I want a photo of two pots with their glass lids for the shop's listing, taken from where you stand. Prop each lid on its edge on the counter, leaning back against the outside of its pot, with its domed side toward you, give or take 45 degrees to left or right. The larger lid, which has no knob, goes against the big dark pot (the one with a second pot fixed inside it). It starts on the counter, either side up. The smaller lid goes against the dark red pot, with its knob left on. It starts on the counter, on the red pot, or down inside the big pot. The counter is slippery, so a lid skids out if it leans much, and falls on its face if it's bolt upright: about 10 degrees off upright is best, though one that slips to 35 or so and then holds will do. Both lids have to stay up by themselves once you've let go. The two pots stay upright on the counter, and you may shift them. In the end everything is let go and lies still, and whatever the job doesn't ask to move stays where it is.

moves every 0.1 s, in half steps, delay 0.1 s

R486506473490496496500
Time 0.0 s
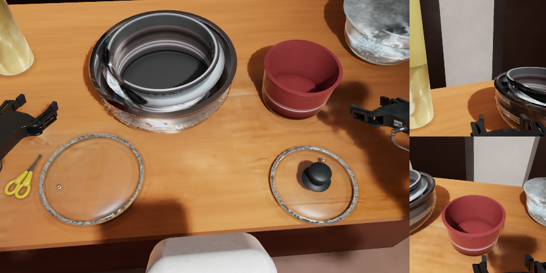C556 R583636363478558578596497529062e611632271 L424634361523526594597501476062e420652251

R474512447481490493500
R476508450484488492500
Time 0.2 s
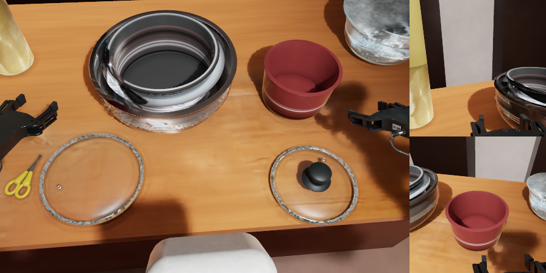C556 R581638359477562575595498531062e612631271 L424634361523526594597501476062e420652251

R479506450484490492500
R473510441480490490500
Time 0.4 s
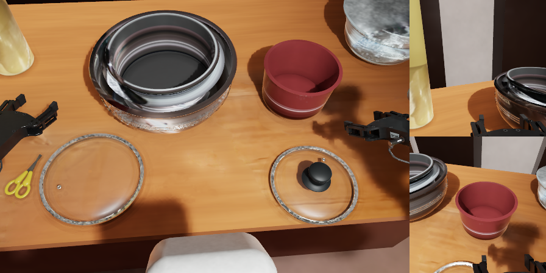C556 R579639354475568569594498535062e614627272 L424634361523526594597501476062e420652251

R476506450485490491500
R478508451485490491500
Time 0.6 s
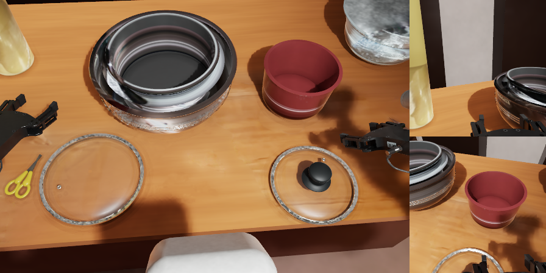C556 R576640349475572565593498538062e616624273 L424634361523526594597501476062e420652251

R476510450482490491500
R478510456484490492500e520454498
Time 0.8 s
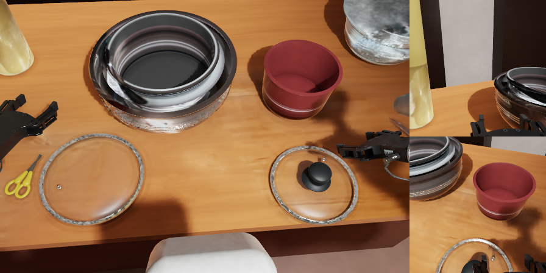C556 R573641342475578558591499542062e617620275 L424634361523526594597501476062e420652251

R487504471491494495500e520462486
R493506477493496496500
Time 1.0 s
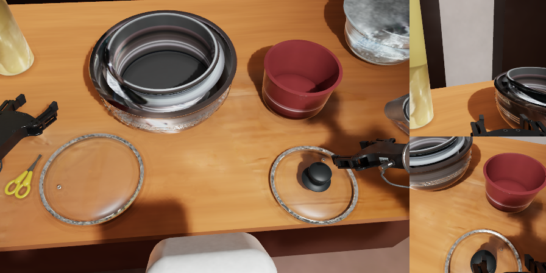C556 R571642338474581553589499545062e618616275 L424634361523526594597501476062e420652251

R489510479493496496500
R490510482493496496500
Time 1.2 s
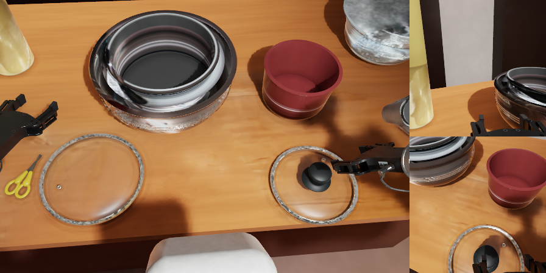C556 R570643336474582550589500546062e619614275 L424634361523526594597501476062e420652251

R491508485493496496500e508478495
R493506489495496497500e510476492
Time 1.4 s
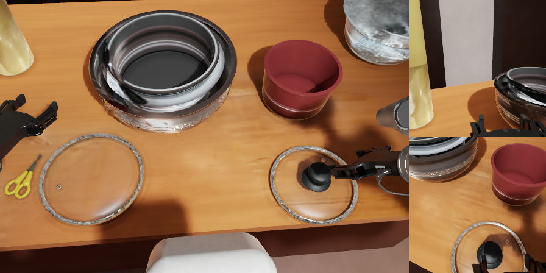C556 R568644334475584548588500547062e620613275 L424634361523526594597501476062e420652251

R496504491
R496506488497498498500
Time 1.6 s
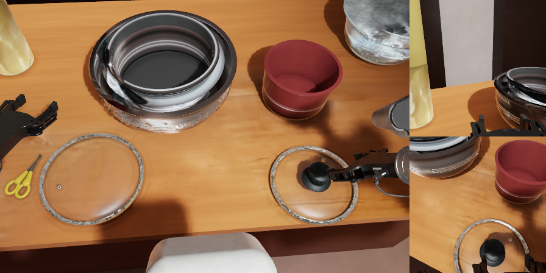C556 R568645333475585546588500548062e620611274 L424634361523526594597501476062e420652251

R494506487495496497500
R495504490
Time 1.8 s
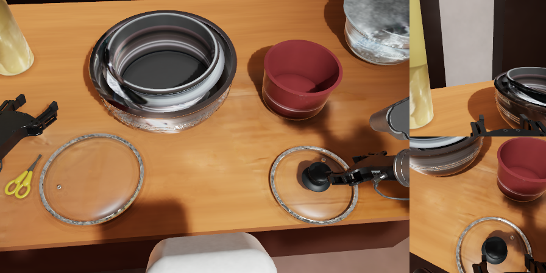C556 R567645332475586545587500549062e621610274 L424634361523526594597501476062e420652251

R498502496
hold
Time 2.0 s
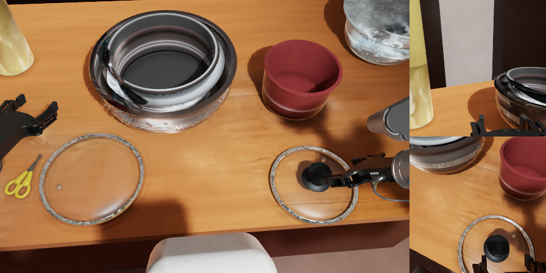C556 R567646331475586544587500550062e620610275 L424634361523526594597501476062e420652251

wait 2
R493526512
R488546523
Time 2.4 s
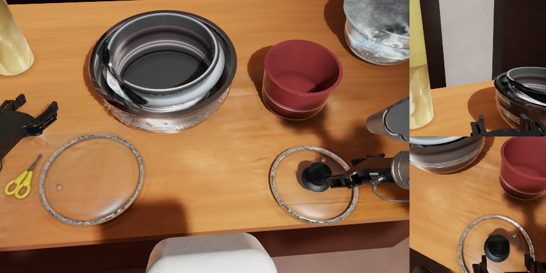C556 R567647331476586544587499549062e620611275 L424634361523526594597501476062e420652251

R484536518
R485530517
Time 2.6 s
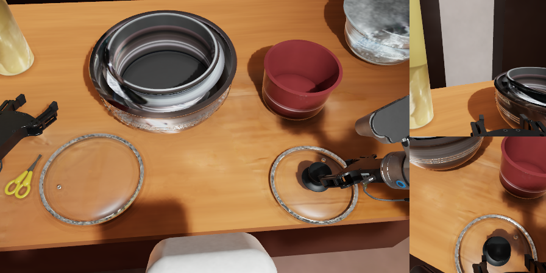C556 R566651334476587544587499549062e619614276 L424634361523526594597501476062e420652251

R486530515
R487526513
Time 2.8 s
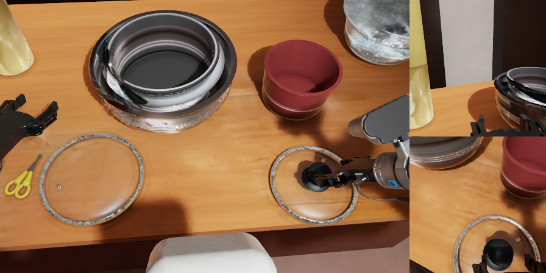C556 R565655335476587544587499549062e618616276 L424634361523526594597501476062e420652251

R491520511
R492516509
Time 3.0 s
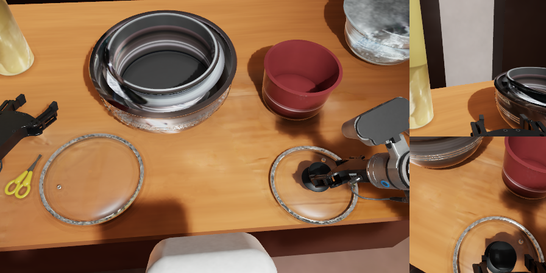C556 R564657337476586544587499550062e617618276 L424634361523526594597501476062e420652251

R493514507
R494514506
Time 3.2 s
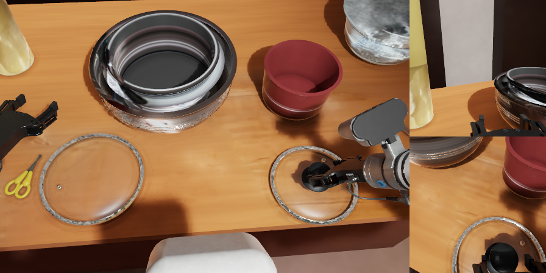C556 R563659337476586544587499550062e617619276 L424634361523526594597501476062e420652251

R494512506
R494512506
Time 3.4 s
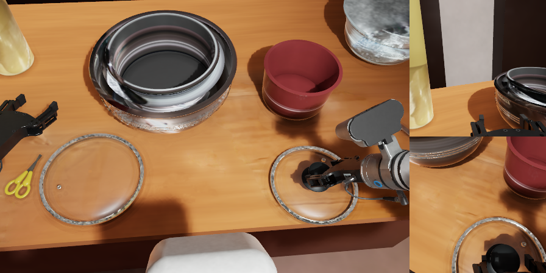C556 R563660338476586544587499550062e616620276 L424634361523526594597501476062e420652251

R495512509
R497508505
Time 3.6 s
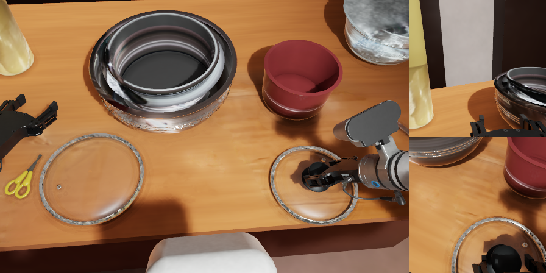C556 R562661339476586544587499550062e616621276 L424634361523526594597501476062e420652251

R497504501499500502460
R497502501499500502460
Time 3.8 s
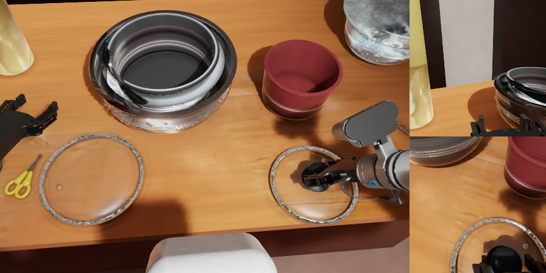C556 R562662339476586544587499550056e616622277 L424634361523526594597501476062e420652251

R497502501499500502460
R498502499499500502460
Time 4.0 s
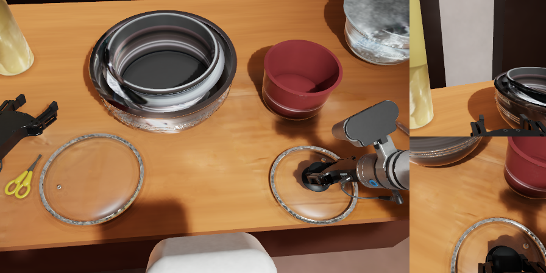C556 R562662339476586544587499550045e616622277 L424634361523526594597501476062e420652251

R498502499499500502460
R498502499499500502460
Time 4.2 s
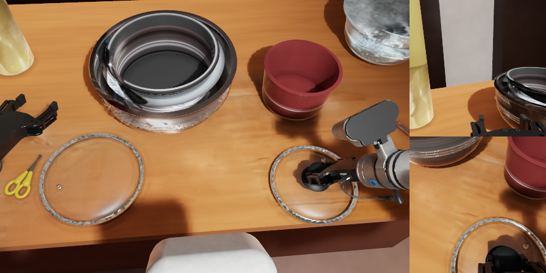C556 R562662339475586544587499550045e616622276 L424634361523526594597501476062e420652251

hold
hold
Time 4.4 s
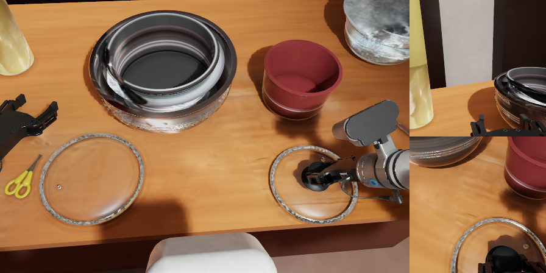C556 R562662339475586544587500550045e616622276 L424634361523526594597501476062e420652251

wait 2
R502474504503496499490
R506450509508494498490
R519448526521486496490
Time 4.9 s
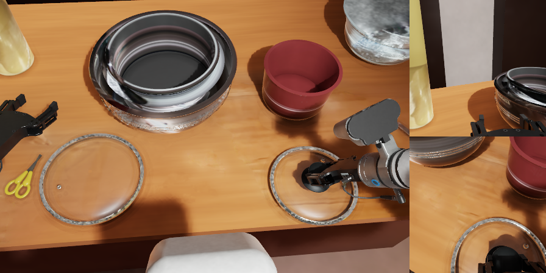C556 R562659339474586544586500551045e616621276 L424634361523526594597501476062e420652251

R528462531531480495490
R531474526532482498490
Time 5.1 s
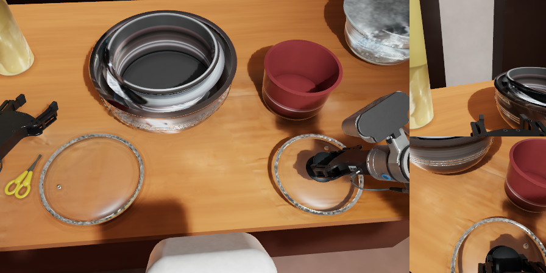C556 R564654342472582549581493558045e617620274 L424634361523526594597501476062e420652251

R528478519530482497490
R526476511530482497490
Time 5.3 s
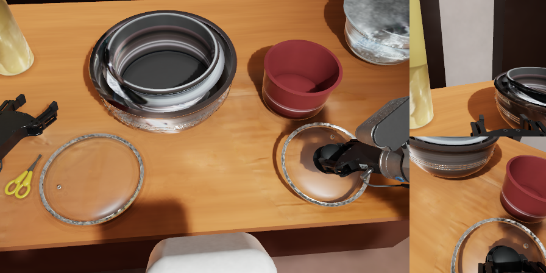C556 R567652344469577556576484563045e618624267 L424634361523526594597501476062e420652251

R525472506532482498490
R521472504532484498490
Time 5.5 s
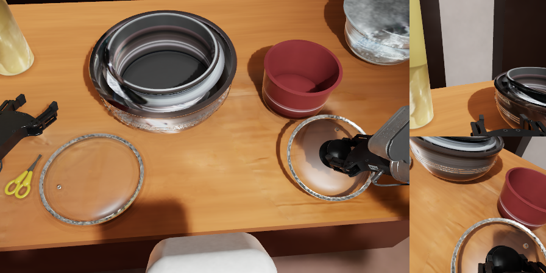C556 R570649345466571562570475567045e617627260 L424634361523526594597501476062e420652251

R518472502532484498490
R510476506533486497490
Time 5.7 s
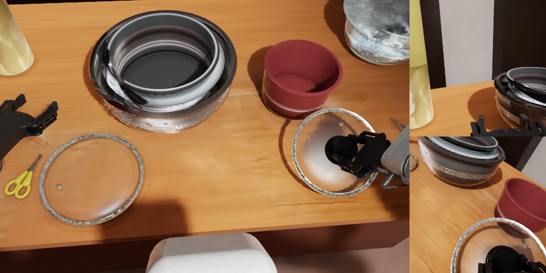C556 R572646345463564567564466568045e615631254 L424634361523526594597501476062e420652251

R506480513534488495490
R497482517535488493490
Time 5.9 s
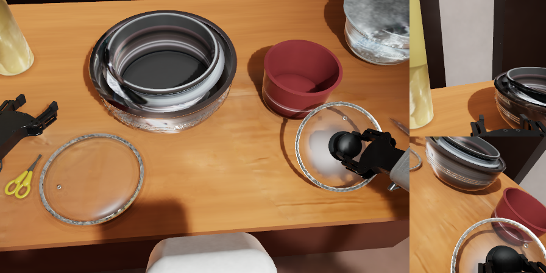C556 R573645345460557572559456568045e612636249 L424634361523526594597501476062e420652251

R493482519535490493490
R489486522536492491490
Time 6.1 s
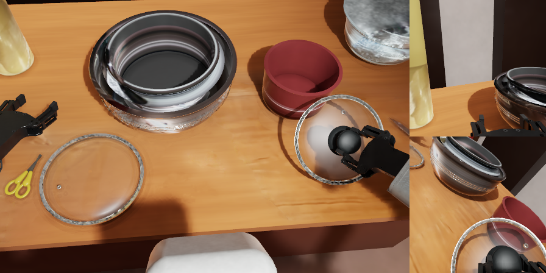C556 R572643347458549576553445565045e607640246 L424634361523526594597501476062e420652251

R485488524536492491490
R481492523534492490490
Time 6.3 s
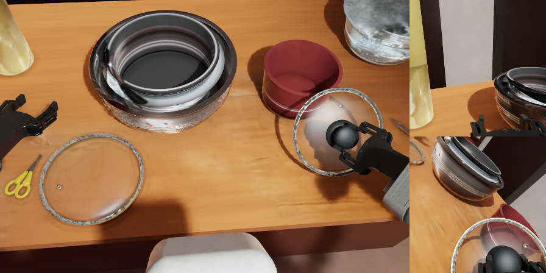C556 R571643349458543580549437560045e603644244 L424634361523526594597501476062e420652251

R480494525536494491490
R477498526536496491490
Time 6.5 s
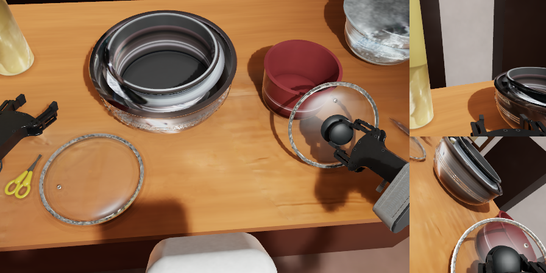C556 R568643351456533583541425551045e595649242 L424634361523526594597501476062e420652251

R474500527535496493490
R472502530535494493490
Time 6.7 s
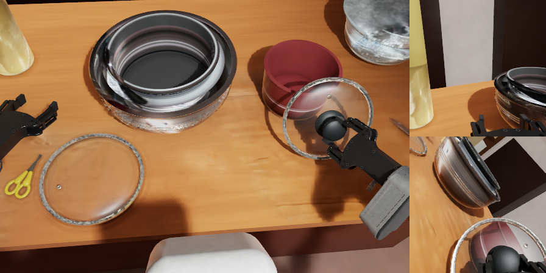C556 R566643354455524586535416542045e588653241 L424634361523526594597501476062e420652251

R476504532531494495490
R485500521519498500490e491502492
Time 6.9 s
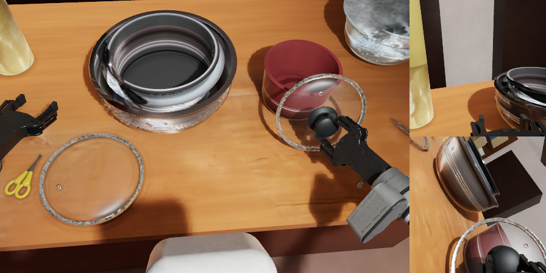C556 R563645357453516587530410532045e582656242 L424634361523526594597501476062e420652251

R489498519513500501490e509496489
R500502519512500496490
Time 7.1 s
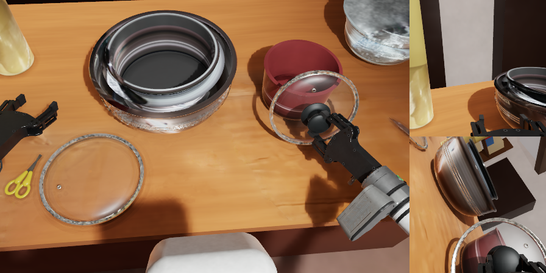C556 R560645359452510587530409527045e580656241 L424634361523526594597501476062e420652251

R500504519511500497490
R492498516510498499490
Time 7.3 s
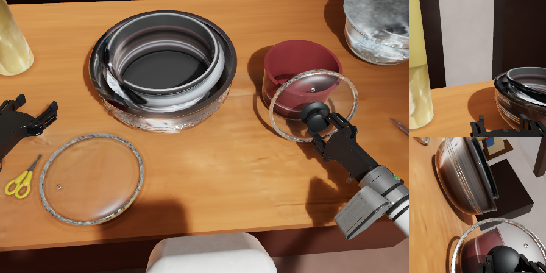C556 R561646361452508588528407524045e580656242 L424634361523526594597501476062e420652251

R493496515509498501490e518494502
R494496513507498500490e524492499
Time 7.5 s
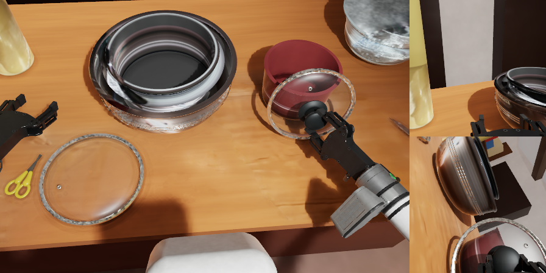C556 R559647362451506587527406521045e580656242 L424634361523526594597501476062e420652251

R502500513506500499490
R501500514508500498490
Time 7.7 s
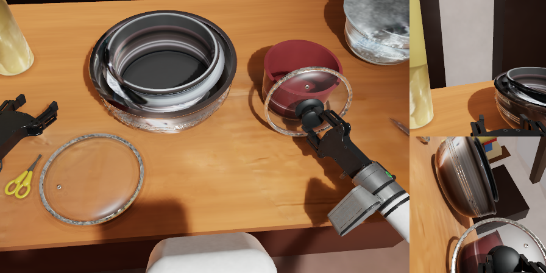C556 R559647363451504587526406520045e582656242 L424634361523526594597501476062e420652251

R496496510507500500490
R500494504e517494496
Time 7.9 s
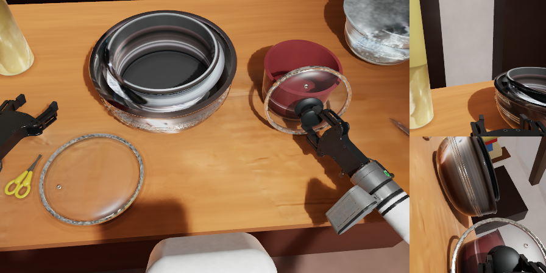C556 R558648364451503587525405517045e582656243 L424634361523526594597501476062e420652251

R502492501e520492494
R507494500
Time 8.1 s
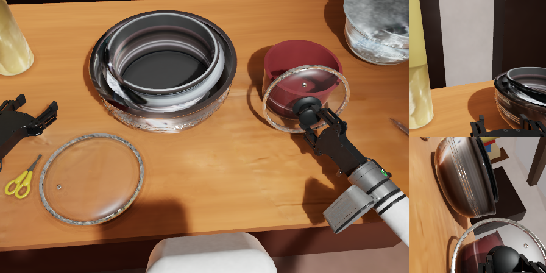C556 R558648365450502587526405517045e583656243 L424634361523526594597501476062e420652251

R506494501
R502494501
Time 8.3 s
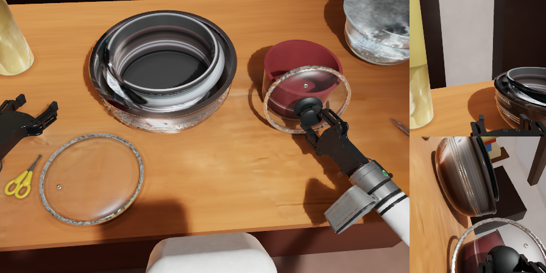C556 R558648365451502587526405517045e583655243 L424634361523526594597501476062e420652251

R500494500
R500494500
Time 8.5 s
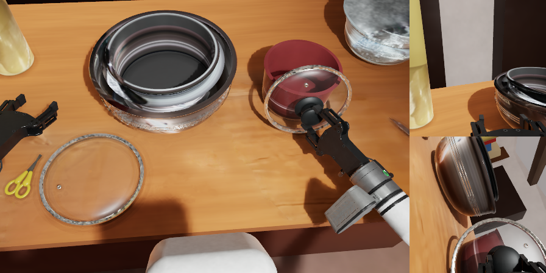C556 R559648365451502587526405517045e583655243 L424634361523526594597501476062e420652251

hold
hold
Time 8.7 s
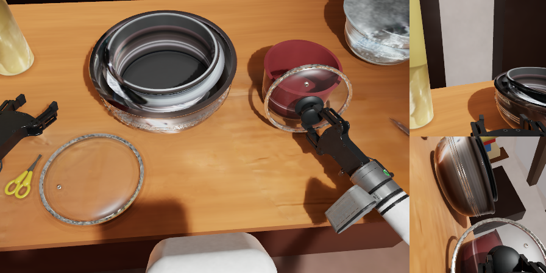C556 R559647365451502587526405516045e583655243 L424634361523526594597501476062e420652251

hold
R500504504
R501506510
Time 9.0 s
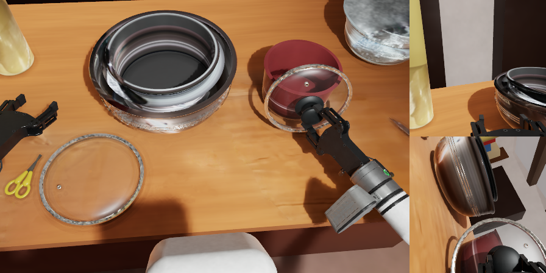C556 R559647365451501587526405516045e584655243 L424634361523526594597501476062e420652251

R499506509
R499506509e520492503
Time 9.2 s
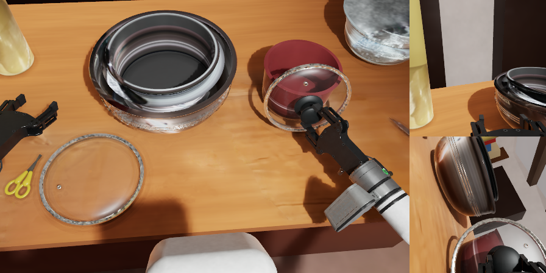C556 R558647366451501587526405516045e584655243 L424634361523526594597501476062e420652251

R500508512e523492505
R506508509
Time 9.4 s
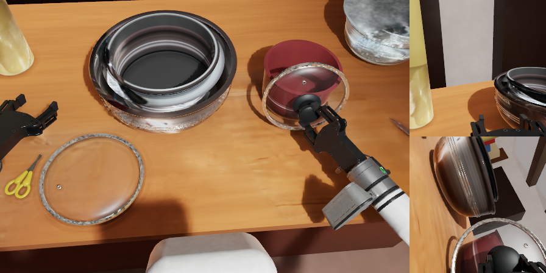C556 R558648367451501587526405516045e585655244 L424634361523526594597501476062e420652251

R504510505
R501514503
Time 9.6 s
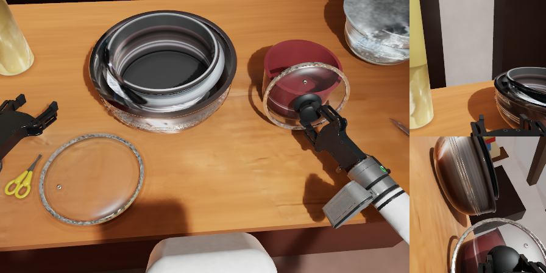C556 R558648367451501587526405516045e586654244 L424634361523526594597501476062e420652251

R501512503
R502512501e510496499
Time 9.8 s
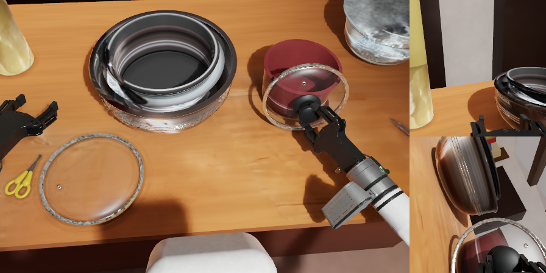C556 R558649368451501587525405516045e586654244 L424634361523526594597501476062e420652251

R502516501e511496497
R504516500
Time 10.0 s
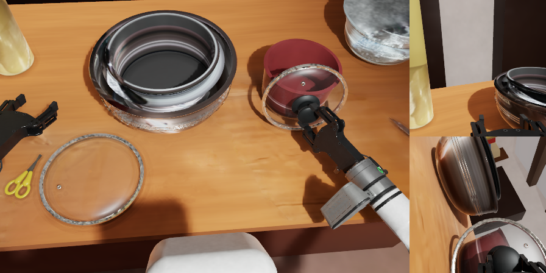C556 R558650368451501587526405515045e587654244 L424634361523526594597501476062e420652251

R504510500
R504510500
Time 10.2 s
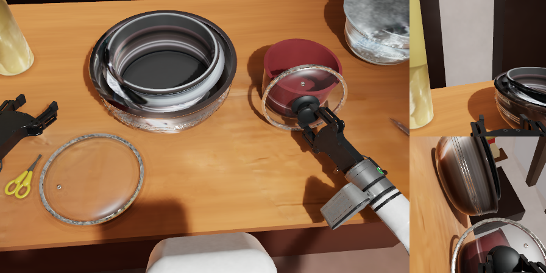C556 R558650368451500587526405515045e587654244 L424634361523526594597501476062e420652251

R504510500
R504510500
R504510500
R504510500
R503510499
R500500500500500500490
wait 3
R500500500
R500498500
R500498500500500500518
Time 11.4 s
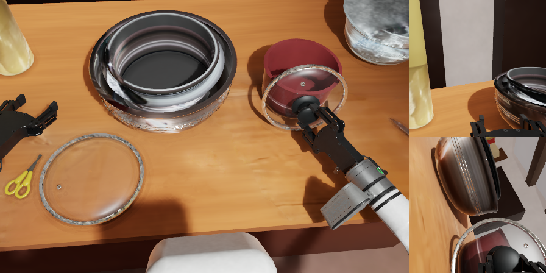C556 R558650368451500587526405515045e587654244 L424634361523526594597501476062e420652251

R500498500500500500518
R500498500500500500515
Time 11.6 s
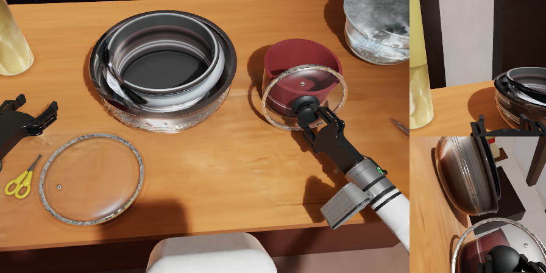C556 R558650368451500587526405515052e587654244 L424634361523526594597501476062e420652251

hold
R498496499
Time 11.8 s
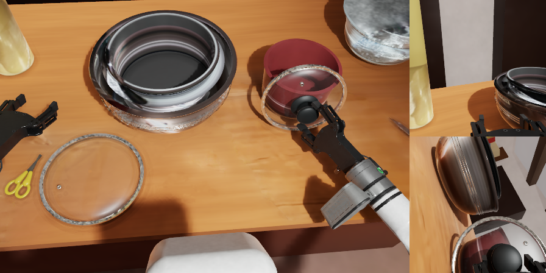C556 R558650368451501587526405516061e587654244 L424634361523526594597501476062e420652251

R498496499
hold
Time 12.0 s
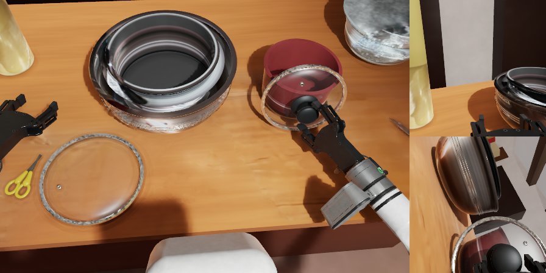C556 R558650368451501587526405515061e587654244 L424634361523526594597501476062e420652251

R513498475
R525500452
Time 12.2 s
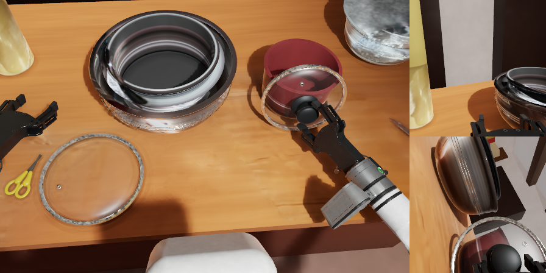C556 R558650367451500587526405515061e587654243 L424634361523526594597501476062e420652251

R534488444
R532476447
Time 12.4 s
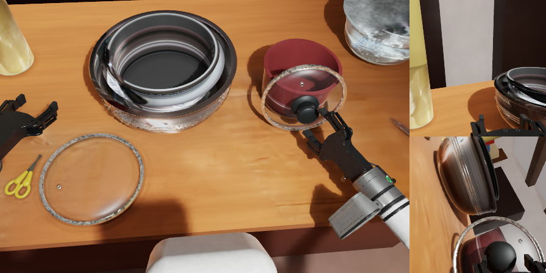C556 R561649362451500587527405515061e587653239 L424634361523526594597501476062e420652251

R523480462
R523458458
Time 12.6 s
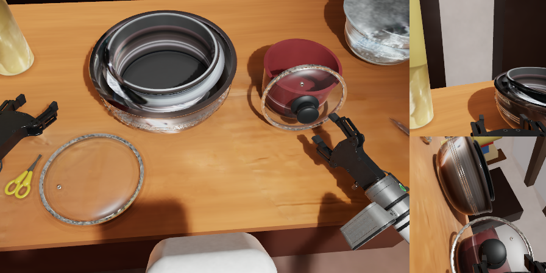C556 R564647357451500587527405515061e588651234 L424634361523526594597501476062e420652251

R530428448e532462452
R521454466
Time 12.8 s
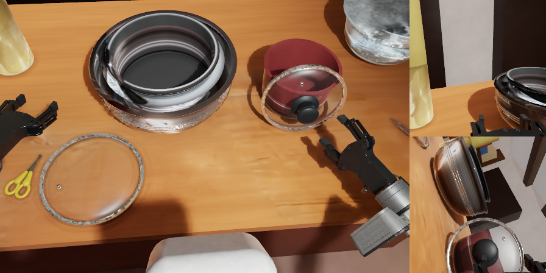C556 R567641352451500587528405515061e590649231 L424634361523526594597501476062e420652251

R505492489
hold
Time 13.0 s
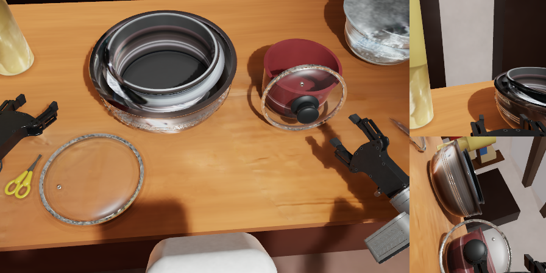C556 R569637350451500587527405515061e592646228 L424634361523526594597501476062e420652251

hold
hold
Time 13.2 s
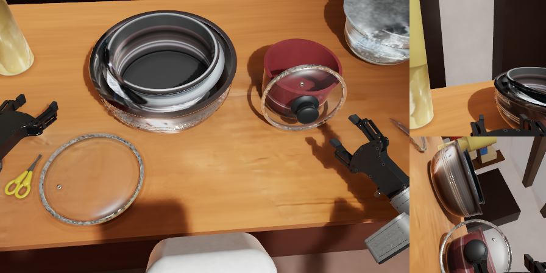C556 R568637349451500587526405515061e592646228 L424634361523526594597501476062e420652251

hold
L517520487491512504482
L533540473482522510482
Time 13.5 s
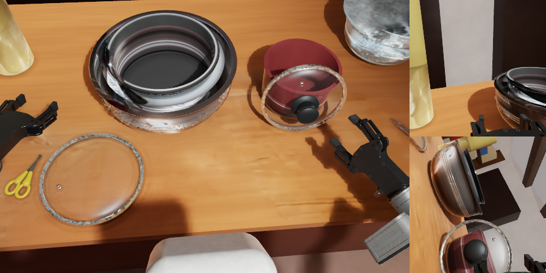C556 R568637349451500587526405515061e592646228 L424634361523526594597501476062e420652251

L536550468478526512472
L536550468478526512481
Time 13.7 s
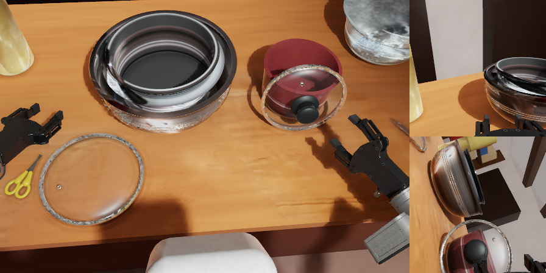C556 R568637349451500587526405515061e592646228 L429640357532535588594502465042e416650250

L536550468478526512472
L537546466478528512480
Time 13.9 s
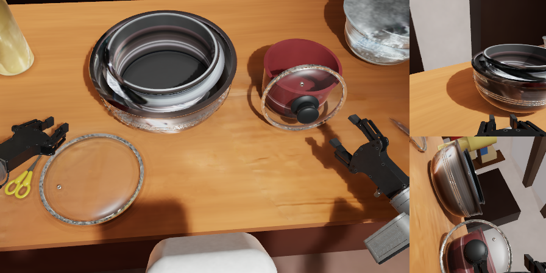C556 R568637349451500587526405515061e592646228 L433645354539543582590503456025e412647251

L533544469478526512479
L527538475482522510488
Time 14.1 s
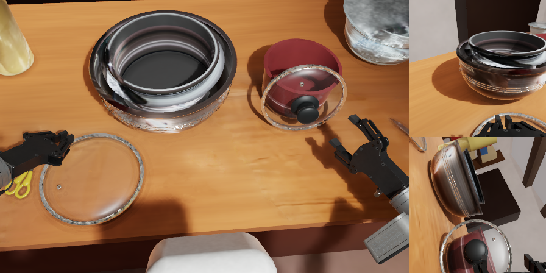C556 R568637349451500587526405515061e592646228 L437650350544551574585502447007e409645252

L523530481488516509500
L516526486491512506500
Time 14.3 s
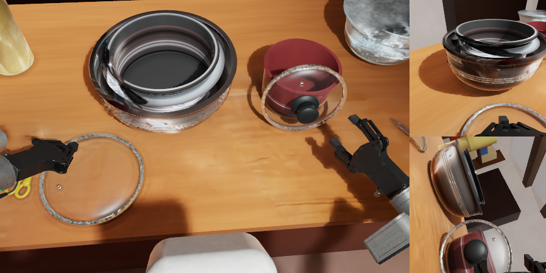C556 R568637349451500587526405515061e592646228 L439653348547556568581502442000e407643254

L511522490492510505500
L509520494493506503500
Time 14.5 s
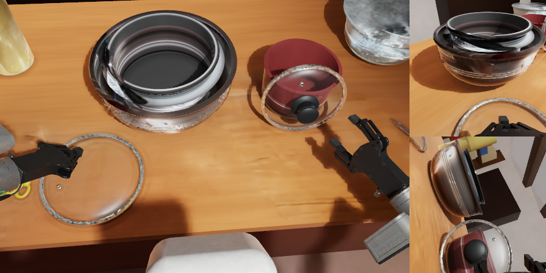C556 R568637349451500587526405515061e592646228 L441656347549559564579502438000e406642255

L508516495496506502500
L506514494496506502500
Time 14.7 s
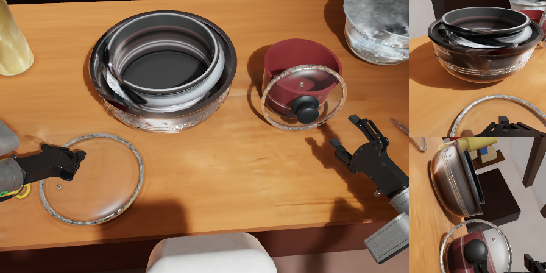C556 R568637349451500587526405515061e592646228 L443658346550561561577501436000e406642256

L506512494
L506512494496504502500
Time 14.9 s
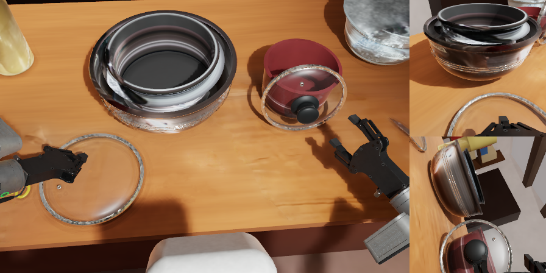C556 R568637349451500587526405515061e592646228 L443660345551562560576501435000e406642256

L506514494496504502500
L505510496
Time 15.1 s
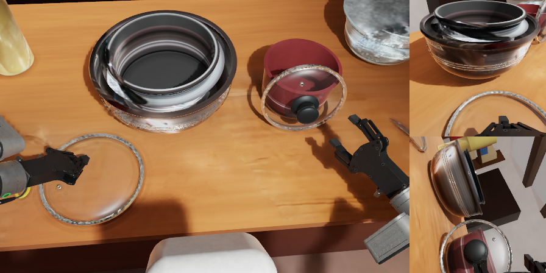C556 R568637349451500587526405515061e592646228 L444661345551563558575500434000e406642256

L501506498
hold
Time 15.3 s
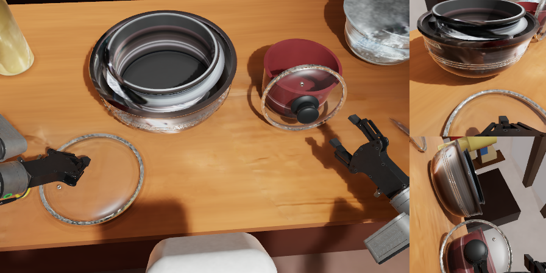C556 R568637349451500587526405515061e592646228 L444662344551564557574500433000e406642256

hold
hold
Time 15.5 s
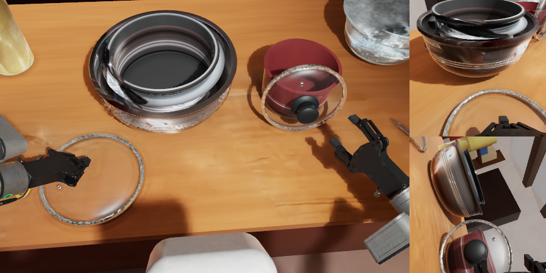C556 R568637349451500587526405515061e592646228 L444662344551564557574500433000e406642256

L500506500
L500512500
L500512500
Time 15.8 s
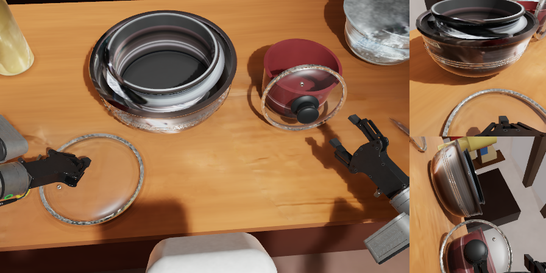C556 R568637349451500587526405515061e592646228 L444663344551564557574501433000e406642256

L500512500
L500514500
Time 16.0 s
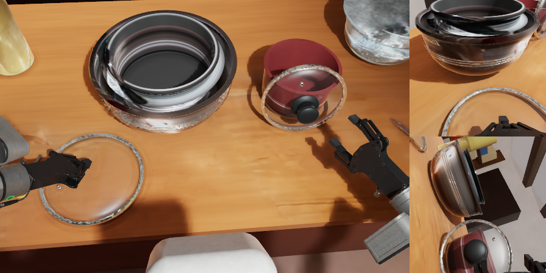C556 R568637349451500587526405515061e592646228 L444664344551564557574501433000e407643255

L500512500
L500510500
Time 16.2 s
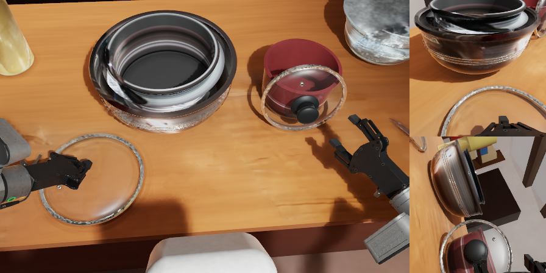C556 R568637349451500587526405515061e592646228 L444665344551564557574501433000e407644255

L500512500
L500512500
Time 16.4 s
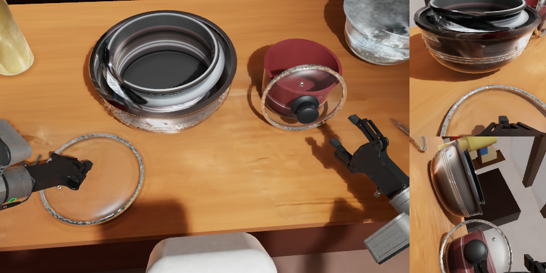C556 R568637349451500587526405515061e592646228 L444666344551564558574501433000e408644255

L500514500
L499520497
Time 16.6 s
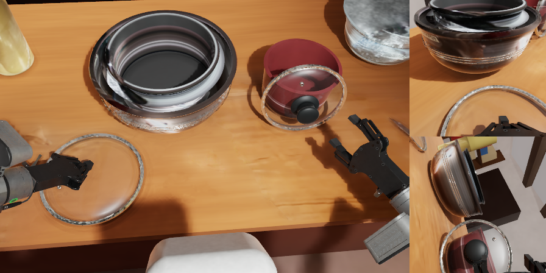C556 R568637349451500587526405515061e592646228 L444666345551563558574501433000e408645254

L500500500500500500500
L500500500
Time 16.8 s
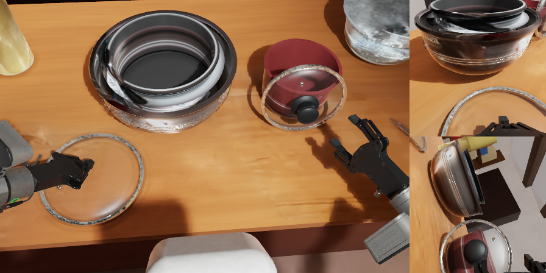C556 R568637349451500587526405515061e592646228 L445666345552562559574502433000e409645254

hold
hold
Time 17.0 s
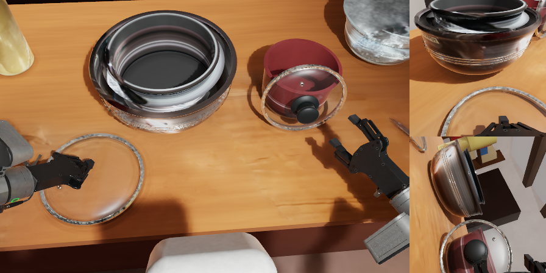C556 R568637349451500587526405515061e592646228 L445666345552562559574501433000e409645254

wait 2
L498508499
L498512499
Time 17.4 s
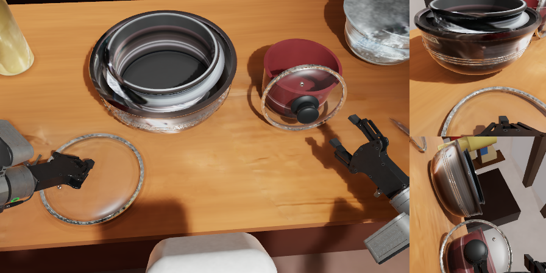C556 R568637349451500587526405515061e592646228 L445666345552562559574502433000e409645255

L498512485
L497510467
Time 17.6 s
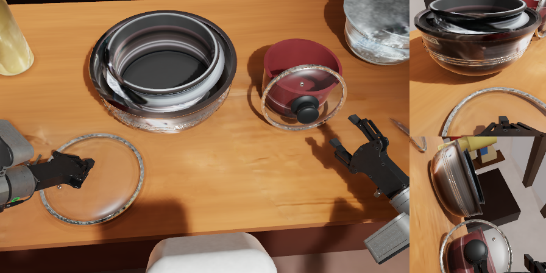C556 R568637349451500587526405515061e592646228 L445666346552562559574502433000e409645254

L496510457
L497512456
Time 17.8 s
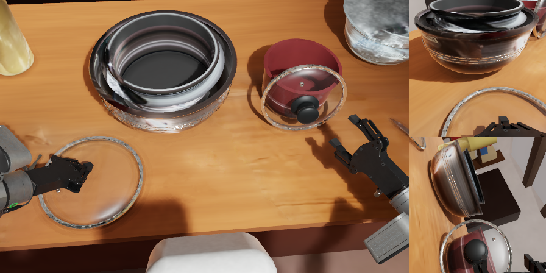C556 R568637349451500587526405515061e592646228 L445666343552562559574502433000e410645251

L498512457
L498512457
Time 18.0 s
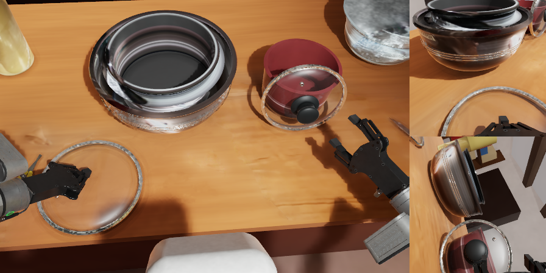C556 R568637349451500587526405515061e592646228 L444666339552561560574502433000e410646248

L497512456
L497512456
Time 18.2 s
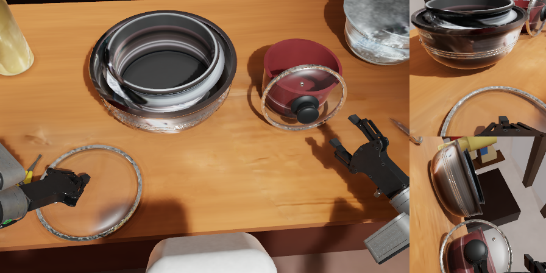C556 R568637349451500587526405515061e592646228 L444666336552561560574502433000e411646245

L497512456
L497512456
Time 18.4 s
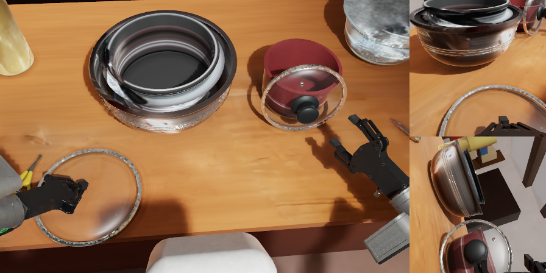C556 R568637349451500587526405515061e592646228 L444666332552561560574502433000e412646242

L497512456
L497512456
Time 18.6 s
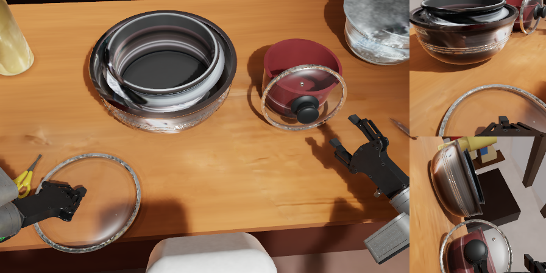C556 R568637349451500587526405515061e592646228 L444666329552561560574502433000e412646238

L495512455
L496512457
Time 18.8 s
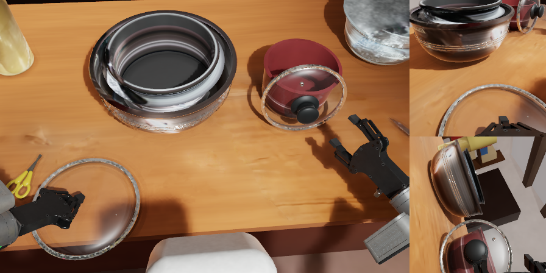C556 R568637349451500587526405515061e592646228 L443666325552561560574502433000e414646235

L498512468
L499490478
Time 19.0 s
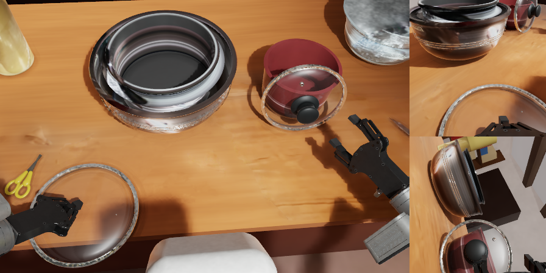C556 R568637349451500587526405515061e592646228 L443666322552561560574502433000e414646233

L497470482
L498474492
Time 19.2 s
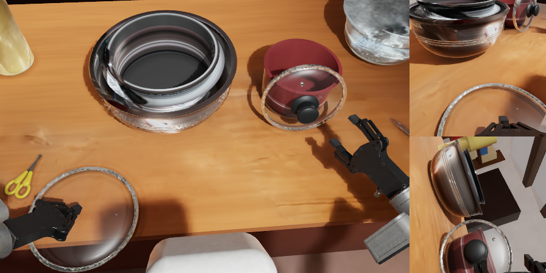C556 R568637349451500587526405515061e592646228 L443666320552563558575500433000e414645232

L500490500
L502496501
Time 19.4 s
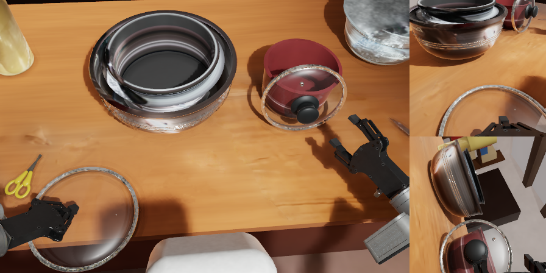C556 R568637349451500587526405515061e592646228 L443663319551563558574501433000e412643232

L501496503
L502496501
L502496501
hold
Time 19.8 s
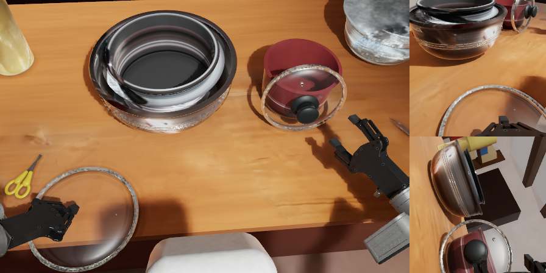C556 R568637349451500587526405515061e592646228 L443663319551563558574501433000e412643232

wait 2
L496492488501492487514
L492484474499484471507
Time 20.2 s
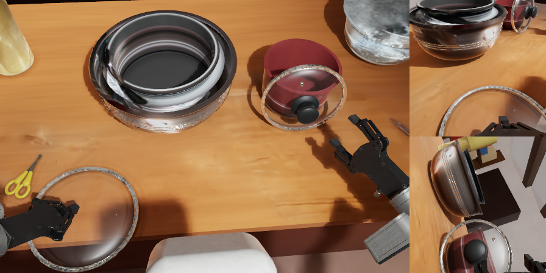C556 R568637349451500587526405515061e592646228 L443662319552562559575500433001e412644231

L488486467495480466506
L490486466495480466500
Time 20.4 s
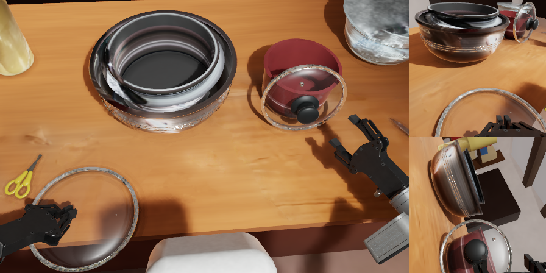C556 R568637349451500587526405515061e592646228 L442660316555557562578492438007e416644227

L489488468497480467506
L489490468495480466506
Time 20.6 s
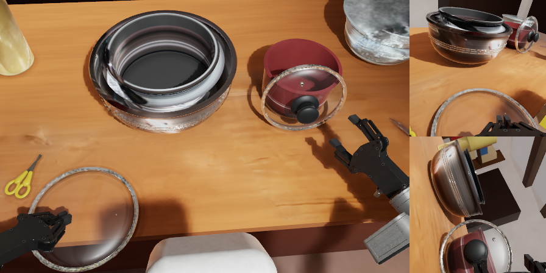C556 R568637349451500587526405515061e592646228 L441658313557551565581482444008e419644223

L489494468495480466508
L491496469495480466506
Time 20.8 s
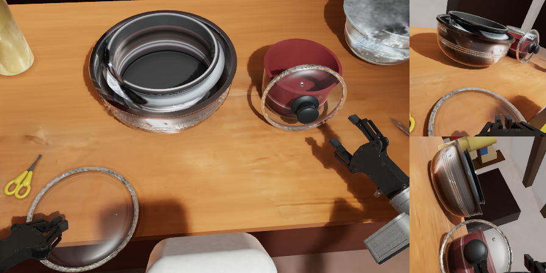C556 R568637349451500587526405515061e592646228 L440658310558547567581474448012e422644220

L491498469498480466508
L491500469498480466506
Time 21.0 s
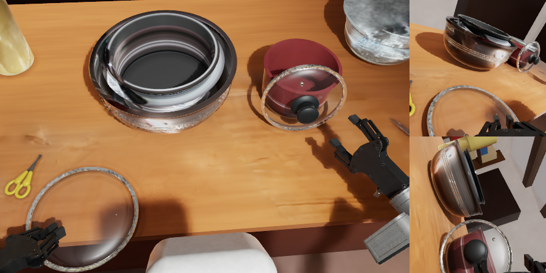C556 R568637349451500587526405515061e592646228 L439657306558539571581461456018e428645217

L490502470495478466508
L490502470495480466505
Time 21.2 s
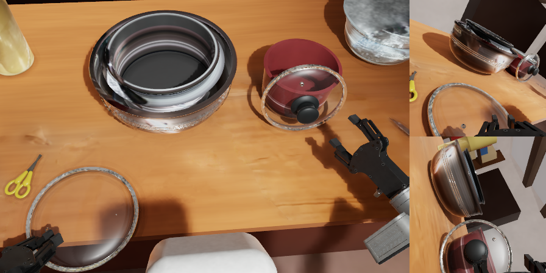C556 R568637349451500587526405515061e592646228 L438657303557533575578451462022e432645215

L491502469497480467507
L491502469498480466505e539486470
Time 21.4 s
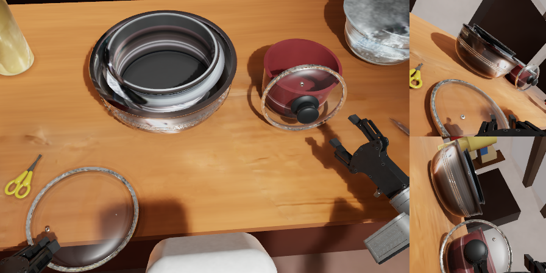C556 R568637349451500587526405515061e592646228 L437657300556528578575442468026e436645213

L491500469496480465508e538482469
L485504467495478466506
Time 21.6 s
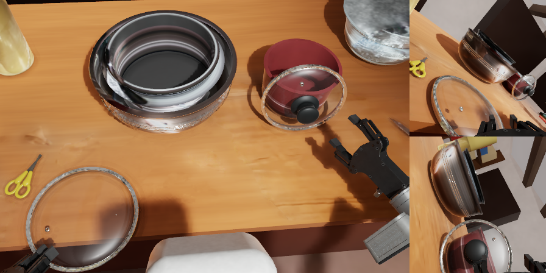C556 R568637349451500587526405515061e592646228 L437657297554522582568432473031e440643210

L491504469497480467508
L492506471495480466505
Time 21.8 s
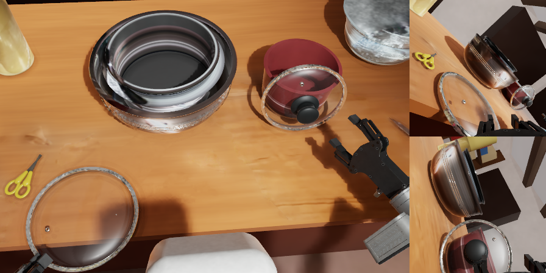C556 R568637349451500587526405515061e592646228 L435657293550517585562424479035e443642208

L494510475495480466508e531482479
L495512478497480467506e530478478
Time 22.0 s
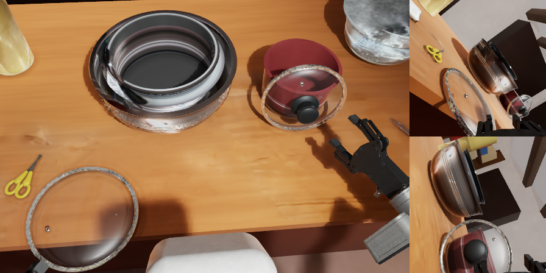C556 R568637349451500587526405515061e592646228 L434657291547514587556419483038e446642208

L490518478497478467505
L493522481497480467500
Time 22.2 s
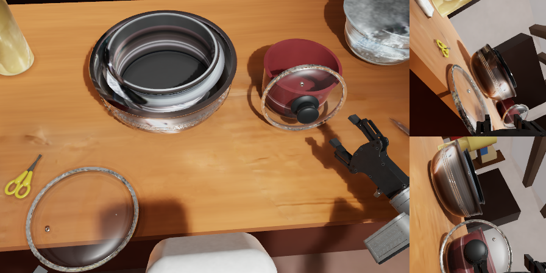C556 R568637349451500587526405515061e592646228 L434659289541509591544411489044e450640205

L497526486498480466500
L497528489497480467500e522486490
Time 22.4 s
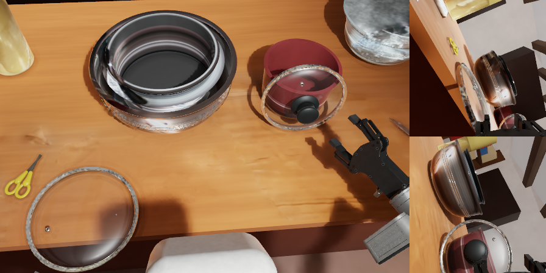C556 R568637349451500587526405515061e592646228 L433661287535506593534406493045e453639205

L501530491497482467500e518484485
L495530490495484474500
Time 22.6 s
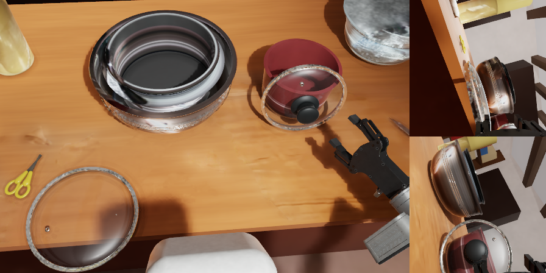C556 R568637349451500587526405515061e592646228 L434664286530502595522403495045e455639204

L497522493498486480500
L500516500498490485500
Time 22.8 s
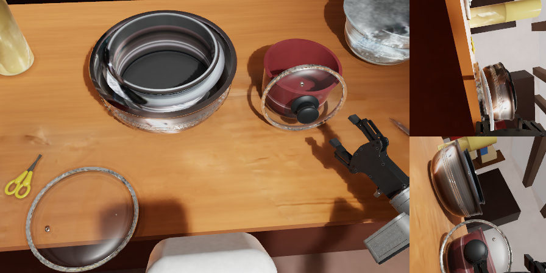C556 R568637349451500587526405515061e592646228 L433667285525502597515401498045e456638204

L501514506498492487500e504488490
L502514508500492488500e498486487
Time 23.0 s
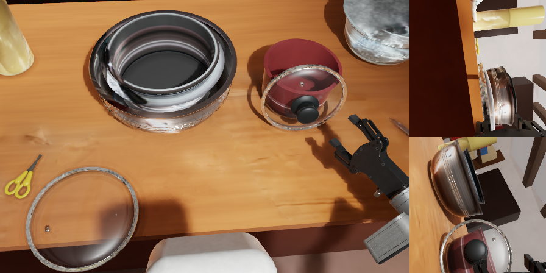C556 R568637349451500587526405515061e592646228 L434668286522500597509400498045e457638204

L499516502497492489500
L498516503497494489500
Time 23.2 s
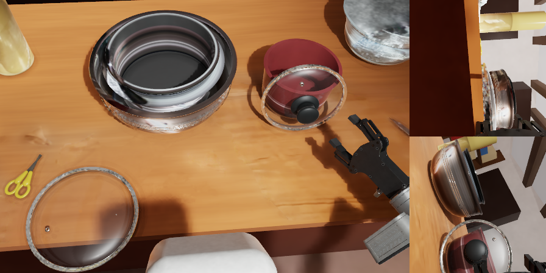C556 R568637349451500587526405515061e592646228 L434669286520500598505400499045e457637203

L501512506499494490500
L502506504500496496500e498490492
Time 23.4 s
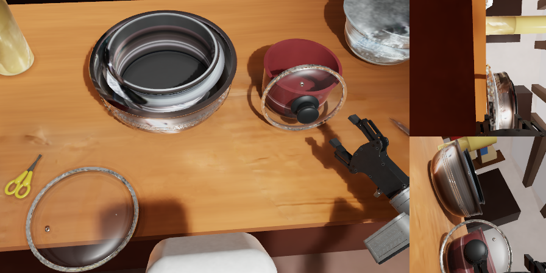C556 R568637349451500587526405515061e592646228 L434671287518500598502400500045e458636203

Le493490489
L496502495
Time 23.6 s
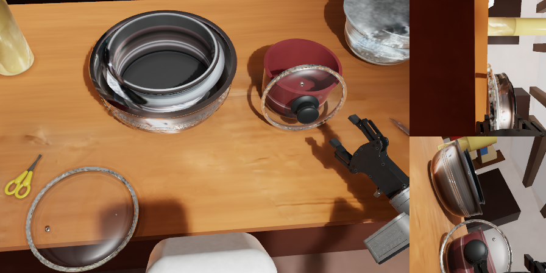C556 R568637349451500587526405515061e592646228 L434671288517499599500400499045e458636203

hold
hold
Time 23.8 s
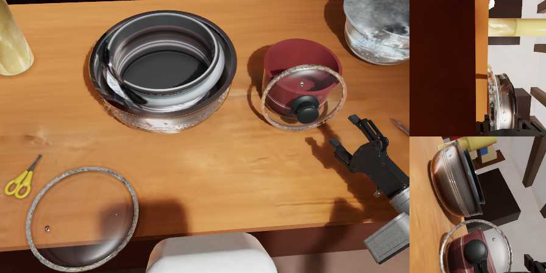C556 R568637349451500587526405515061e592646228 L434671287517500599501400499045e457635202

hold
hold
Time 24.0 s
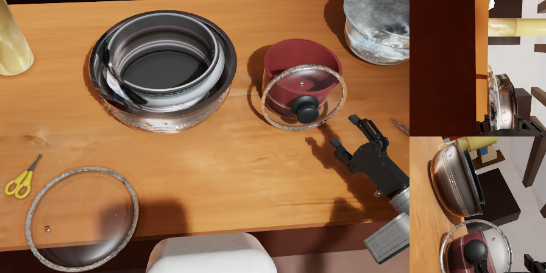C556 R568637349451500587526405515061e592646228 L434671287517500599501400500045e457635202

hold
hold
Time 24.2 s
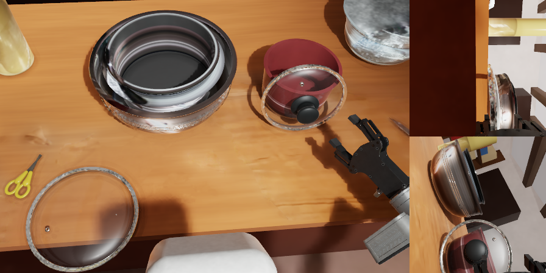C556 R568637349451500587526405515061e592646228 L434671287517500599500400500045e458635202

hold
L504500528
L508498552
L509494543
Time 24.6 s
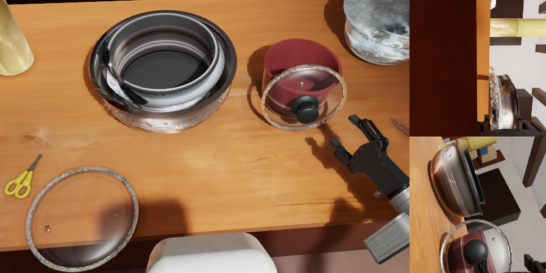C556 R568637349451500587526405515061e592646228 L434671290517500599500400500045e458636203

L507494535e489490491
L507498535e482488487
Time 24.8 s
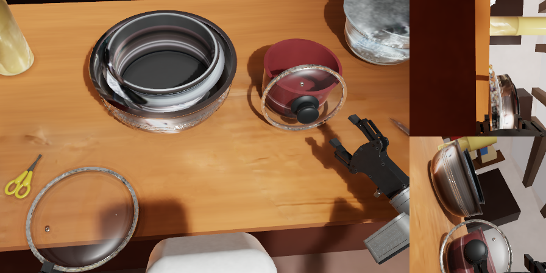C556 R568637349451500587526405515061e592646228 L435671295516500599500400499045e459636203

L503500525
L501500514
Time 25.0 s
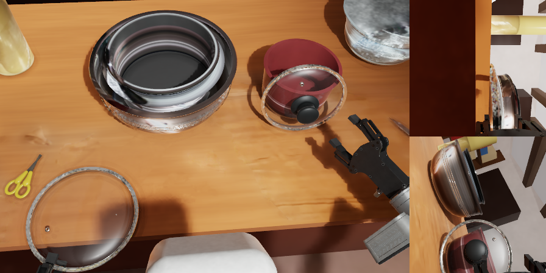C556 R568637349451500587526405515061e592646228 L436671298516500599500400500045e458635202

L505498515
L506498518e480490490
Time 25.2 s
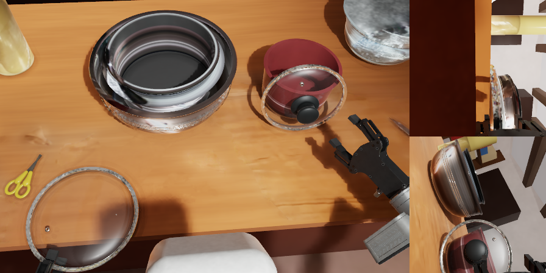C556 R568637349451500587526405515061e592646228 L436671299516500599501400500045e457635202

L505496519e475488487
L499500513
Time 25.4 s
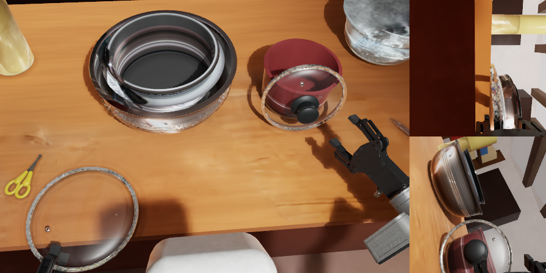C556 R568637349451500587526405515061e592646228 L436671301516499599500400499045e456634201

L502500515
L505498515
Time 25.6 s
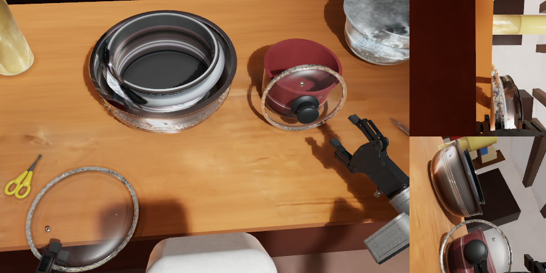C556 R568637349451500587526405515061e592646228 L436671303516500599500400500045e455634200

L504498512e481494493
L503496507501502498460e481492493
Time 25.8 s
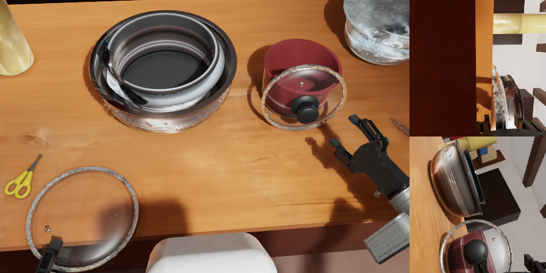C556 R568637349451500587526405515061e592646228 L436671304516500599500400500045e454634200

L500500500498502499460
L499498502500500500468
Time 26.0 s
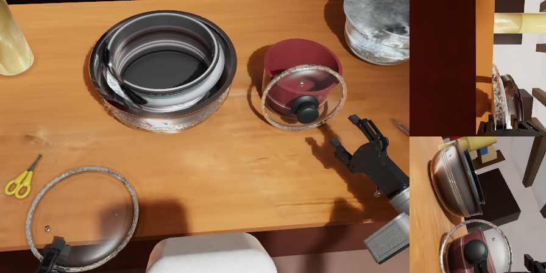C556 R568637349451500587526405515061e592646228 L437670304517499599500400499025e452633200

L500504500499500502482
L500508500497500501483
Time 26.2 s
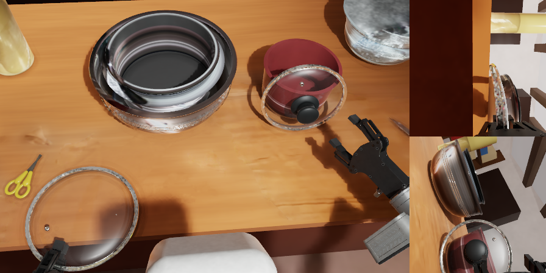C556 R568637349451500587526405515061e592646228 L437670305517499599499400499018e452633200

L500508500497500501483
L500506500
L500506500
L500506500
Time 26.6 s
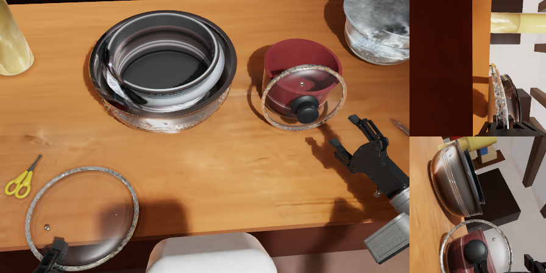C556 R568637349451500587526405515061e592646228 L437670305517499599499400499018e452633200

L500506500
L500506500
L500506500
L500506500
L500506500
L503482499499502502490
L507456500501504503490
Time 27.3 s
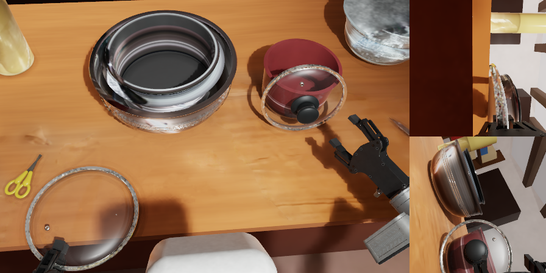C556 R568637349451500587526405515061e592646228 L437669305517499599500400499018e452633199

L526428504505516510490
L544416508509526515487
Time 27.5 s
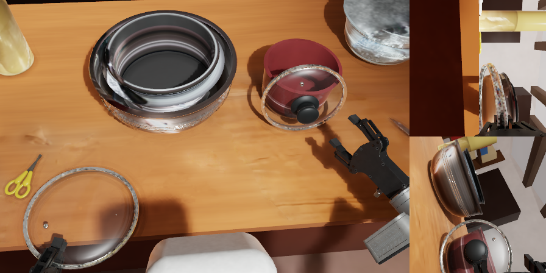C556 R568637349451500587526405515061e592646228 L438664305520499598502400499012e452630198

L556426508512532519491
L559432510515534518493
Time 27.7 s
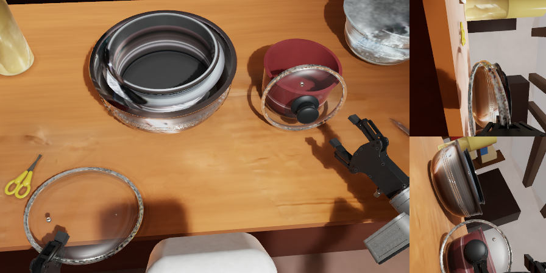C556 R568637349451500587526405515061e592646228 L442657306529498596508400496007e449628196

L558438512515534518495
L559440510515534518500
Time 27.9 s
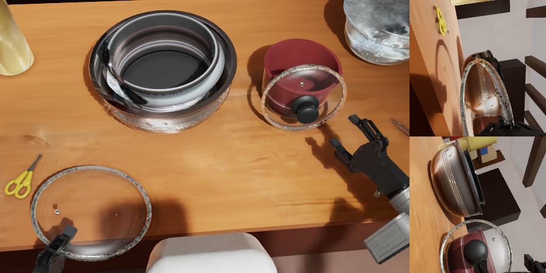C556 R568637349451500587526405515061e592646228 L447652307539498592515402491005e445627196

L556438511516534517500
L556444511516536517496
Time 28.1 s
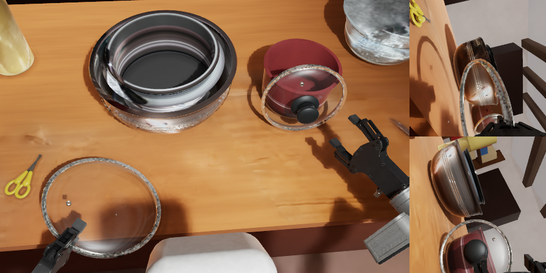C556 R568637349451500587526405515061e592646228 L452648309549498587521403486005e439627197

L556450511516536517496
L556452511515534518496
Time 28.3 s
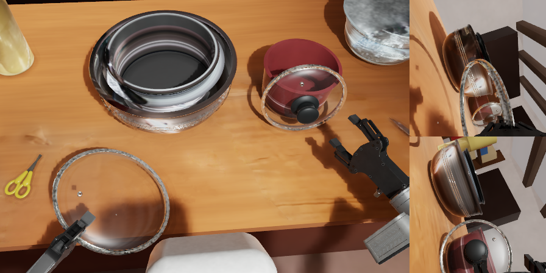C556 R568637349451500587526405515061e592646228 L457645310559499581526406479005e432628199

L556456511515534518496
L556460511515536518496
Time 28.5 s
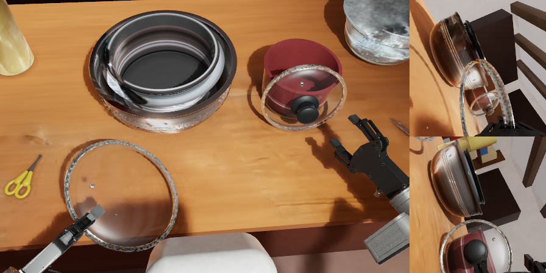C556 R568637349451500587526405515061e592646228 L462642312568501574531409473005e425628202

L555464513512536519496
L555466513512534519496
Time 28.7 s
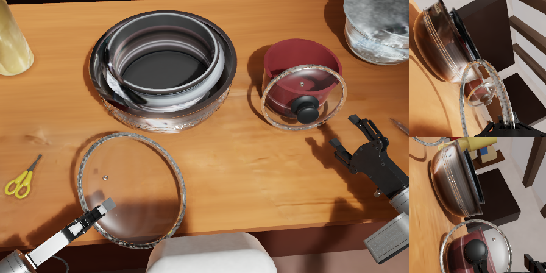C556 R568637349451500587526405515061e592646228 L466640314575504566534412466005e417629208

L557468514514534520496
L558468517514536520496
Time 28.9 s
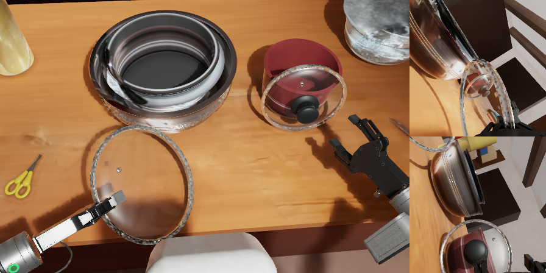C556 R568637349451500587526405515061e592646228 L470638315580507560537415461005e411629213

L556468523514536520496
L553470528512534519496
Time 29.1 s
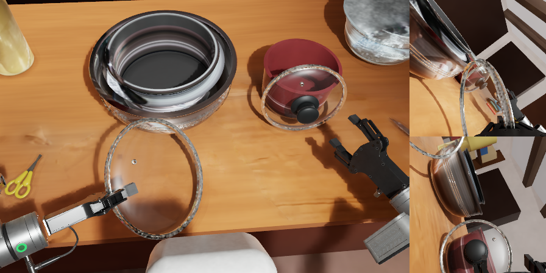C556 R568637349451500587526405515061e592646228 L476636319587513548539421452005e401628225

L551470536512534519496
L550468540512534522496
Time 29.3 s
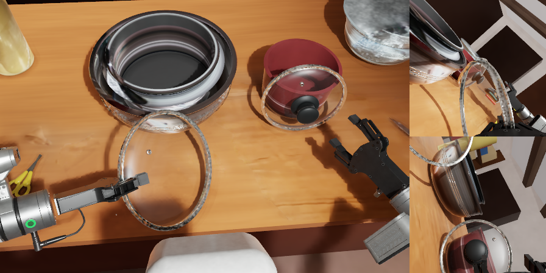C556 R568637349451500587526405515061e592646228 L481634323590518539539426445005e395626238

L546468547512534522496
L545470549512532522496
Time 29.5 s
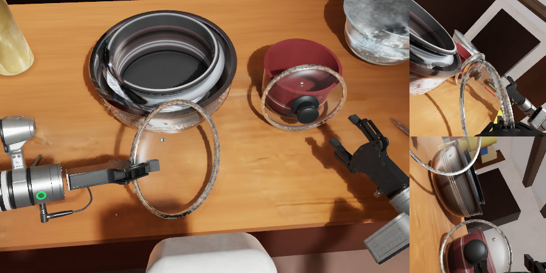C556 R568637349451500587526405515061e592646228 L485633328592525530539432438005e392622253

L531476530507520511496
L528478531507520511496
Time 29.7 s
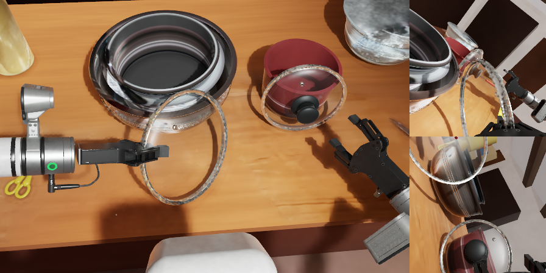C556 R568637349451500587526405515061e592646228 L488632333592530524538436433005e391619264

L532484543508526517496
L527474536510520511496
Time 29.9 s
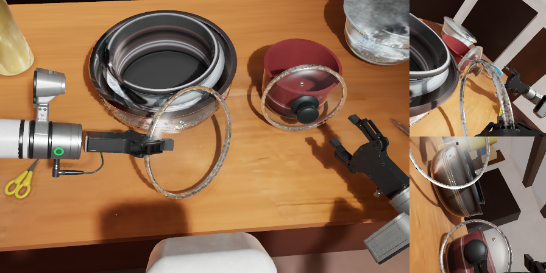C556 R568637349451500587526405515061e592646228 L490631337592536517537440429005e393615275

L528476531507520511496
L525488536505522515496
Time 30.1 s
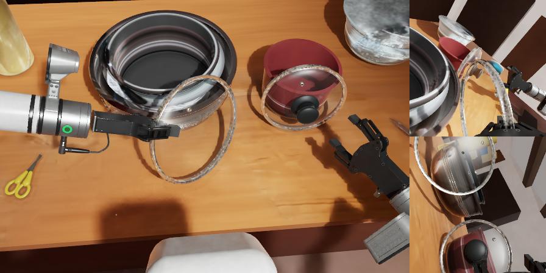C556 R568637349451500587526405515061e592646228 L492630342591540513536445425005e397611284

L526480537508520510496
L522484525506516506496
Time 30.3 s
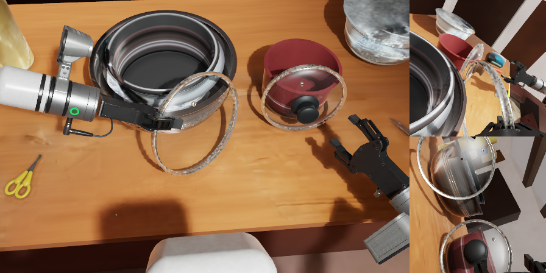C556 R568637349451500587526405515061e592646228 L493630347588546508534449421005e402607292

L516490519501512506496
L514490516502510504496
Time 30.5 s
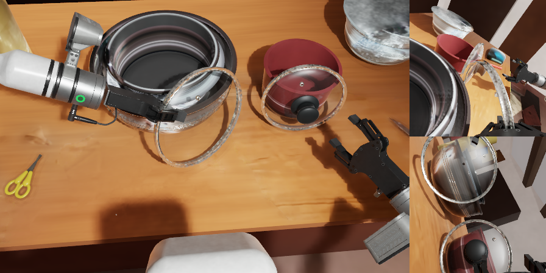C556 R568637349451500587526405515061e592646228 L494630351587549506533452419005e406605297

L514488511502510501496
L512488507500510500496
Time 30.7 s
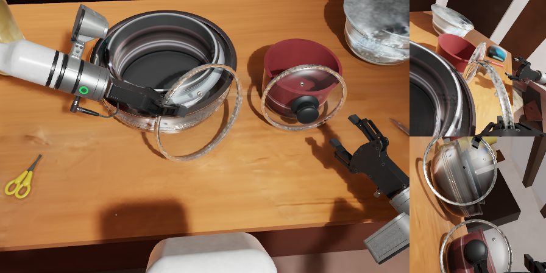C556 R568637349451500587526405515061e592646228 L495631353586551505532453418005e408603300

L513488506500508500496
L514488504500508500496
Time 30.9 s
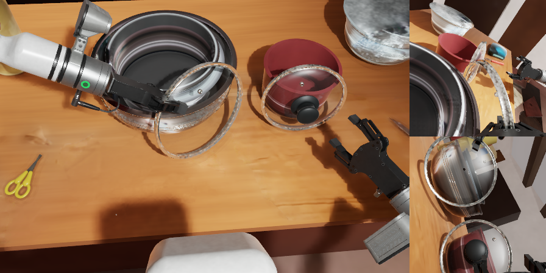C556 R568637349451500587526405515061e592646228 L495631355585552503531454417005e412601303

L512490503502508501496
L512490503500506500496
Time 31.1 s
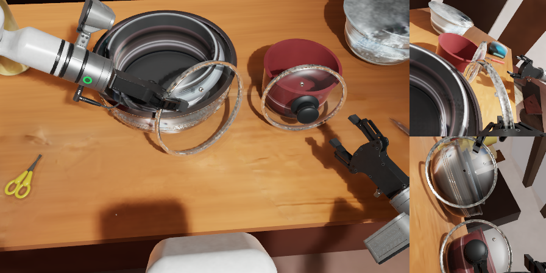C556 R568637349451500587526405515061e592646228 L495631356584554502530455416005e415599305

L513488498
L511488493
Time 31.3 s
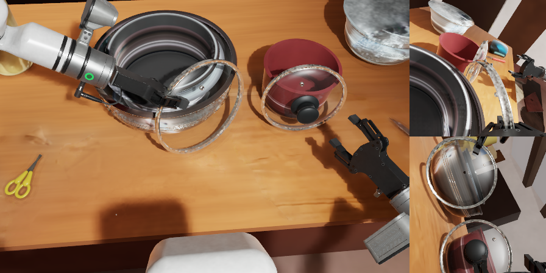C556 R568637349451500587526405515061e592646228 L495631358584555501530456416005e417598306

L511488490
L509488489
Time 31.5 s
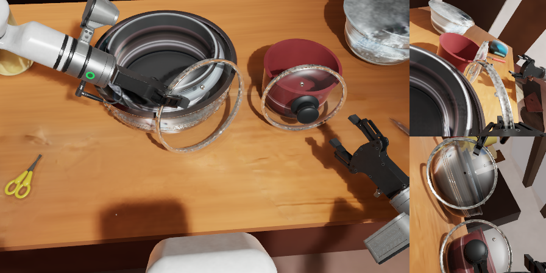C556 R568637349451500587526405515061e592646228 L495631358584555501530456416005e417598307

L509488489
L509488489
L507490493
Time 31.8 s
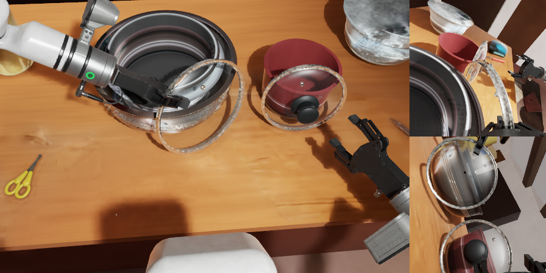C556 R568637349451500587526405515061e592646228 L495631357584554501530455416005e417598307

L505494496
L504496498
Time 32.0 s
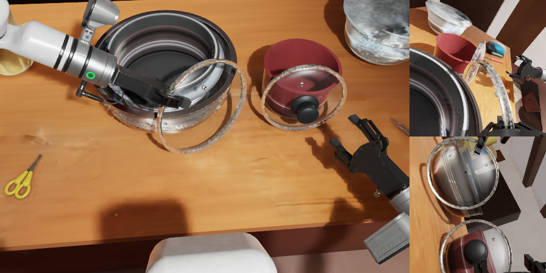C556 R568637349451500587526405515061e592646228 L496630357584554500528455415005e417598307

hold
hold
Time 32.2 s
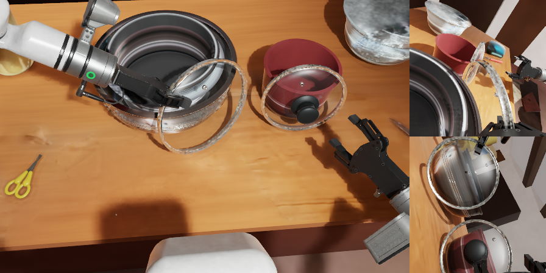C556 R568637349451500587526405515061e592646228 L496630357585553500528455415005e417598307

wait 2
L498504503502502501496
L495510504
L494512506501502503496
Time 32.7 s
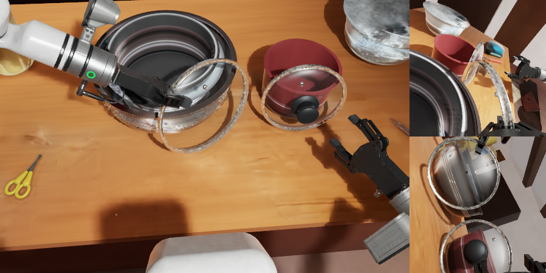C556 R568637349451500587526405515061e592646228 L496630356585553499527456415005e418598307

L492514505
L494514506501502503496
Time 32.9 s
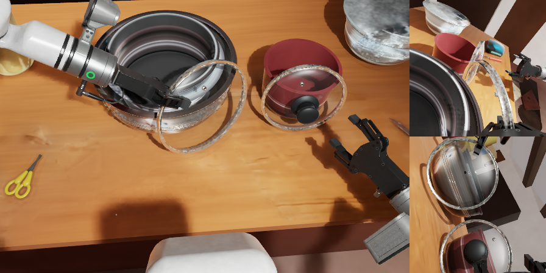C556 R568637349451500587526405515061e592646228 L496631357584554499527456414005e419598308

L494514506
L494514506500502504496
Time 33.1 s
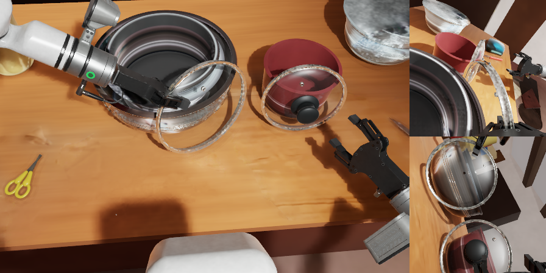C556 R568637349451500587526405515061e592646228 L495632358584554498526457414005e420597308

L494514506
L495512504
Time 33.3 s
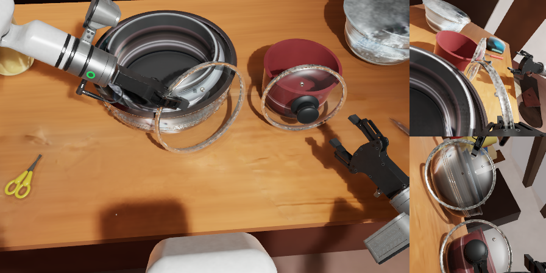C556 R568637349451500587526405515061e592646228 L495633358583555498526457414005e421597309

L495514504501500503496
L496516502
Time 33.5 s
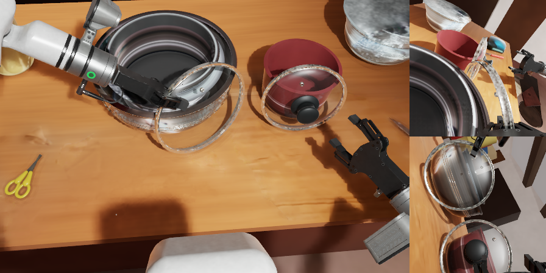C556 R568637349451500587526405515061e592646228 L495634359583555498526457413005e422597309

L496514502
L496516502
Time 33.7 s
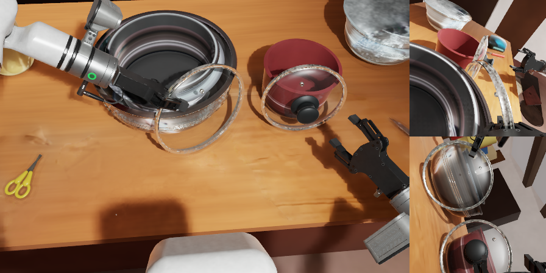C556 R568637349451500587526405515061e592646228 L495635359583556498526458413005e423597309

L494520501
L496518500
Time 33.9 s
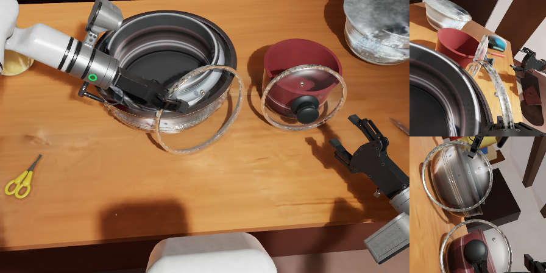C556 R568637349451500587526405515061e592646228 L495636359583555498526458413005e423598309

L500500500500500500496
hold
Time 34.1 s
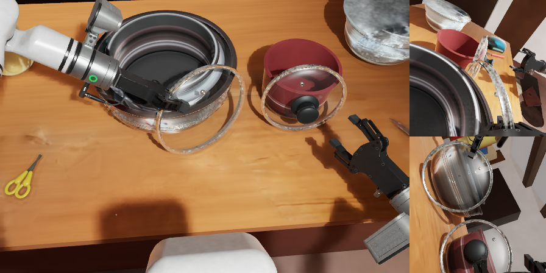C556 R568637349451500587526405515061e592646228 L495636359584555498525458413005e422598309

hold
hold
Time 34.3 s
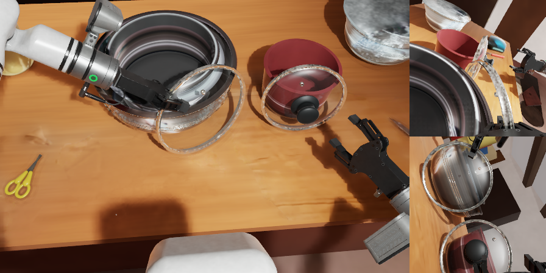C556 R568637349451500587526405515061e592646228 L495636359584555498525458413005e423598309

hold
L500506500
L500510500
L498508499500500500528
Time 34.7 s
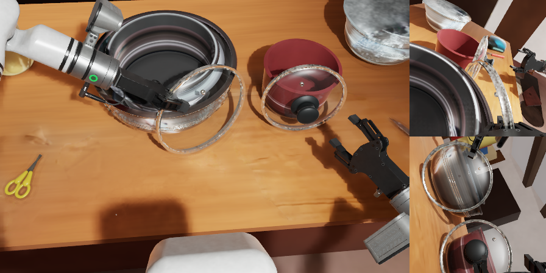C556 R568637349451500587526405515061e592646228 L495636359584555498525458413005e423598309

L497508501500500500528
L496510500499500502521
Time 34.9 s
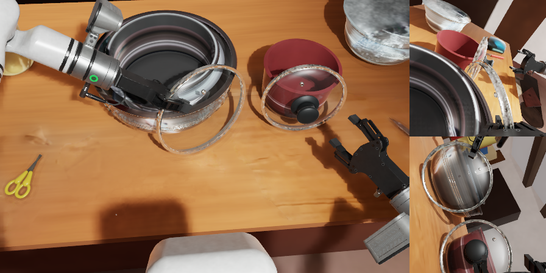C556 R568637349451500587526405515061e592646228 L496635359584554498525458413019e423598309

L494512501501498503505
L495512504
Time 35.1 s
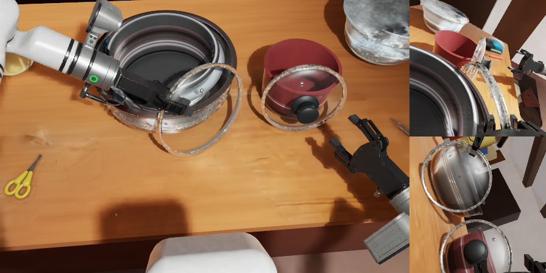C556 R568637349451500587526405515061e592646228 L496635359584553497524457413030e423598309

L492512502
L493510503
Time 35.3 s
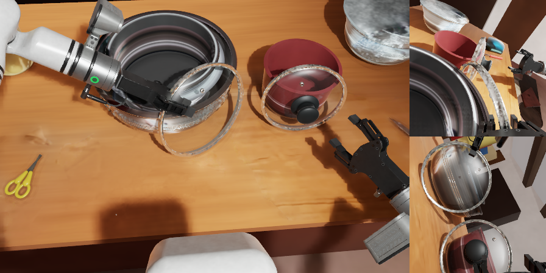C556 R568637349451500587526405515061e592646228 L496635358584553497524458413031e422599309

L472496504e490490496
L450480505502494504500
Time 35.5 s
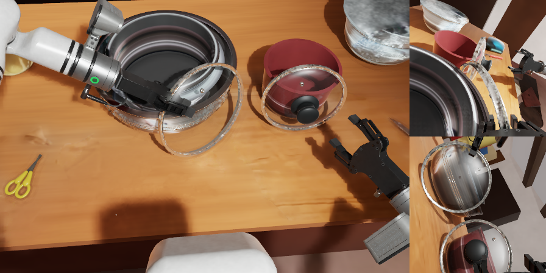C556 R568637349451500587526405515061e592646228 L495635358584554497524458413031e421599309

L442470507503492502500
L441470504503494502500
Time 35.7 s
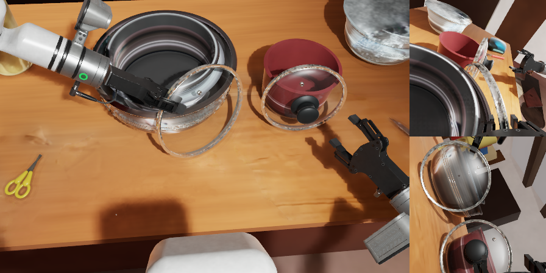C556 R568637349451500587526405515061e592646228 L491633359584554500526459413031e419597308

L440468498503494502505
L439460493503494502505
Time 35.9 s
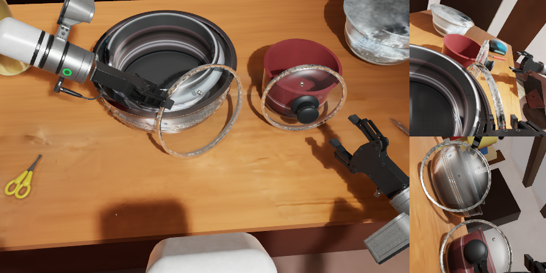C556 R568637349451500587526405515061e592646228 L485629359584554502528460413032e417595307

L429454466502496504529
L423446446501498503526
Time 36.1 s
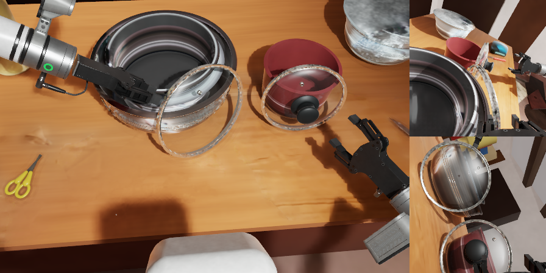C556 R568637349451500587526405515061e592646228 L479625357584554504529461413040e413592304

L446470462501498503516
L478496489
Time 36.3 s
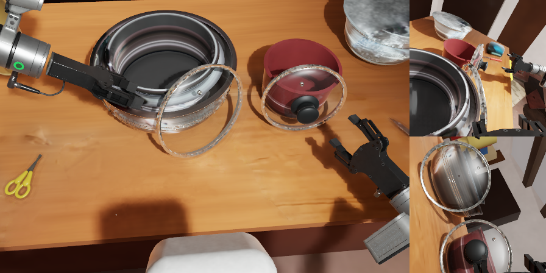C556 R568637349451500587526405515061e592646228 L473619352584554504530461413060e408590300

L495506497
L497504498
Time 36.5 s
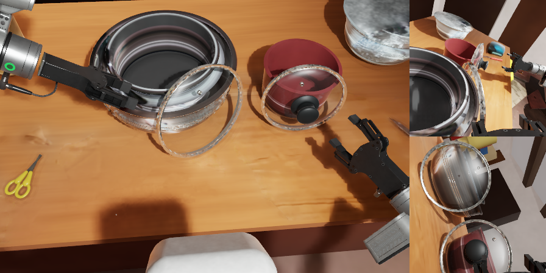C556 R568637349451500587526405515061e592646228 L471619352584555505531461413061e407590299

L496504500
L497504498
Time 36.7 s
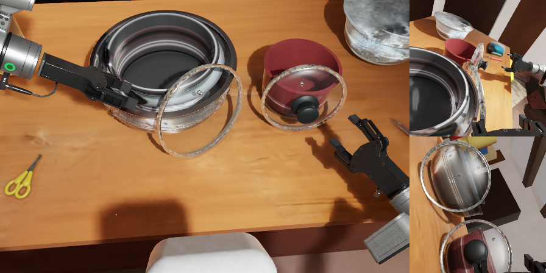C556 R568637349451500587526405515061e592646228 L471619352584555505531461413061e407590299

hold
hold
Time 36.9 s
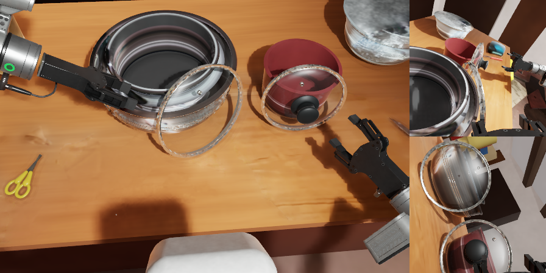C556 R568637349451500587526405515061e592646228 L471619352583555505531461413061e406590299

hold
hold
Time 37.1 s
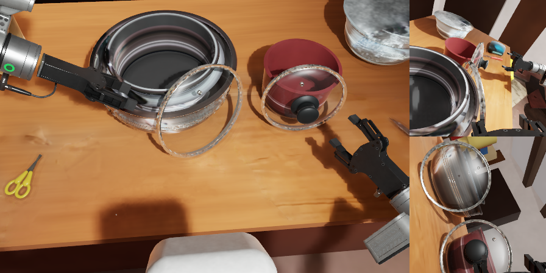C556 R568637349451500587526405515061e592646228 L471619352583555505531461413061e406590299

hold
hold
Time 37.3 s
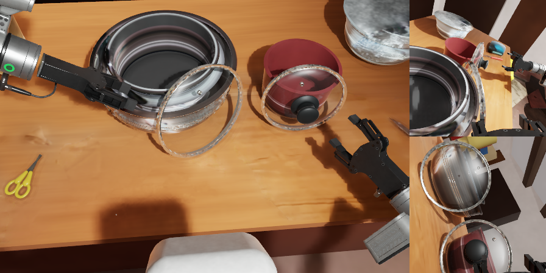C556 R568637349451500587526405515061e592646228 L471619352583555505531461413061e406590299

hold
hold
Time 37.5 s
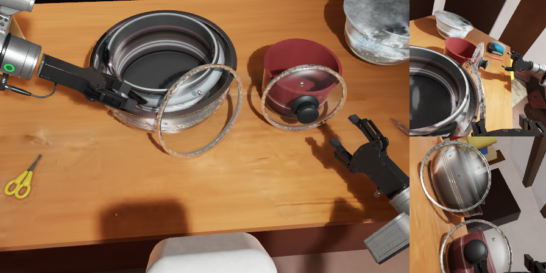C556 R568637349451500587526405515061e592646228 L471619351583555505531461413061e406590298

hold
hold
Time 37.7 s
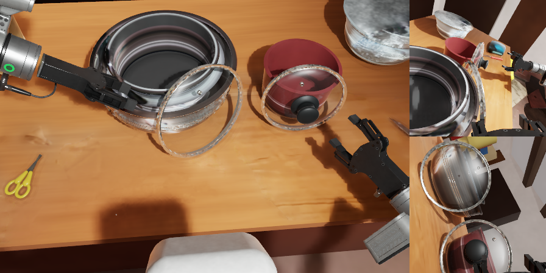C556 R568637349451500587526405515061e592646228 L471619351583555505531461413061e406590298

hold
hold
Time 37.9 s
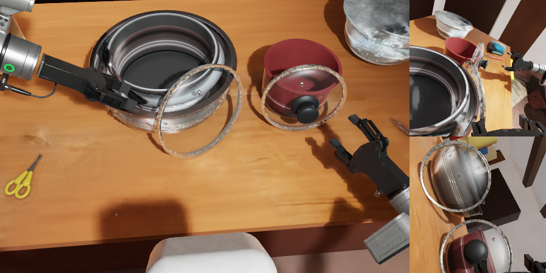C556 R568637349451500587526405515061e592646228 L471619351583555505531461413061e406590298

hold
hold
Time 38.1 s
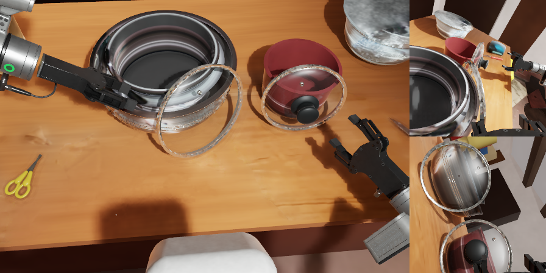C556 R568637349451500587526405515061e592646228 L471619351583555505531461413061e406590298

done
